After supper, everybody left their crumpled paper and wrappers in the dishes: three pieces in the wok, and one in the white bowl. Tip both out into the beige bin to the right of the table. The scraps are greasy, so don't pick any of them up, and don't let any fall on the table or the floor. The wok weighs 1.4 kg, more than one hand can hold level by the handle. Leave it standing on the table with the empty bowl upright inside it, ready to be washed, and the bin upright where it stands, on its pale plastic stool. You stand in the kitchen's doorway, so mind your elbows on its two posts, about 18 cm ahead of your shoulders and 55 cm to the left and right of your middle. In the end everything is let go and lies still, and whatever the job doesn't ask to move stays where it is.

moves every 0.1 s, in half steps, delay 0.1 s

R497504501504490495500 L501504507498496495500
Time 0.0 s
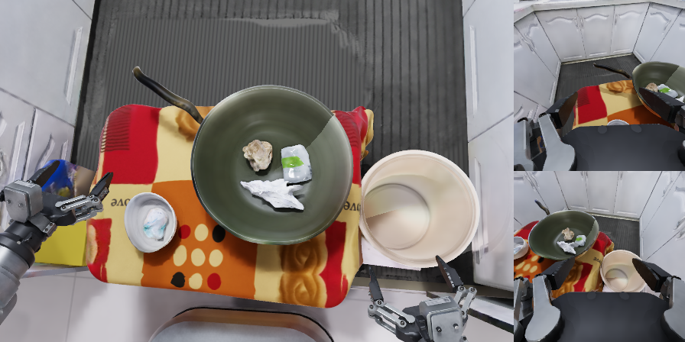C576 R531654246484559579598502519101e516612103 L401650288518554582598498480100e333619157

R492508503509482491500 L501510516496492489500
R491518500510474487493e552468494 L501516525493490483494e495506529
R488522501514470485493e560468495 L502518528492488480494e486500538
R491526500512470484490 L498516532493488481492
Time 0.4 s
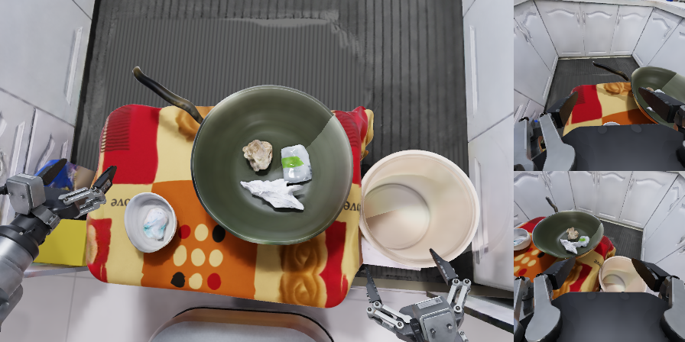C576 R529656246476554581594491534096e521609103 L401653291519555581598487486096e335622159

R489526499512470484493 L501518529492488480495
R490522502513470482491 L499518530492488480493e498508532
R489522504514472480494 L499516530492488480495e487498541
R488518506514472480492 L499518530491490482493
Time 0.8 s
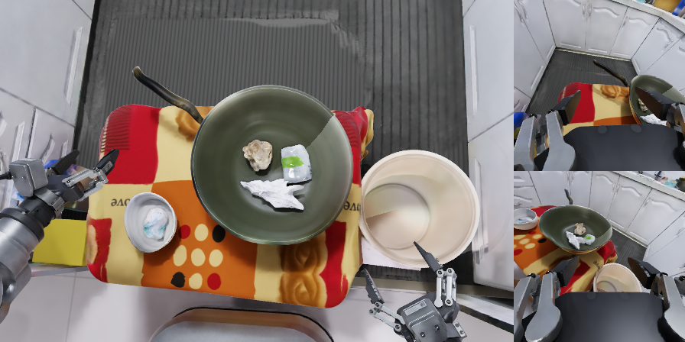C576 R527661246465550580582475551086e529608105 L402657296521558579596472496089e335624165

R486518507512472479494 L501516531489490481495
R488518507513472477491 L500516533490488480493e501508536
R485518508514472476494 L499514535490488480495e493500539
R488518507514474476491 L498518532488490483493
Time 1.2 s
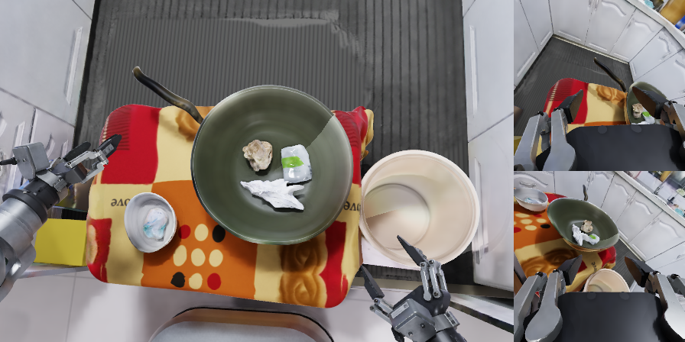C576 R524665246457549576564457563077e535609108 L404661301524561576590457505082e336626171

R487514509514476476494 L498514532489490481494
R486514511512476475491 L501512531487490481492e506508534
R485514513510474474494 L498514532486488482494e502504538
R485512513510476474491 L499512535486490482493
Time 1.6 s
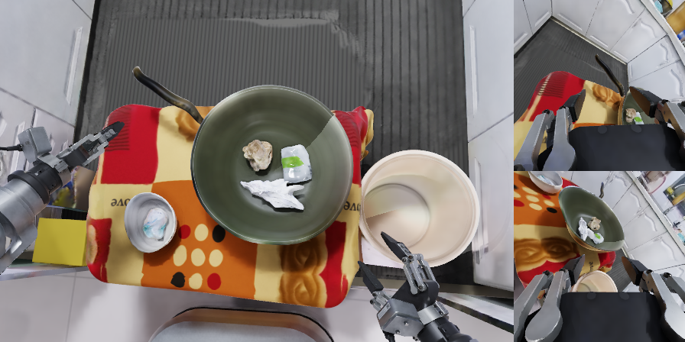C576 R522670247453551572539439569066e540610112 L405665307528564571582445517073e339629178

R485512513511476472493 L502514532485490480495
R481510513509476471490 L497512534486490482492
R480506515509476471493 L497510534486490482494e503502539
R480506515507476470491 L500510533484490483492e499496544
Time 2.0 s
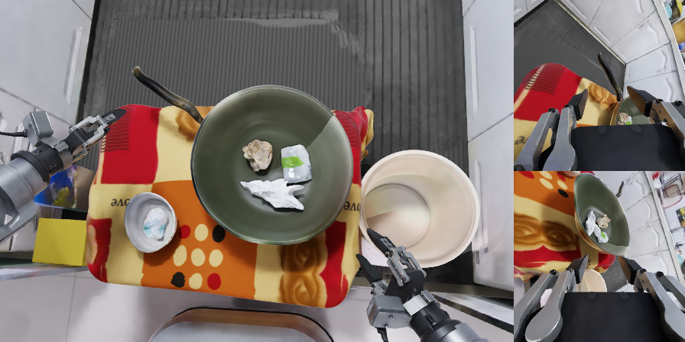C576 R520674249453558567513430570056e545611116 L406668312533568566572437529065e341631185

R480508515506476469493e537494524 L498512532483492485495
R477504516506476469490e543490527 L500510533484492483492
R477506516504478469493 L500510533484490483494
R477506516501478470494 L500508533483490485495
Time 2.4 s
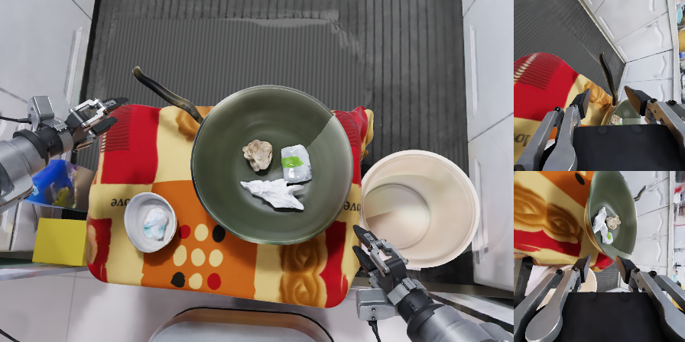C576 R518677251457566562489428569046e551611121 L407670316537571560563433539057e343631192

R477504516501476470500 L501506531483490485500e509496546
R478504518499478469500 L500504533483490485500e506492547
R477506516497480470500 L497508530481492489500
R481498511500486482500e533496538 L499504520488494492500
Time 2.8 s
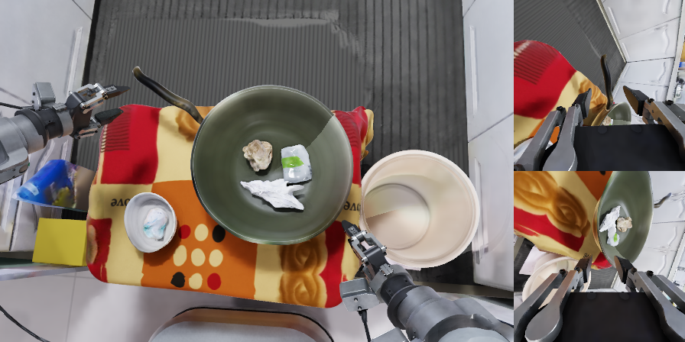C576 R516679253464576554463435566043e557611129 L408671321541574553554433552056e345631200

R484498510498488486500e529494536 L500502518490496493500
R489504510497488483500 L502506514488496492500
R485500513497486483500 L500502518490494493500
R489500508497490488500 L500502513494496495500
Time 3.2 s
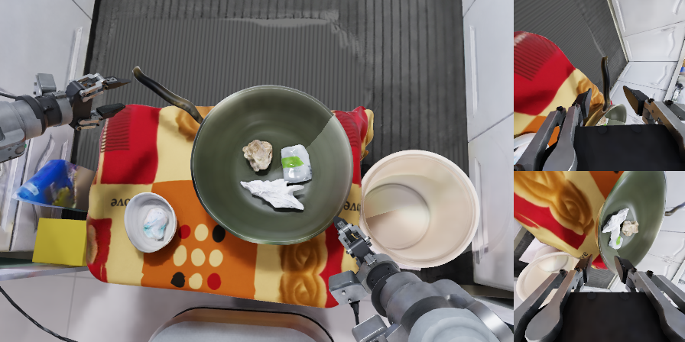C576 R514679255469581550450441564043e563611137 L409672324544576549548435558056e348631205

R491498509497492488500 L500502513493496497500
R491502509496490485500 L500502513489496495500
R489500510496488485500 L502500514490496493500e503492526
R491498509498492490500 L499502511493496497500e499492517
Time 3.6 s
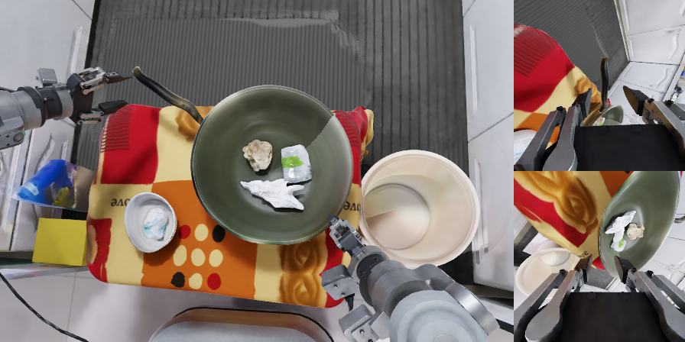C576 R513680256474586545440449562043e566611144 L410672326546577545544437564056e349631209

R495498506 L496504505
hold
hold
hold
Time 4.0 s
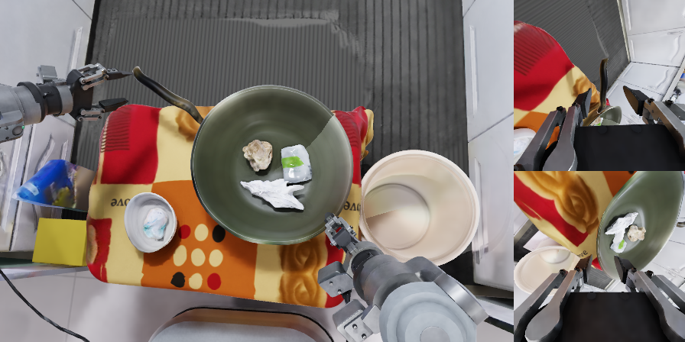C576 R513680257475586545439450561043e567612147 L410672326545577545544437564056e350630211

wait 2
R496514503 L508514506496500503500
R492528503 L519528511493500506500
R486544511 L530542516488500506500
R484552519499502502500 L533548520486502507500
R484552524 L530548521488502507500
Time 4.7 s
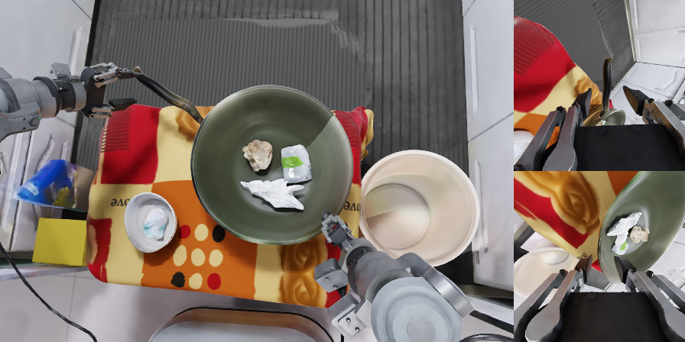C576 R511688260475586545439450561043e564617149 L414680329541583538547445569056e356630218

R486548524 L529542518489500508500
R489542523 L526538515489500508500
R489538519 L524534514490502506500
R491530514 L518526513491500505500
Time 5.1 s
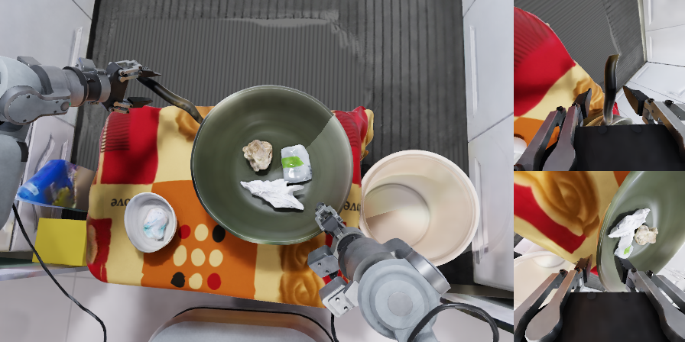C576 R509695264475586545439450562043e561621152 L419686332537587532550452572056e361630224

R490524511 L514522509494500504500
R495514506 L508512506e502492514
R495506502 L504506502e495494506
R497502501500500500460 L499500502500500500460
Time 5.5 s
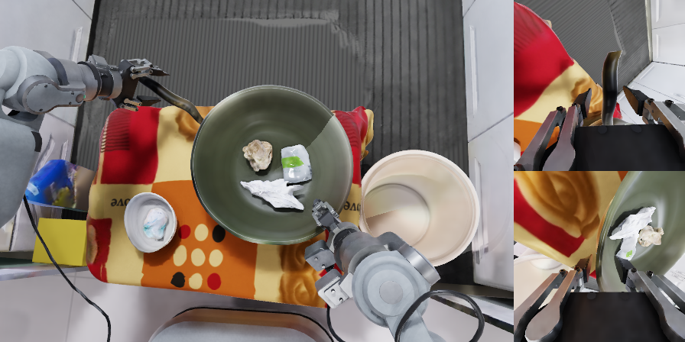C576 R508698265475586545439450562043e559624154 L420689333536588530550455574056e364628228

R497502501500500500460 L502498501500500500460
R498502499500500500468 L502500501500500500460
R498500499500500500487 L500500500500500500473
R498500499500500500492 L500500500500500500478
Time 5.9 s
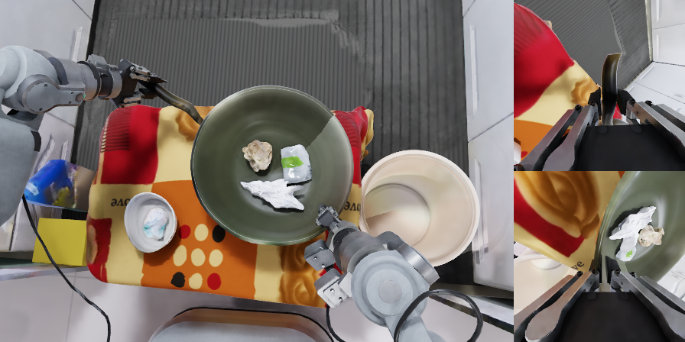C576 R508698265475586545439450562010e559624154 L420689333536588530550455574022e363628228

R498500499500500500492 L500500500500500500478
R498500499500500500492 L500500500500500500478
R498494499 L500494500
R498486499 L500486500
R500474500 L502472501
R500460504 L502458505
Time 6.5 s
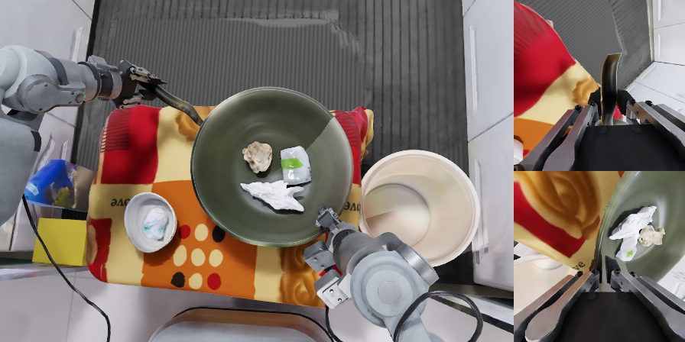C576 R508697263475587543439452563009e560623154 L420688331535589528551457574022e363627228

R499450511 L501448512
R498448513 L498446513e479480512
R498462513 L499462511e480484508
R498476513 L498476513
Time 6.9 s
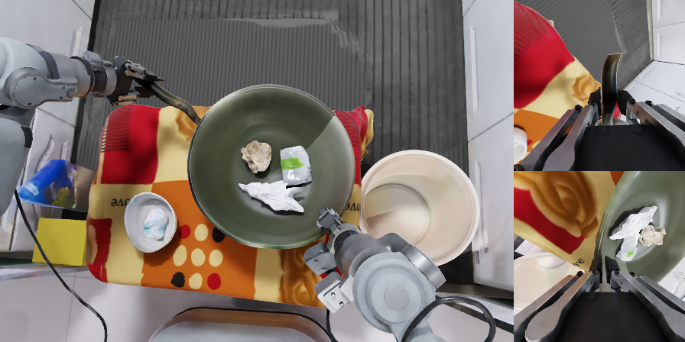C576 R508692264476587543439451563009e561622154 L421682331536589528551456574022e361626229

R498484510 L499486511
R498484510 L498486510
R498484510 L498488510
R498486510 L498488510
R497490507 L497490507
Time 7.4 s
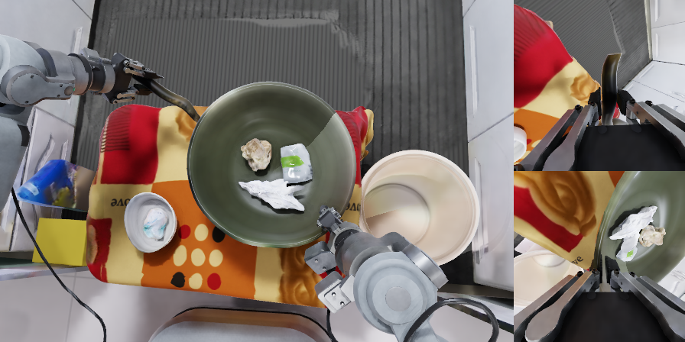C576 R508691264476586544439451562009e561622154 L421681332536589529551455574022e361625230

R496494505 L496494503
R497496501 L498498504
L499500502
hold
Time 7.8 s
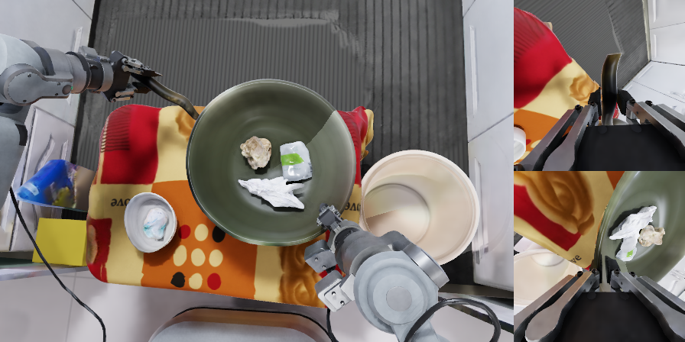C576 R508690265476586545439451562009e561622154 L421680333536588530551455574022e360625230

hold
hold
R514500504506502501492 L519486507507502499490
R529500509513504500492 L537472515512504499490
R546500511517504497491 L557460516517506497490
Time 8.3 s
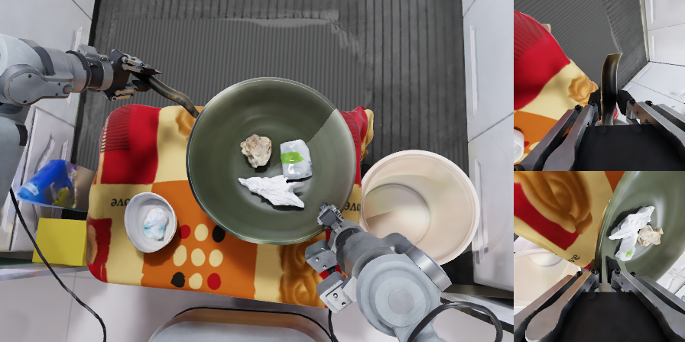C576 R510689267475583549440447560011e562621151 L423678335536587533551452571022e361626230

R552502511517506497491 L564454515519506498490
R555502511517506497491 L566452514521506497490
R540506504511506496491 L548470505514506498490
R540508504511506496491 L550470502512506497490
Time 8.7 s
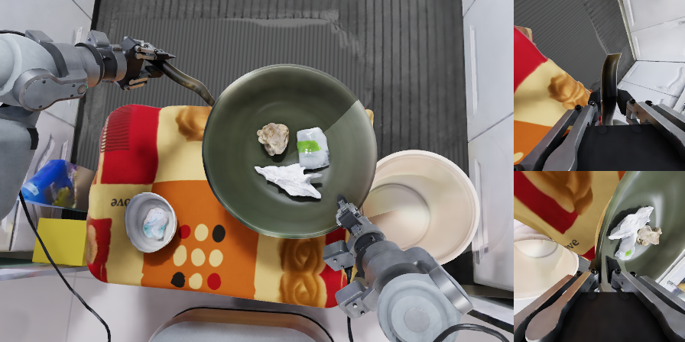C576 R518689269478577560441440555011e562617144 L433671339539582543552442563022e364627230

R548506507515506496491 L557464505517506497490
R561504511518508495491 L572454508520508496490
R544506505511506496491 L551470500512506497490
R543508503511506496491 L552470498512506497490
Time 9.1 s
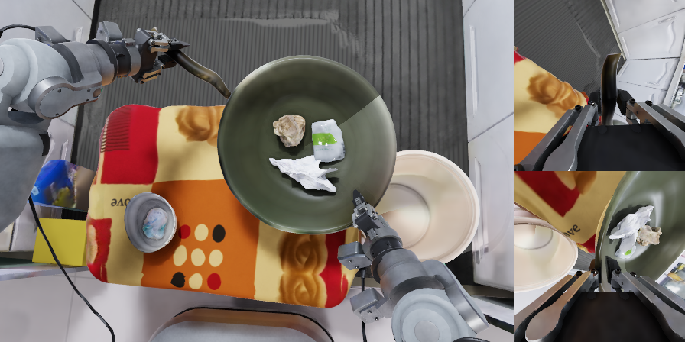C576 R525689272481570569442436550010e562614139 L442664341541576550553435555022e366628231

R553504510515506496491 L564460501517506497490
R565504509518508495491 L575454500520508496490
R547506504512506497491 L555468497513508495490
R546508502511506496491 L555472495513508495490
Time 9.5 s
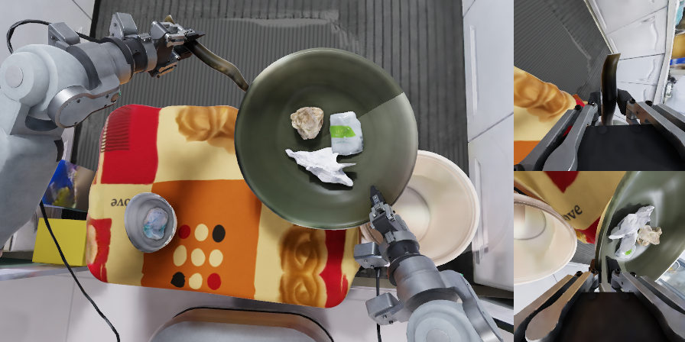C576 R533689274484562577442431544011e560613135 L452658343544569557554429545022e369629231

R555506506516508494491 L565466498518508495490
R567506508519510493491 L577458497520508494490
R547508503511508496491 L556472494512506497490
R550508502511508496491 L557476492511508496490e506496510
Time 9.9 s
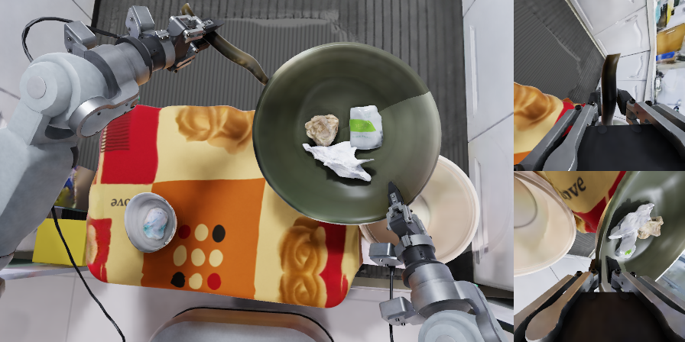C576 R542689276489554584442428539010e558613132 L462652344547562563554423535022e372629231

R557506505516508494491 L569470495516510494490e510494511
R567504508519510493491 L581464497519510493490
R549508504511508496491 L558478494511508496490
R550508502509508495491 L558480494511508496490
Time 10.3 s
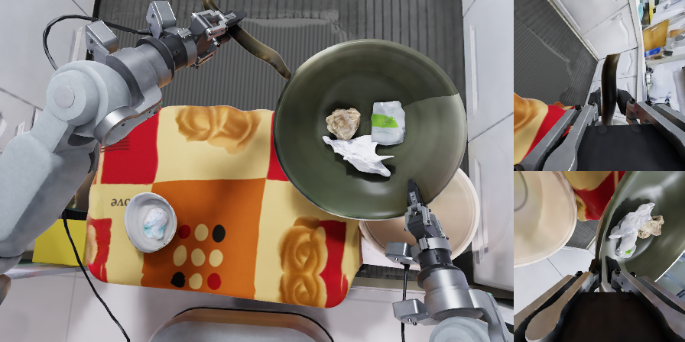C576 R551690277494545589442426534010e556614131 L474648345552554566553419524022e375629233

R559504506514508493492e496508503 L570476498514510493490
R570504507517510493491 L583472497516510494490e521488521
R549508504510508494491 L557484496511508496490e508484521
R547508503510508494491 L559484497511508496490
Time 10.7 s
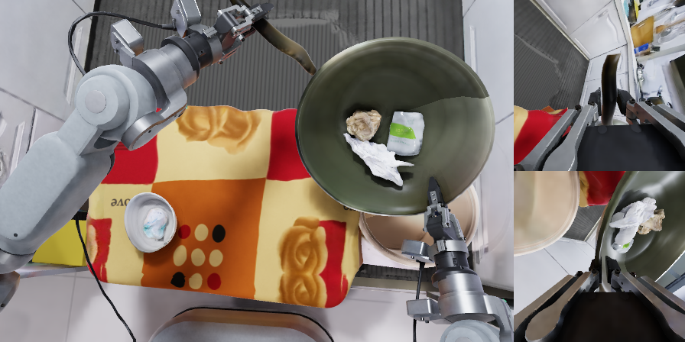C576 R561690279500537593442424530010e554616131 L485644346557545568552415513022e379628235

R557506505514510493492 L569482500512510494490
R569508504515512492491 L583480497514512493490
R548508501510510494491 L559486497509510495490
R549508499510510494491 L558488494512510494490e512484521
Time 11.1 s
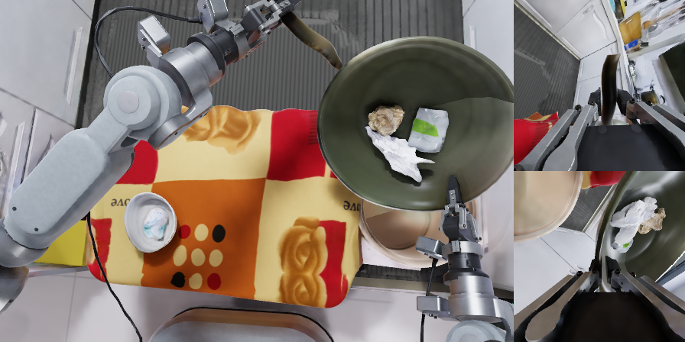C576 R570691280507528596441424527010e552620133 L497641347562538568549413503022e383626238

R557506501515512492492 L569482495515512492490e515480525
R568506501518514491492 L581480492517514493490
R547508500510508494492 L556488494511508496490
R548508496513510491492 L553488486512510493490
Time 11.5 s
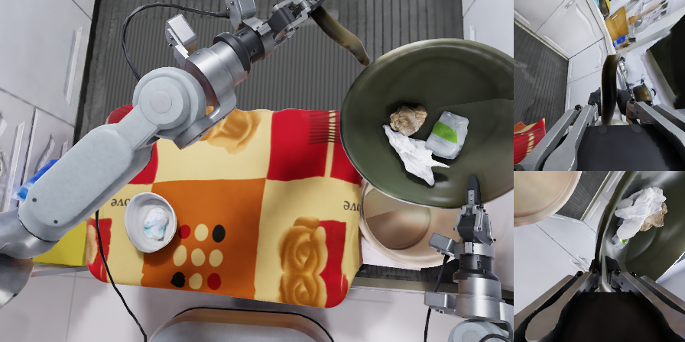C576 R580692281514518597440424523010e548625135 L509638348569528567545411491022e387624242

R558504494522514486492 L565480480521514488490e516490512
R550508493516514490492 L556486480515512492490e513486515
R539510488517512488492 L541488471515512492490
R537500487524512483492 L535476459523514484490
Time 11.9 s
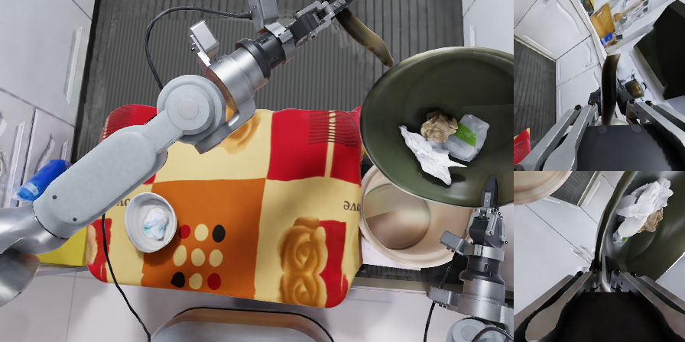C576 R588691280523503597436425517010e543631140 L518634346575514564538411475022e389624242

R532504480524512483492 L523482447526512483490
R523510475521512483492 L510492443523510484490
R514508476522510482492 L498492439521510483490e475512484
R511504477522510482492 L492490438521510483490e472510484
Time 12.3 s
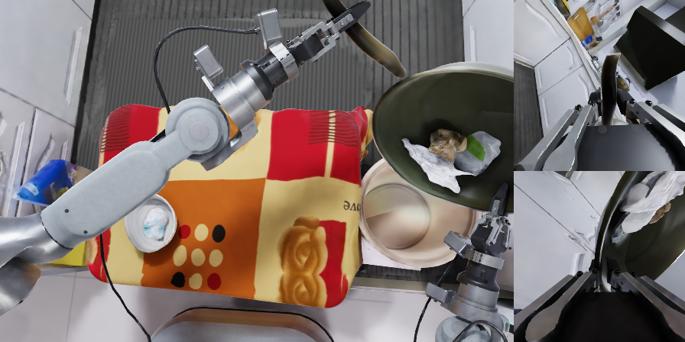C576 R592690277529479593427432507010e534639149 L520630336581491559524414454022e386627238

R508506475521510483492 L486494436521510483490
R505508476518510484491e456532559 L487498439518508484490
R505510485509506491491e466522544 L491504458510506489490
R506508487506506492491 L494504466508504493490
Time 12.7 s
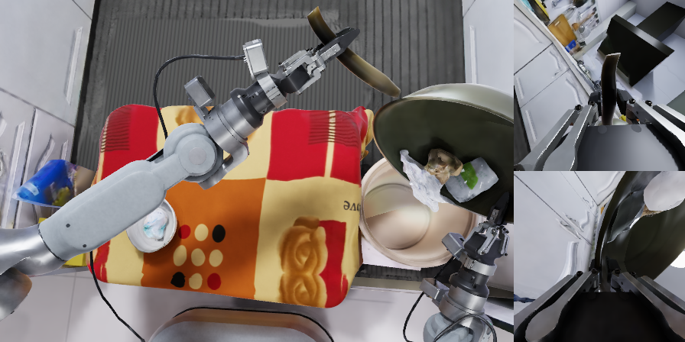C576 R592690274531467589422437503010e529644158 L517630328582478554515418444022e382629235

R502502487509504491492 L492498465509504491490
R499506488508504493492 L491500467509504491490
R500510491505504494492 L494504475506504492490e494500499
R501510494 L499502479503504495490e496496505
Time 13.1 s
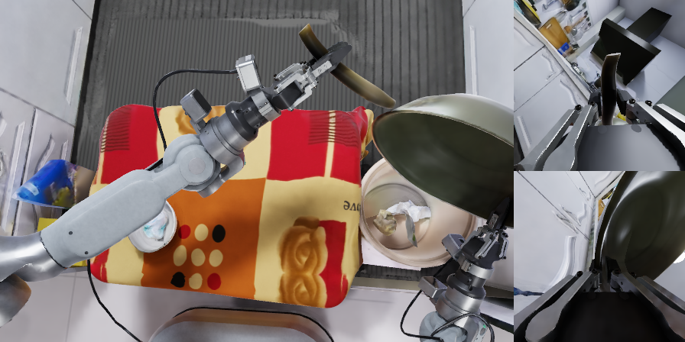C576 R593690271531459586419442501009e526646165 L514630323581470550509422438022e381630233

R500510496502502496492 L501500483502502496490
R498506495504502497492e487506527 L500496482503502495490
R500506496502502496492e486506529 L500496482503502495490
R498506495502502496492 L499498484503504495490
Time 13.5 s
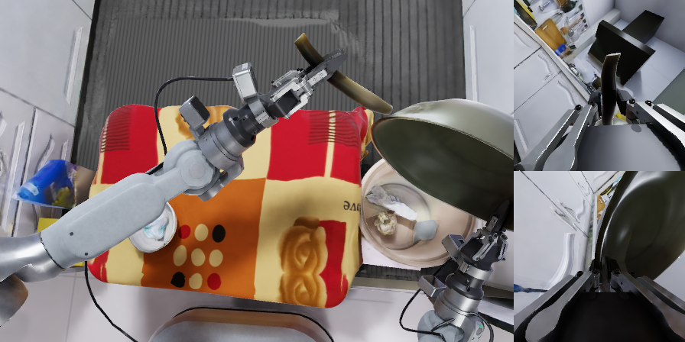C576 R592690271530456584417443500009e525646169 L513630322581468549508423436022e380630233

R500506496504502497492 L500498482503504495490
R499508497 L500498487
R500508500 L502498490e499496506
R502506501 L506496492e501494507
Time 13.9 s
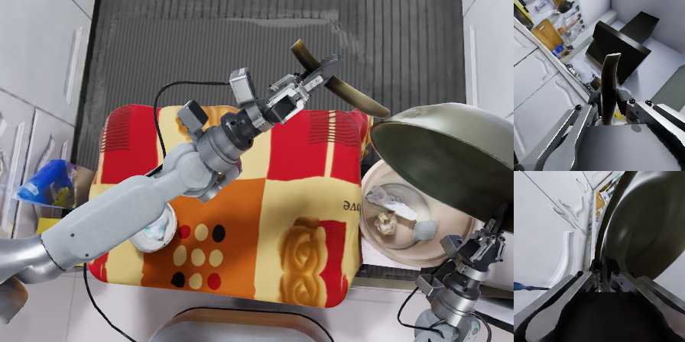C576 R592690270531454583417444500009e525647172 L512631320581466548506424435022e379631232

R502504501 L509492491
L508490493
L508490493
L506490492
L505492494
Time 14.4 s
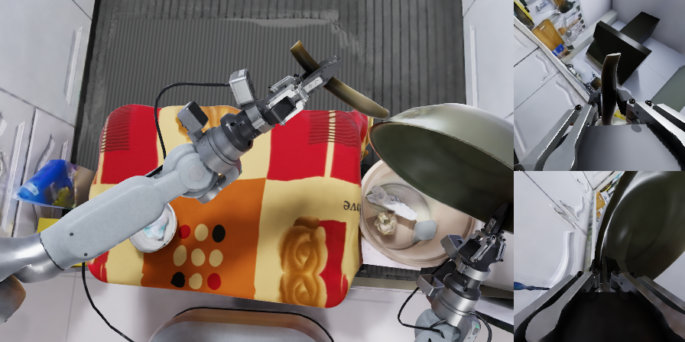C576 R593690270531454583417444500009e525647173 L513631320581466548506424435022e379630233

L504494495
L504496497
L503496499
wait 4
R493502506493498506493 L505498513496498505490
R491504509486494511493 L508496526488494512490
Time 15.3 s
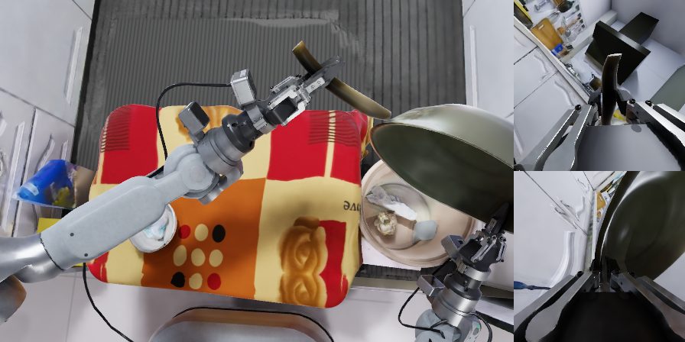C576 R593691271531457585418443502008e524646168 L514631320581467548507423437022e379629234

R481500511479492517493 L509496542479492517490
R477496516475490519493 L505496551474490518490
R470492517475488519493 L498500559473490520490
R469490519475488519493 L494500559473490520490
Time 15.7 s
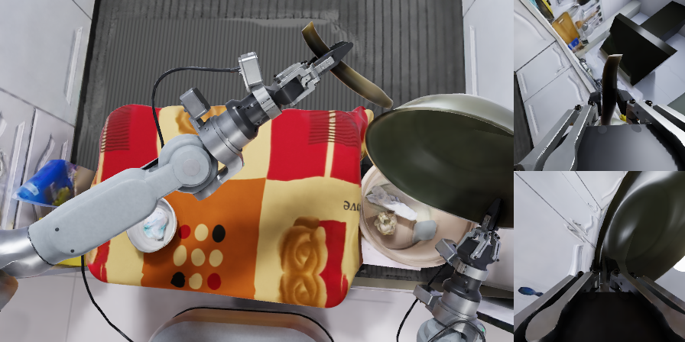C576 R589695272531479593427433509008e523643150 L515633328581489557521414453022e377626237

R463486518474488518493 L484508561473488520490
R458486518474488518493 L476512560471488519490
R444482515473486516493 L457516557472488518490
R434478513473486516494 L443518555472488518490
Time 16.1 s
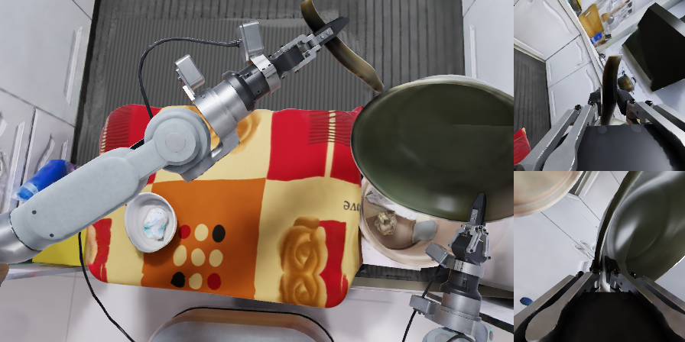C576 R581696274525504597436426520008e526637136 L511636338577513563536410475023e376621242

R455478510487492509494 L458510538484492510490
R452474508490494506494 L452506530489492510490
R442480506484494510493 L438518528481492513490
R433476506484492510493 L430518531481492511490
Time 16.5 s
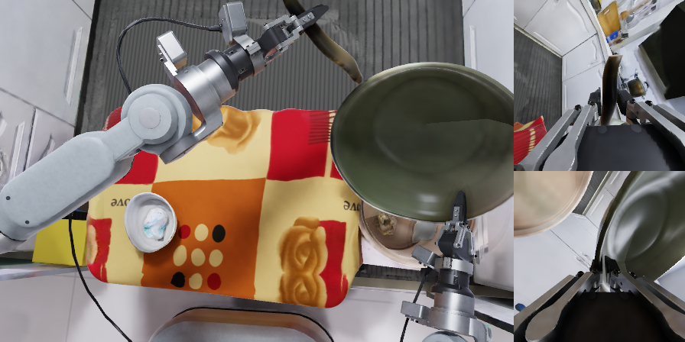C576 R569696273519521596440425528008e528632128 L502640342572529563545411490023e373617244

R437470508487492509494 L430512531484492510490
R433472506487494509493e517476479 L425518527481492511490
R425474504486494511493e516478481 L418520528481492511490
R453476506493494506493 L446512521490494506490
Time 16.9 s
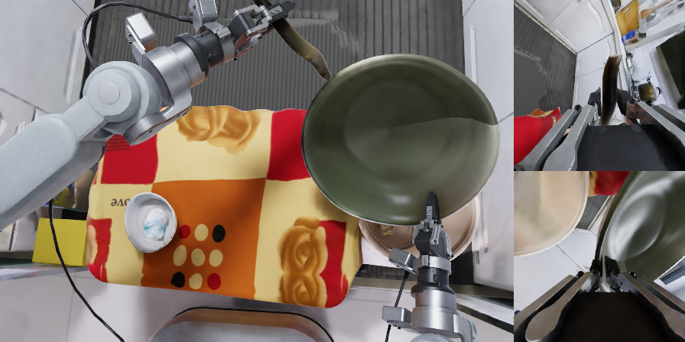C576 R556693273513534593444425535008e530628124 L489642345567541562550414503022e367614245

R455478507493494506493 L446518521490494506490
R445484503486496507493 L436528518482494509490
R426480502484494510493 L417534525479492512490
R452476508492496507494 L441520521488494507490
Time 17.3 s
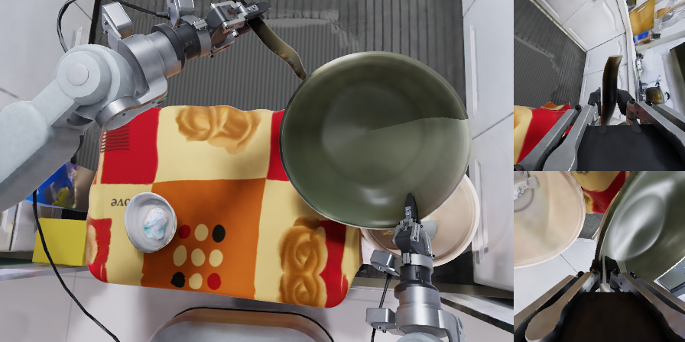C576 R546693271508545589446427542008e531626122 L479645347563551559554417514022e364612245

R455478507493496506494 L444526520488494507490e492502494
R445484505488496507493 L431540518482494509490e491500496
R431482505484494510494 L417548525478492509490
R456480508492496507494 L442532519486492507490
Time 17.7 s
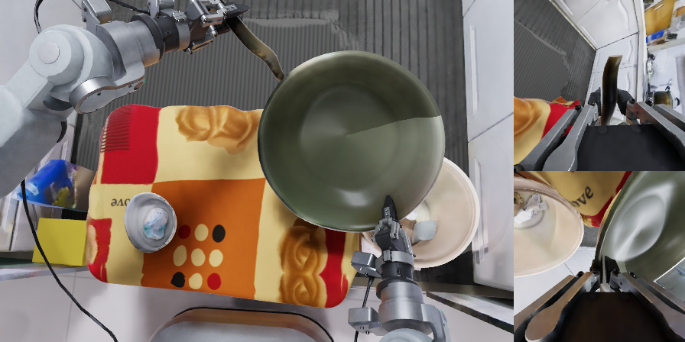C576 R535692270504555583448430549008e531627123 L469650349559560554558422524022e362610245

R458478509493496506494 L443530517488492507490
R449484505488496507493 L433542515482494509490
R435484507484496510494 L419550517478494509490
R437482508487496509494e506518529 L419550517478492509490
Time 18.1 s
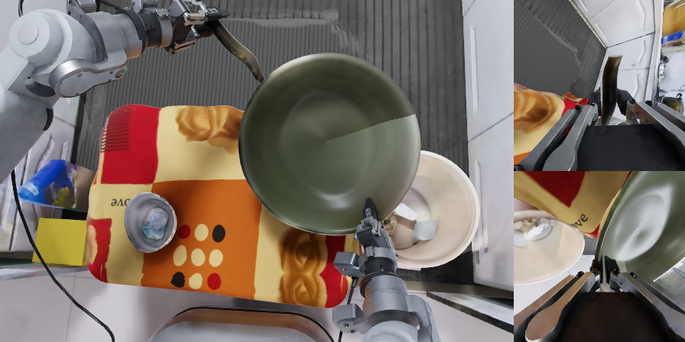C576 R527692268500564577450434555007e531629126 L459656350555568548560427533022e360608246

R437482506487496509494e507518532 L419552512480492510490
R440484505485494508494 L424550510480492508490e498500499
R440482505485494508494 L421552507480492508490e501504498
R440484505487494509494 L422554505479492508490
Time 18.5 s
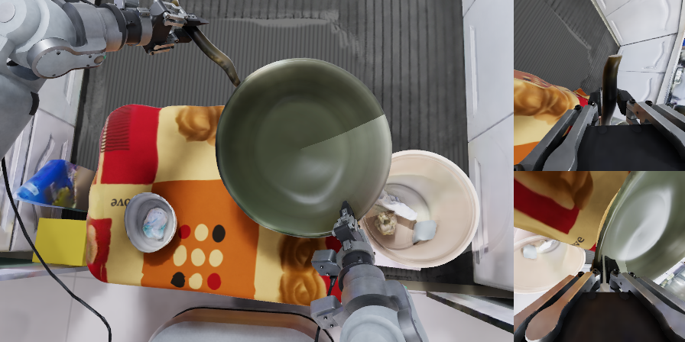C576 R516691267494574567451439563007e532632132 L447663350550576541562435544022e360607247

R445488503488496507494 L428554503480494508490
R445488503488496507494 L427552501480494508490
R443486504485496508494 L424552497480492508490
R447488504488496507494 L429550495480492508490
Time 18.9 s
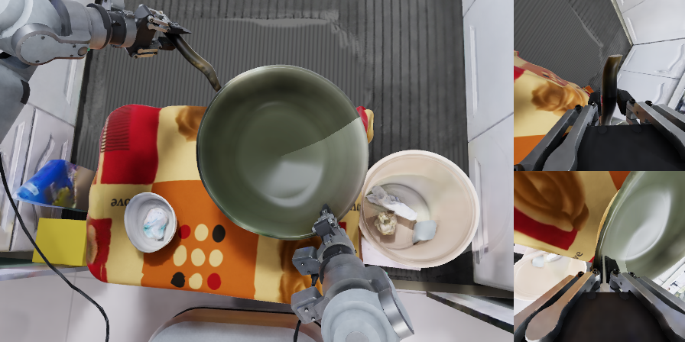C576 R506691264490582557452446569007e530637138 L436671349546583532563444554022e361606247

R454492504492496507494 L436552496483494507490e511508501
R458498504492496507494 L444550493486496507490e513512500
R463502503493496506494 L449550491487494505490
R470508503496498505494e508506521 L457550493489496504490
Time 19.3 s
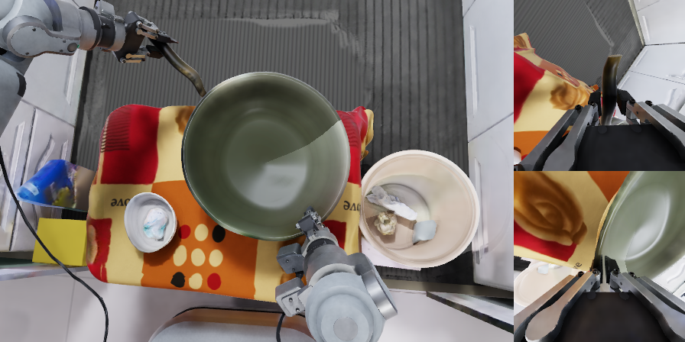C576 R499691264487585551452450572008e529640144 L428677349543587526564451559022e363607248

R479510503e511500514 L468546493492496503490
R485510504498498504494 L475540492494498504490
R487508505 L477534493494498504490
R487504505 L478530494495498502490
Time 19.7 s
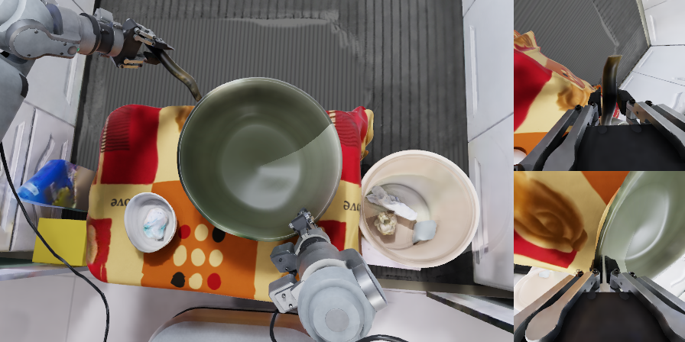C576 R497694263486586549452451573008e529640146 L425682348542588523564453561022e364607248

R490504506 L480526495
R490504506 L482526496
R491508505 L483530494
R491508505e506500505 L483530494
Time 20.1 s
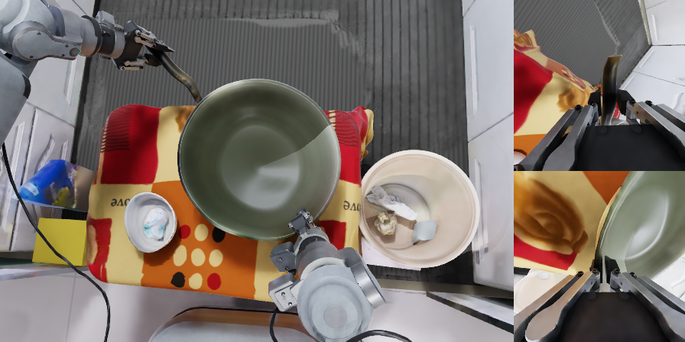C576 R497696264486586549452451572008e530640146 L425684348543587523563453561022e364608248

R492508503e506498505 L482530491
R492502503 L484524492
R492500503 L484520492
R492500503 L484520492
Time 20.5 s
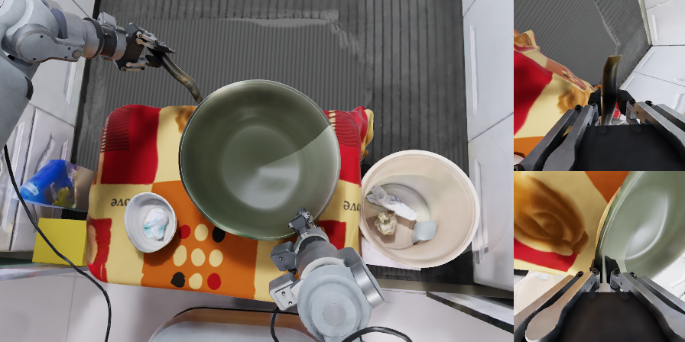C576 R497697264486586549452450572008e531640146 L425685348543587523563453561022e365608248

R492500503 L484520492
R492500503 L484520492
R493500501 L485520490
R493500501 L486518491
R496500500 L488514492
R496500500 L492510494
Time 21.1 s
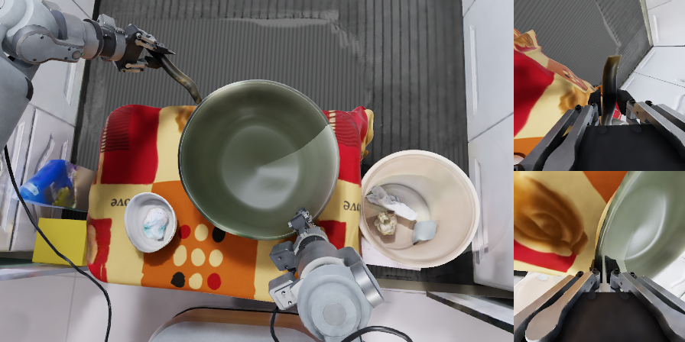C576 R497697264485586549452450572008e530640146 L424686348542588523563454562022e365608248

L495506496
L497504496
hold
hold
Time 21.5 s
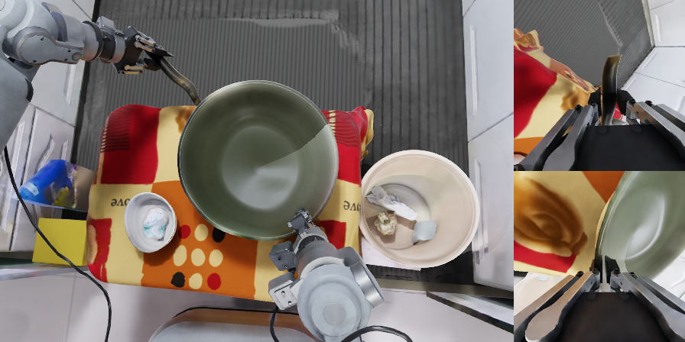C576 R497697264485586549452450572008e530640146 L423687347541588522563454563022e364608248

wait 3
L502500501
R497502501 L502502501
R497504501 L502504501
R499506502 L503506499
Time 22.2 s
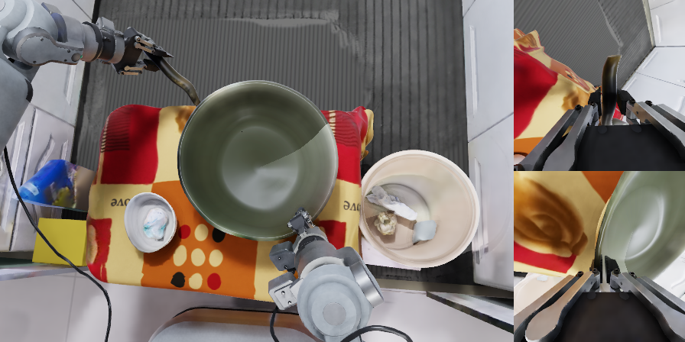C576 R496697264485586549452450572008e530640146 L422688348541588522563455563022e365608248

R500504500498500499535 L504504500500500500533
R501504498498500499535 L505502498500500500533
R505504498498500499529 L504500500500500500528
R513510491497500496511 L495498506502498501511
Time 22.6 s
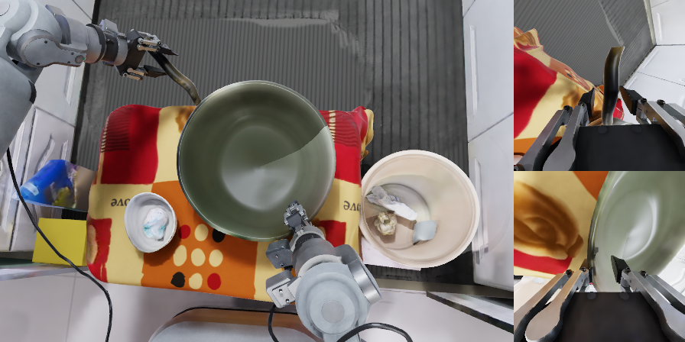C576 R494696265482585550453448571040e530640147 L424688347542588522564455562052e365609248

R515510492 L493498506
R512510493 L494498504
R507506494 L496500503
R506504496
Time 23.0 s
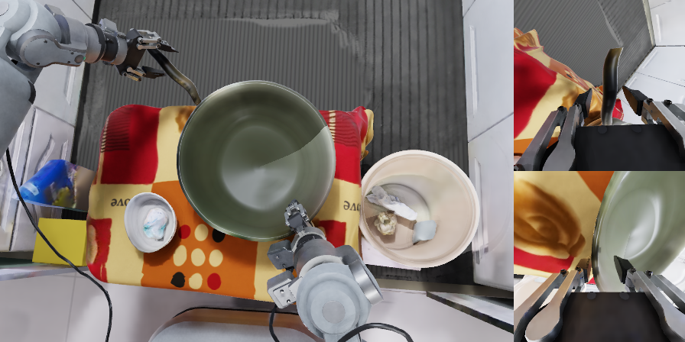C576 R495697264484585549452449572042e530640146 L423688347541588522564454562054e364608247

R507482486 L488482497
R508462475 L479466492
R506438469 L473448492
R508430464 L474440490
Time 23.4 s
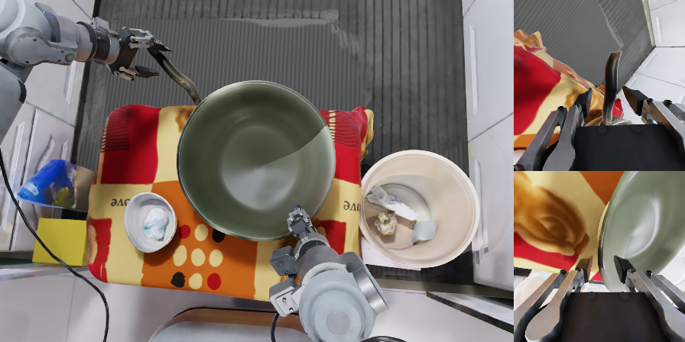C576 R497692260484586548452450572042e532638144 L419683346541589522563455563054e360608246

R500432467498498508500 L475438488
R491440472496496514500e544478496 L476440491
R480454482493490519500e557478516 L479440492e483500490
R467464485488486525500 L479442492e489502490
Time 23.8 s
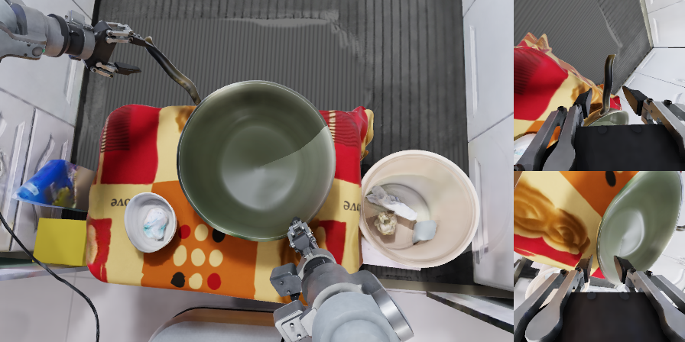C576 R493679252471586542455448573042e539635144 L413671343541589522564455563054e354606243

R454474489485486526500 L486450493
R450482494484484525500e554486554 L484458492
R436490494482484525487e564482566 L491472496
R440500496482486518487 L496480500
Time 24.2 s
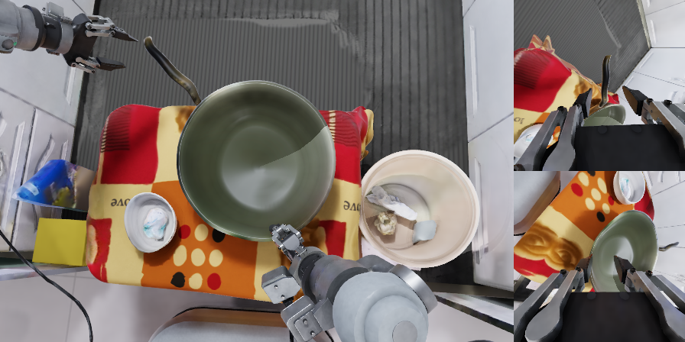C576 R482675250451583527456450574036e547633153 L411664342541588522563455563054e352606242

R445502494487488514490 L500490500
R444506498488490512500e526492557 L500492500
R433508497486488511500e531490570 L500494500
R434514495485488508500 L501496503
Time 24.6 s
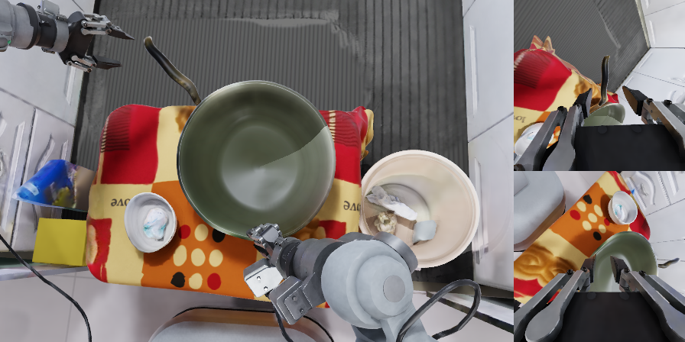C576 R472676249443581517455453575029e550633163 L411664341541588522563455563054e351605242

R431516496484490506500 L501496503
R426518498485492504500e492508574
R425518500486492502500e500500580
R432524499486492498500
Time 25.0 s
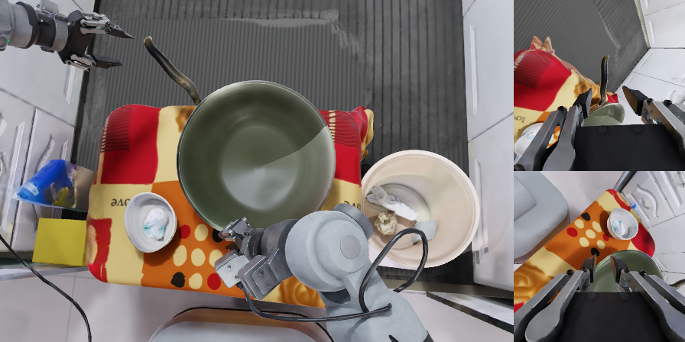C576 R458679248440580505451460577029e548635176 L410663342541588523563454562054e351605242

R430526498486492498500
R428526499486494498500e473506571
R431528500486496496500e479498576
R438528504489496495500
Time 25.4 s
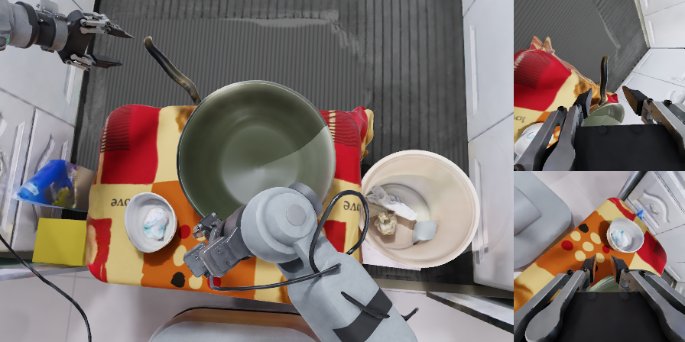C576 R445684248442582494448469579029e543637189 L411663342541588523563454562054e351605242

R444524502491498496500
R457520502491498496500e486492553
R464514501493498497500e500482555
R478514505495498496500
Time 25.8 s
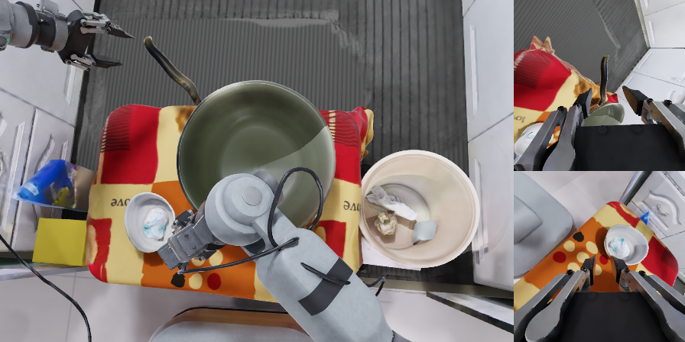C576 R435687248445582488446475580029e539637199 L411663342541588523563454562054e351605242

R479512501
R480508499496500498500e503484535
R484506501e512476541
R491506505500500496500
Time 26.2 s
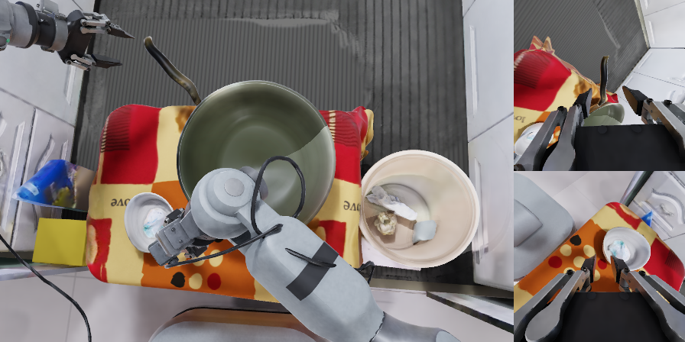C576 R431689248446583486445478581029e538634206 L411663342541588523563454562054e351605242

R490508502
R487506500498498499500e500486529
R487506500496500498500e504480533
R496504505
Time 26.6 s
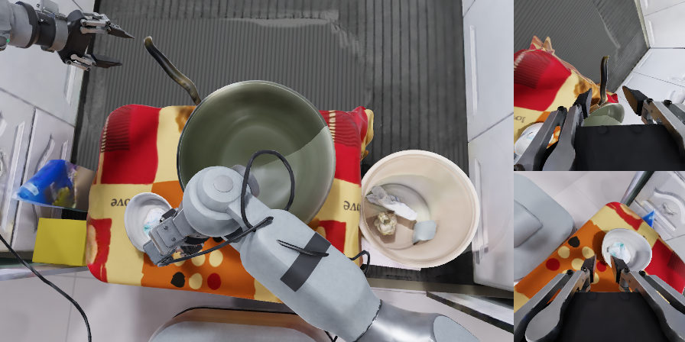C576 R429690248447583485445480581029e539632210 L411663342541588523563454562054e351605242

hold
hold
hold
R488502497500510500500
R480508491500520500500
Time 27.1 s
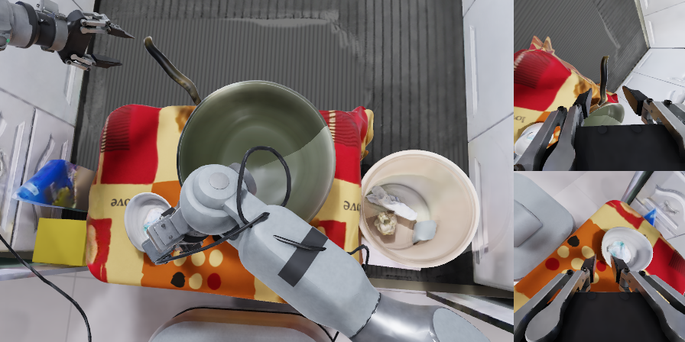C576 R428691249447584488449481584029e539632209 L411663342541588523563454562054e351605242

R470510479499528502500
R466512477499534502500
R465512477501532503500e489526453
R463512476501528503500
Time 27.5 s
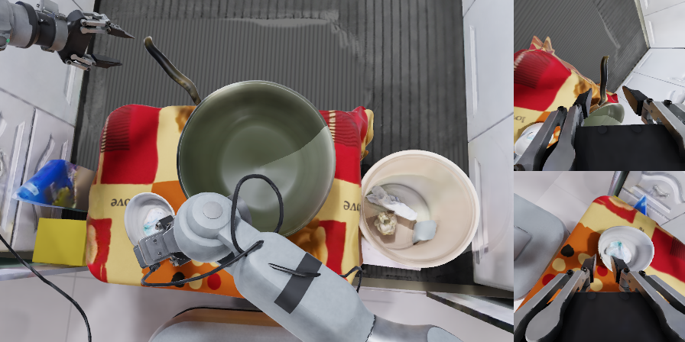C576 R422694246446584499468480593029e538636204 L411663342541588523563454562054e351605242

R468518483499516502500
R471522486499506502500
R480528499e469520481
R481532498e466522479
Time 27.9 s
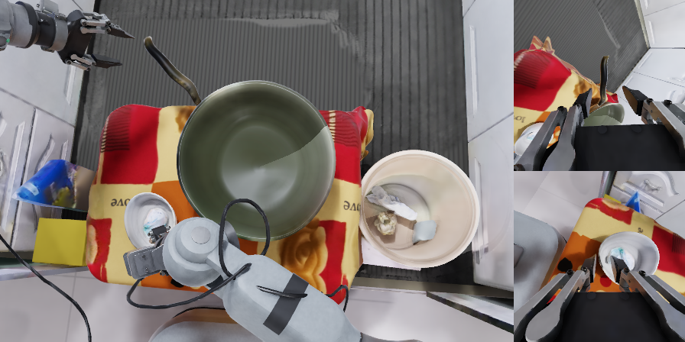C576 R417698245445584504476479595029e534639199 L411663342541588523563454562054e351605242

R482526496
R487522498
R491512500500500500471
R496504498500500500471
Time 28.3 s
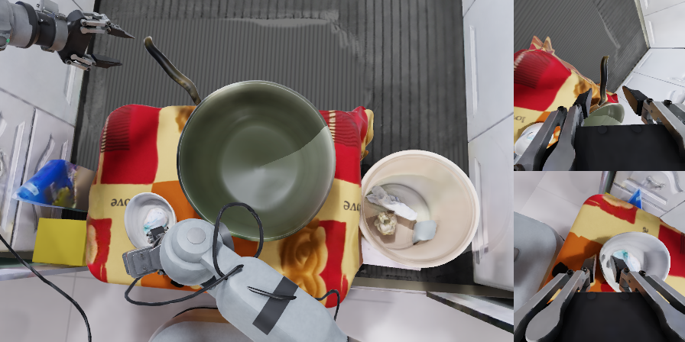C576 R414703244445584504476480595020e530642197 L411663342541588523563454562054e351605242

R496500498500500500481
R499500497500500500494
R499500497500500500494
R499500497500498500494
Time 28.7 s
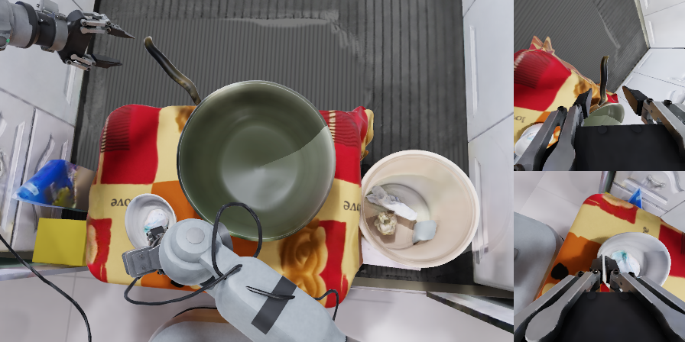C576 R414702244445584504476480595008e530642197 L411663342541588523563454562054e351605242

R499486497
R499474497
R496454503e493504497
R497442505e491504496
R493456506
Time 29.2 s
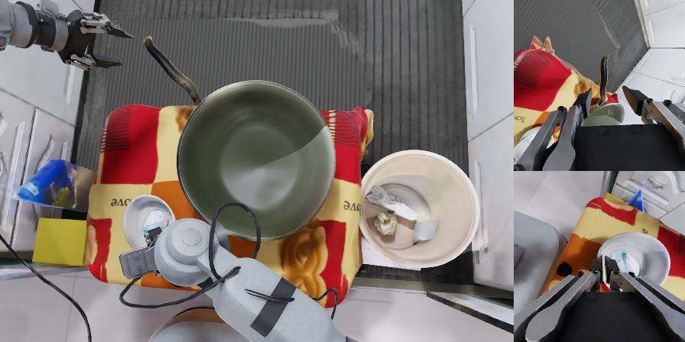C576 R415696244446584503475481595008e530642197 L411663342541588523563454562054e351605242

R494480504
R498494504
R498496504
R498496504
R499496502
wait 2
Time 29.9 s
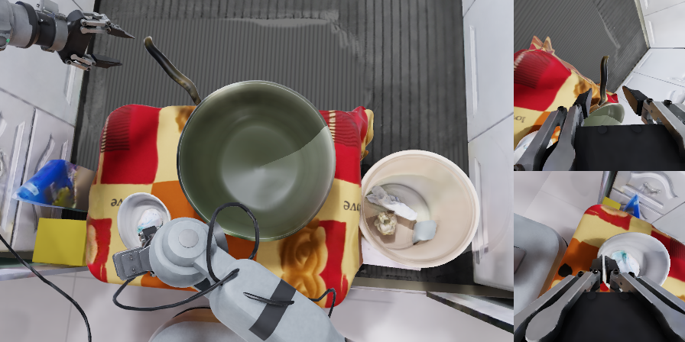C576 R414694244445584503475480595008e530642196 L411663342541588523563454562054e351605242

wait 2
R514486485
R531470468500496500494
R553452450500494500494
R563442441500492500494
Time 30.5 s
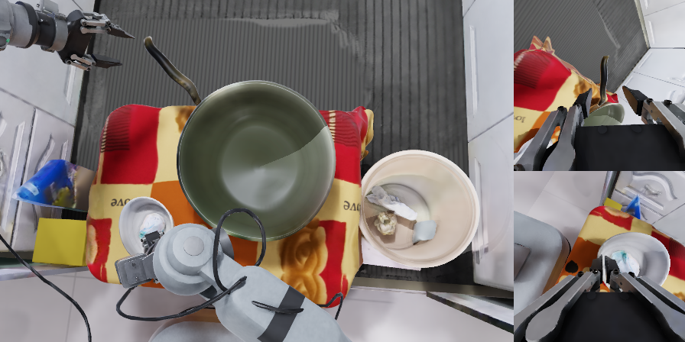C576 R420689239446584502473480594008e536640193 L411663342541588523563454562054e351605242

R573436448e568476455
R580436458e568470450
R577448479501504503494
R569460491501506503494
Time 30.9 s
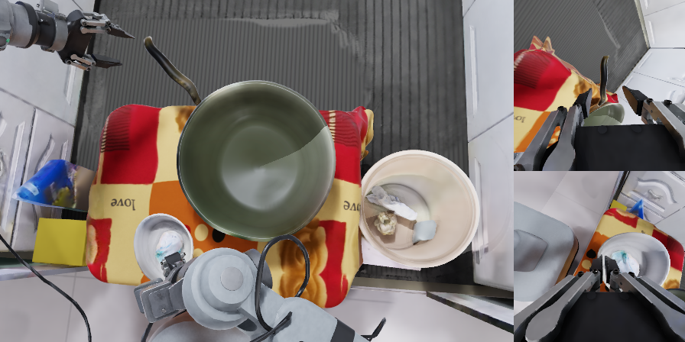C576 R436677231445584501472480594008e548634186 L411663342541588523563454562054e351605242

R563466497500506500494
R564470506500508500494
R567472512500510500494
R570476516500510500494e555450473
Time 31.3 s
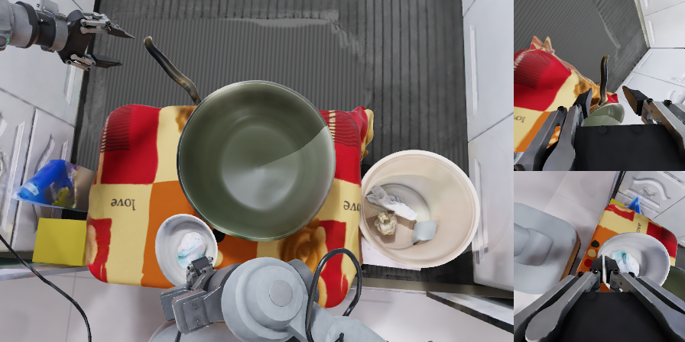C576 R448671231445583503477481595008e559627180 L411663342541588523563454562054e351605242

R568478519503510499494e552448474
R571482523503512499494
R570482520501512498494
R573488524501512498494
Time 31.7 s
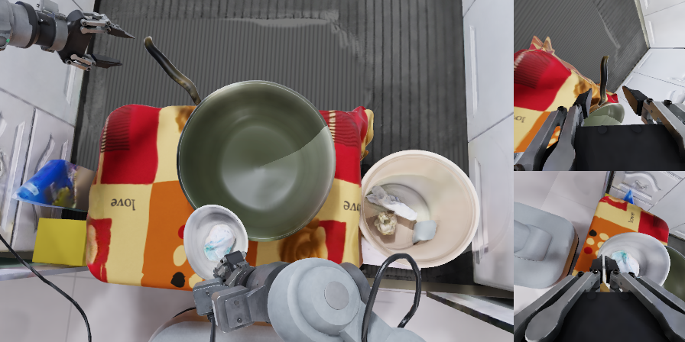C576 R463666236445583509485480597008e569616173 L411663342541588523563454562054e351605242

R570490525501512498494
R574492526499512497494
R574494526500512496494
R576498527503514495494
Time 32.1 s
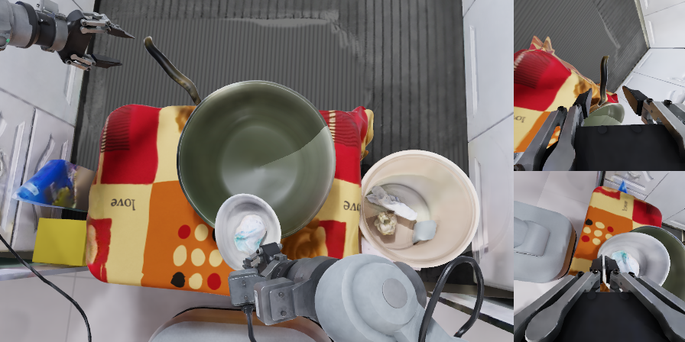C576 R477664241448584513492480598008e574608167 L411663342541588523563454562054e351605242

R575500524500512496494
R576504523500512496494
R579506524501512494494
R576508521499512493494
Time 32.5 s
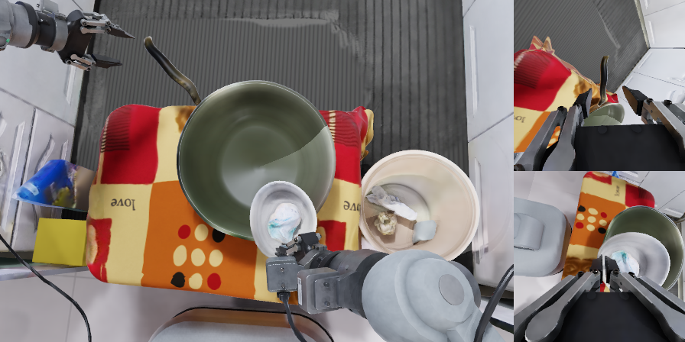C576 R489664245451585517498479598008e578600163 L411663342541588523563454562054e351605242

R576510521499510493494
R577512519502510492494
R580514518500510491494
R578518513500508491494
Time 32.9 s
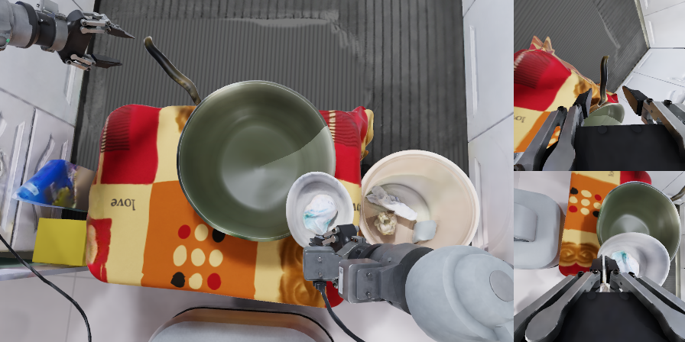C576 R503665248456588521503479598008e580594160 L411663342541588523563454562054e351605242

R579520511500508491494
R578522508499508488494
R578524508499508488494
R577526506499506488494
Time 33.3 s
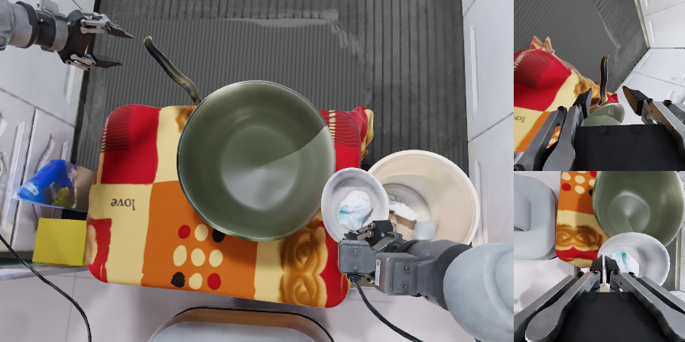C576 R519670251464591523507478597008e581589157 L411663342541588523563454562054e351605242

R576528503500506487494
R575528500501504485494
R573530499500502487494
R575530500500502487494
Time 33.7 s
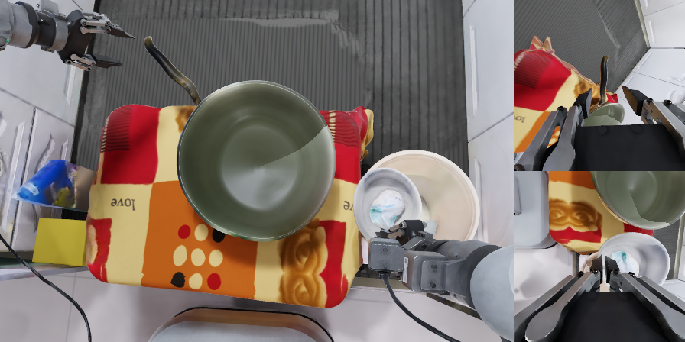C576 R531675251472593523506478597008e582587155 L411663342541588523563454562054e351605242

R576532498500504482494
R574532498500502482494e507478503
R571534496500502482494e508476506
R575534496499500479494
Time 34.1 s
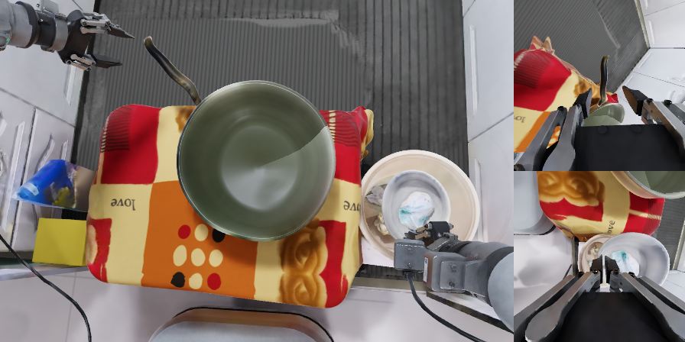C576 R545681251484596524505476597008e582585155 L411663342541588523563454562054e351605242

R572536492498500477494
R571536491498498477494
R569536491499498475494
R571536494500496471494
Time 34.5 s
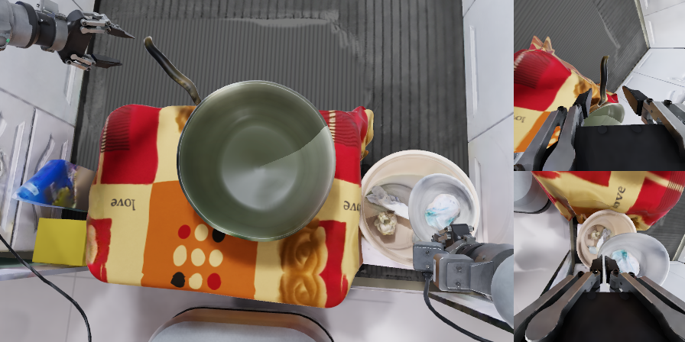C576 R558688250500597523499477597008e584581157 L411663342541588523563454562054e351605242

R560530495500496476494
R557528496500496471494
R563528499502494463494
R550524502501490461494
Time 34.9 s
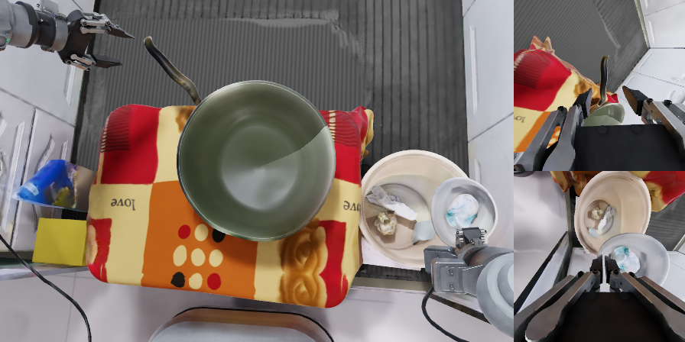C576 R572694249521595525490477597008e584582160 L411663342541588523563454562054e351605242

R539520503502490463494
R523514509504490464494
R518508509505490462494e479566501
R506506512504490464494e474572499
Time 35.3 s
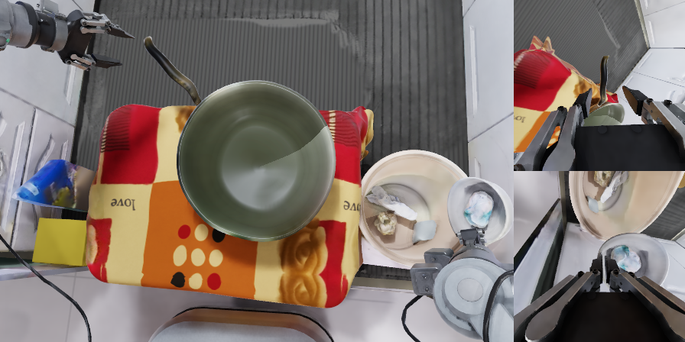C576 R580697251547583530474480595008e581592162 L411663342541588523563454562054e351605242

R502506510506490465494
R498502513508490464494
R498502508506490463494
R491502509506490465494e457574488
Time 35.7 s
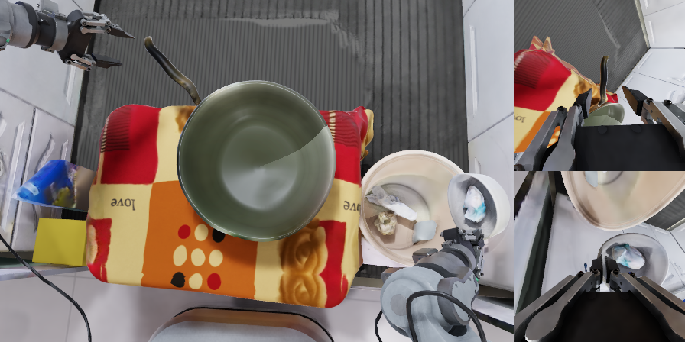C576 R580697253563568538463483591008e576604161 L411663342541588523563454562054e351605242

R491500509507490466494e449578478
R489504504507490466494
R492504503506490463494
R486502507508490464494e441564479
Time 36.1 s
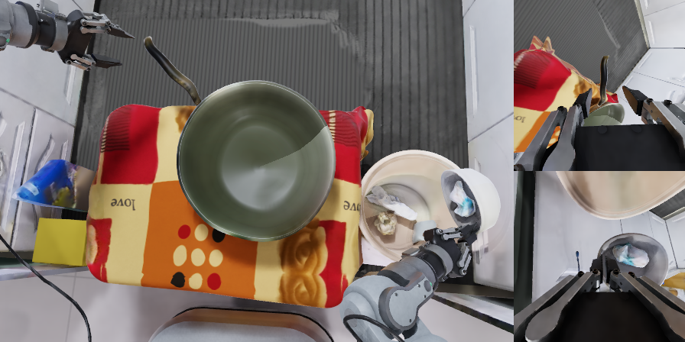C576 R578696257576543549450489586008e565618159 L411663342541588523563454562054e351605242

R485502508510488465494e435564469
R494508495505494480494
R499508493503496484494
R496496505508494479494e454534476
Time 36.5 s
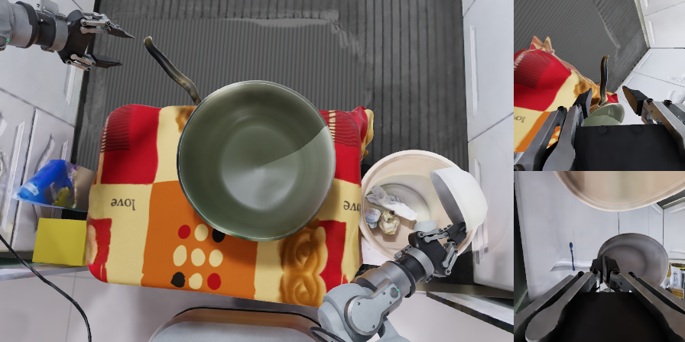C576 R577695258578529555445492583008e557627155 L411663342541588523563454562054e351605242

R490506502508494479494e439542469
R499510493504498486494
R500504496504496486494
R494498504507494481494e454526480
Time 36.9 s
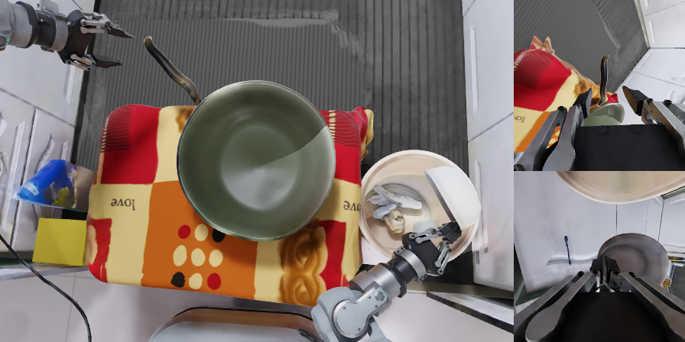C576 R576695259579517559441495580008e548632152 L411663342541588523563454562054e351605242

R492504503506494483494e442530477
R502510492501500494494
R509504491
hold
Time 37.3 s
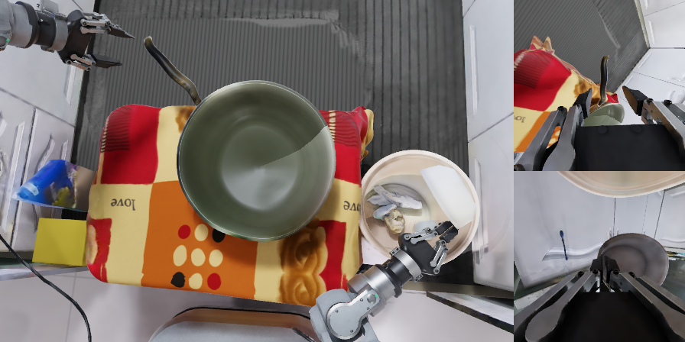C576 R575695260578510561439497579008e543635150 L411663342541588523563454562054e351605242

hold
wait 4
R499496497496496509494
R500494496491492520494
R497484496487490527494e536456453
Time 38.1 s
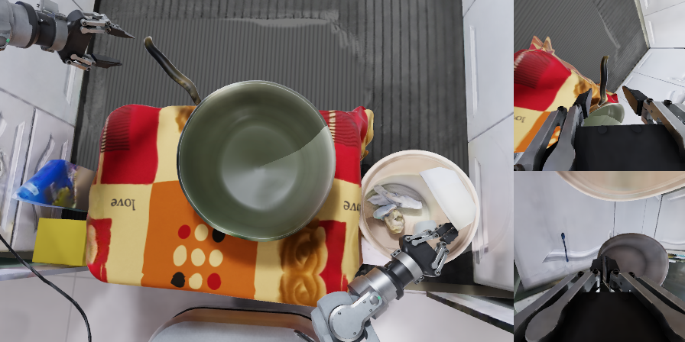C576 R575696259576518562437496578008e546632147 L411663342541588523563454562054e351605242

R493480497485488531494e538448452
R492480494484488534494
R495478497485488533494
R488476501485488533494
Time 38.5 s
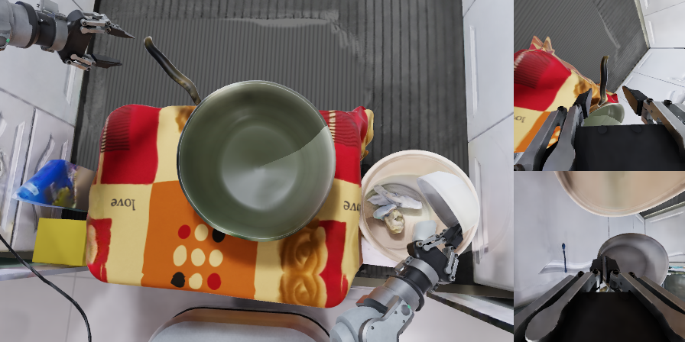C576 R574694257564544564433490574008e557620140 L411663342541588523563454562054e351605242

R487478498483488532494
R485478499481488531494
R485480499481490531494
R481480502481492531494
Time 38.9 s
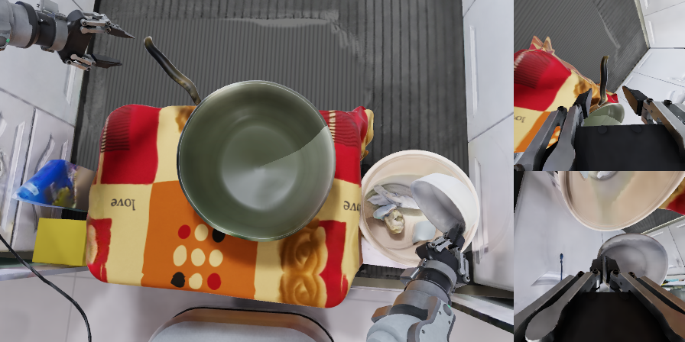C576 R570692255546567559431484571008e567607140 L411663342541588523563454562054e351605242

R481480502481494531494
R477478502481494531494
R475478501479496530494
R470478503479498530494
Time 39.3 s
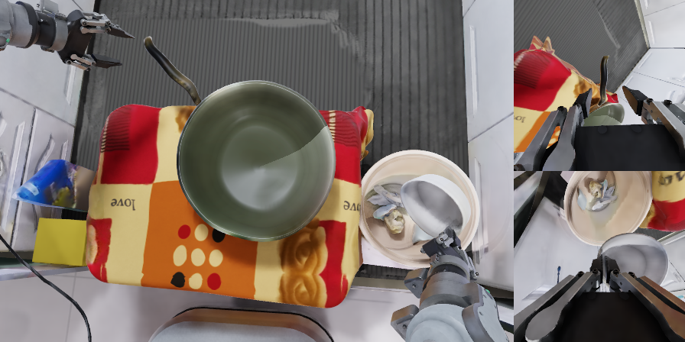C576 R564690253525584548433480571008e573599143 L411663342541588523563454562054e351605242

R467476504479502530494
R463472504480506528494
R457472506480510528494
R447470508484514530494
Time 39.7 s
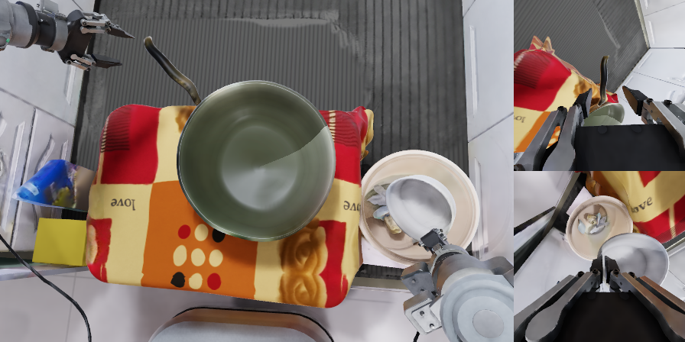C576 R553684252505595531442478578008e576598150 L411663342541588523563454562054e351605242

R443468508484516530494
R437468508485518526494e515492547
R436468509489520523494e520482547
R457478506492514516494
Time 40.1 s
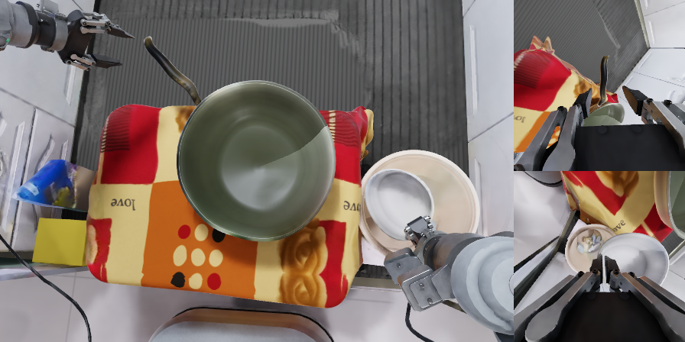C576 R541678253491597522456477587008e578599158 L411663342541588523563454562054e351605242

R453480506493514514494
R439478507491520518494e510492531
R438478510496518518494e514478531
R444480511496516514494
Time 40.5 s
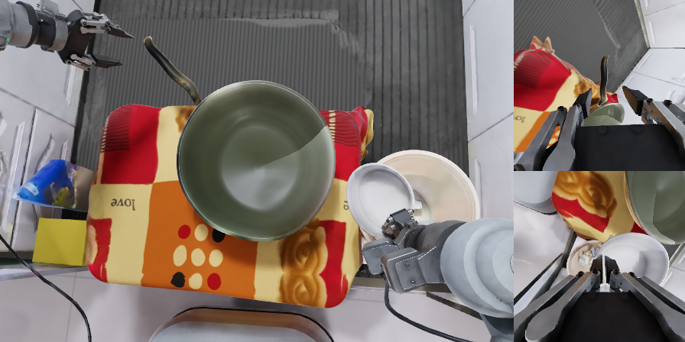C576 R530674254483597519470477593007e579599163 L411663342541588523563454562054e351605242

R431484509495518515494
R425482513496518518494e499510526
R426486516498518519494e502502528
R431492518498518514494
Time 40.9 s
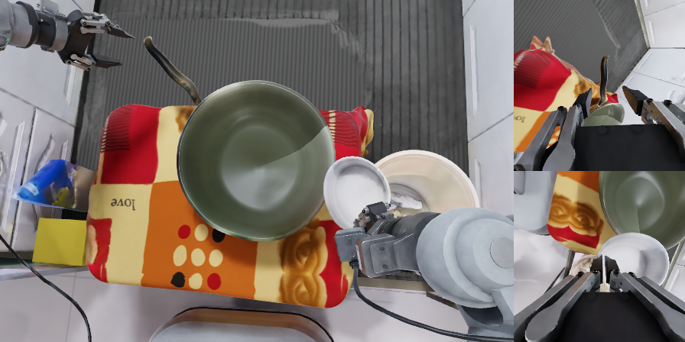C576 R515671257474595519488478597007e578602169 L411663342541588523563454562054e351605242

R423496517497516516494
R448496511499508511494e495510520
R453502515500506509494e499506521
R443510522499508511494
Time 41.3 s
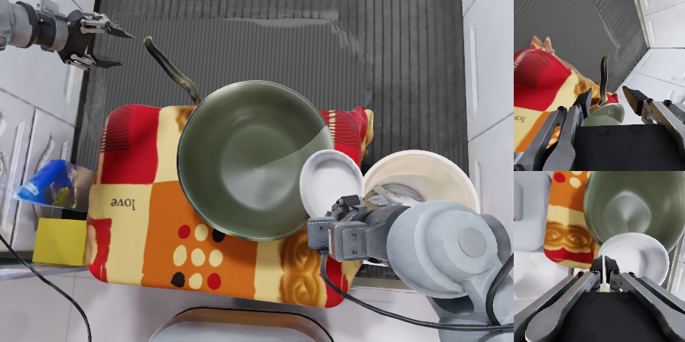C576 R505671259469593520496478597007e576606173 L411663342541588523563454562054e351605242

R426514525499510515494
R455510516499508511494
R460516519498504508494
R450526527499502511494e479528530
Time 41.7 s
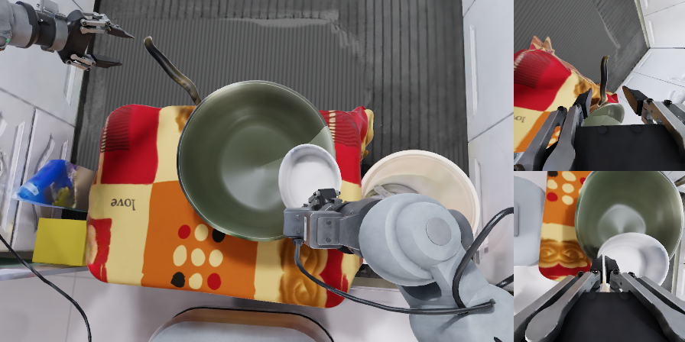C576 R495673263463591521503478598007e571613177 L411663342541588523563454562054e351605242

R437532530498502513494e474534532
R446538530499500511494
R447544532499498511494
R453544529498498510494
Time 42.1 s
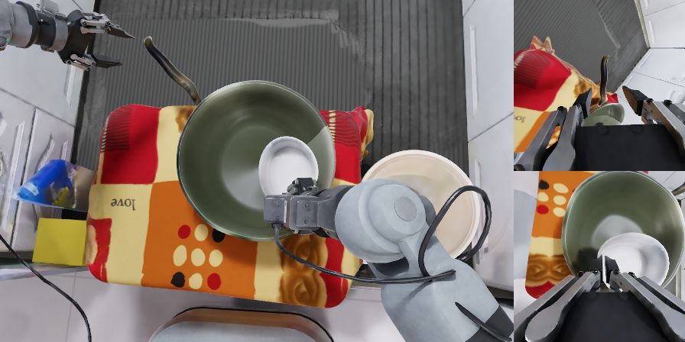C576 R482682270455587520504479598007e565621183 L411663342541588523563454562054e351605242

R455544530498496508494
R457546530500494509494
R462542524498496508494
R474540518497498505494
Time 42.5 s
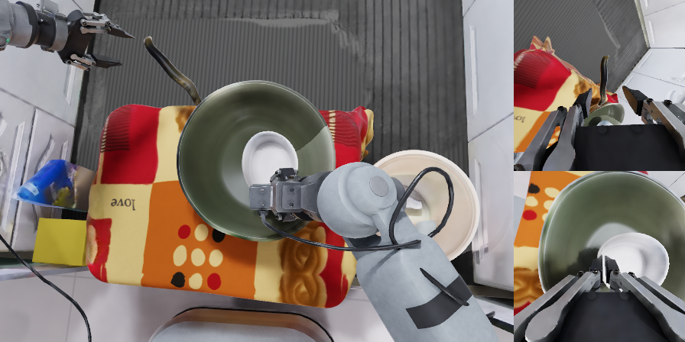C576 R475689274451585518502480598007e559626187 L411663342541588523563454562054e351605242

R478534518500496504494
R482530514
R486520511
R489516508
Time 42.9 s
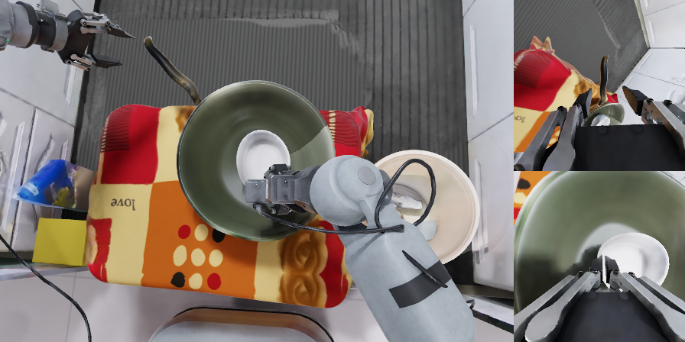C576 R472695277449584517501480598007e555629190 L411663342541588523563454562054e351605242

R493516506501498503494
R494516504
R495514502
R493510501
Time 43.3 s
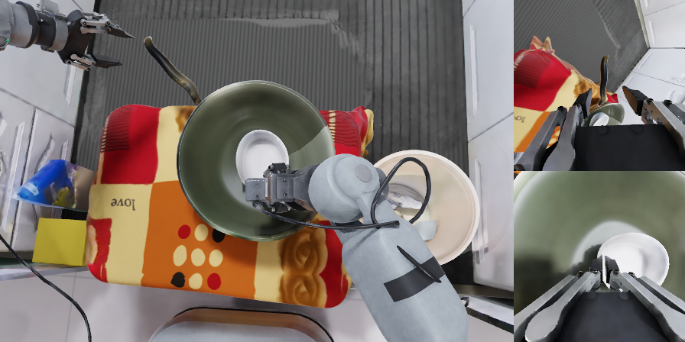C576 R471698277448584517501480598007e554630190 L411663342541588523563454562054e351605242

R496510500
R496512500
R496510500
R496506500
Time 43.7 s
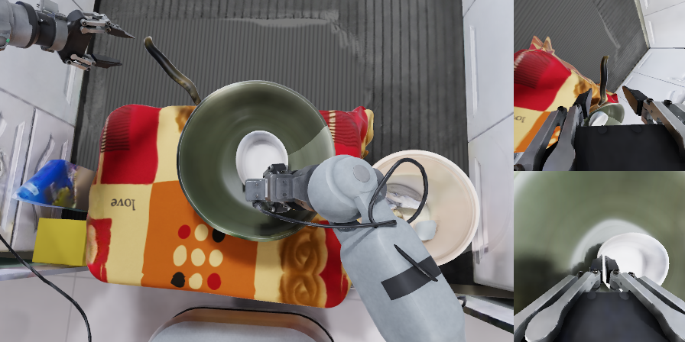C576 R471700278449584517501480598007e553630190 L411663342541588523563454562054e351605242

R496502500
R496500500
R496500500
R496500498
hold
R498500499499500502530
R497498501499500502530
R502500501500500500525
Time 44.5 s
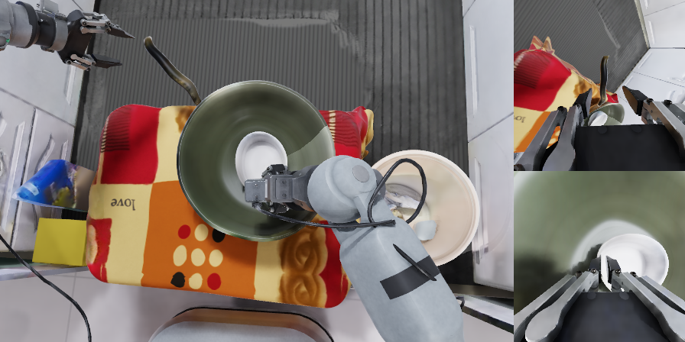C576 R470700277447583517501480598028e553630190 L411663342541588523563454562054e351605242

R502500501500500500508
hold
hold
hold
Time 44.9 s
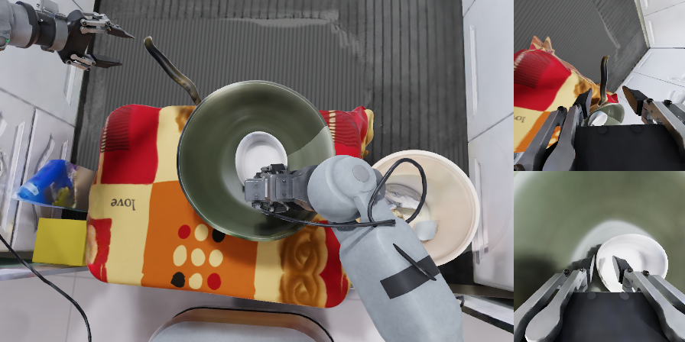C576 R470700278447583517501480598036e553630190 L411663342541588523563454562054e351605242

hold
R509488495
R517474493
R521448492
R519430493
R513416495
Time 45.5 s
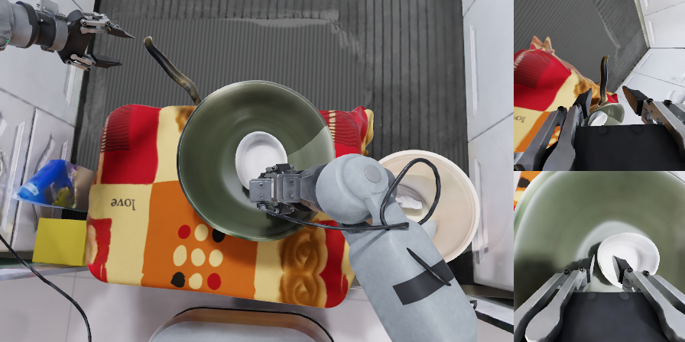C576 R475689276448583517501481598036e557627190 L411663342541588523563454562054e351605242

R510410498
R504418500
R501430503
R497460501
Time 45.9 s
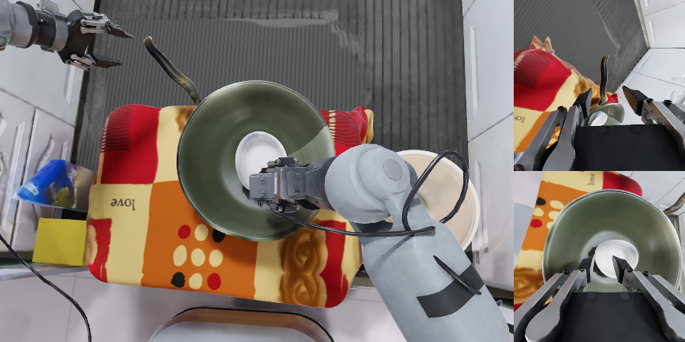C576 R476676276447583517501481598036e561623190 L411663342541588523563454562054e351605242

R497484501e512486508
Re509490504
hold
hold
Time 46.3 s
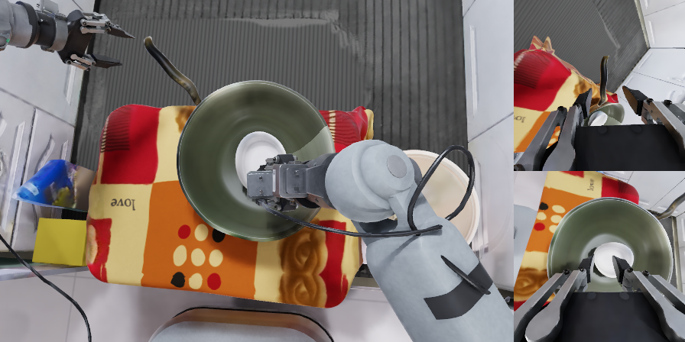C576 R475674276447583517501480598036e562622191 L411663342541588523563454562054e351605242

hold
hold
hold
hold
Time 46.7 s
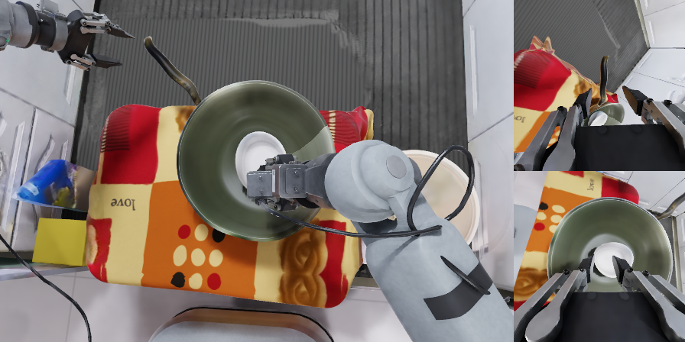C576 R475674276447583517501480598036e562622191 L411663342541588523563454562054e351605242

hold
hold
hold
hold
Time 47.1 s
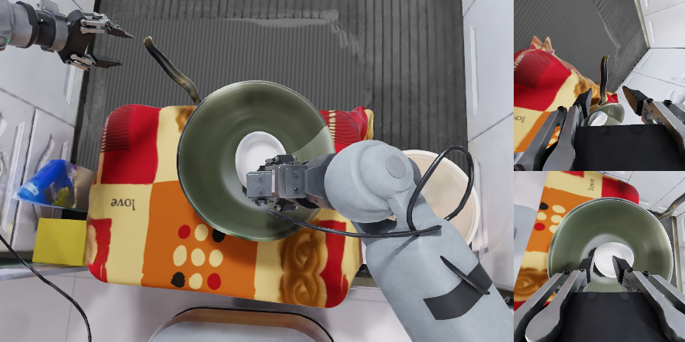C576 R475674276447583517501480598036e562622191 L411663342541588523563454562054e351605242

hold
hold
hold
hold
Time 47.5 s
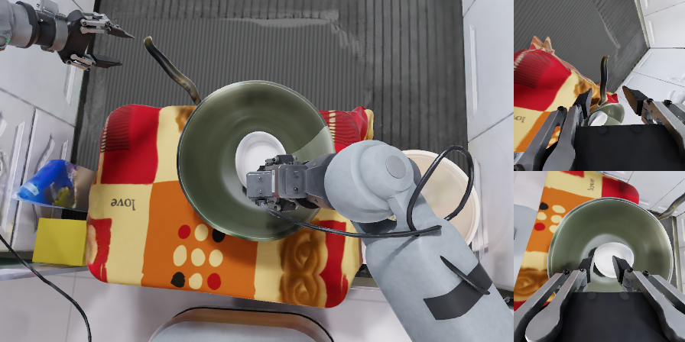C576 R475674276447583517501480598036e562622191 L411663342541588523563454562054e351605242

done
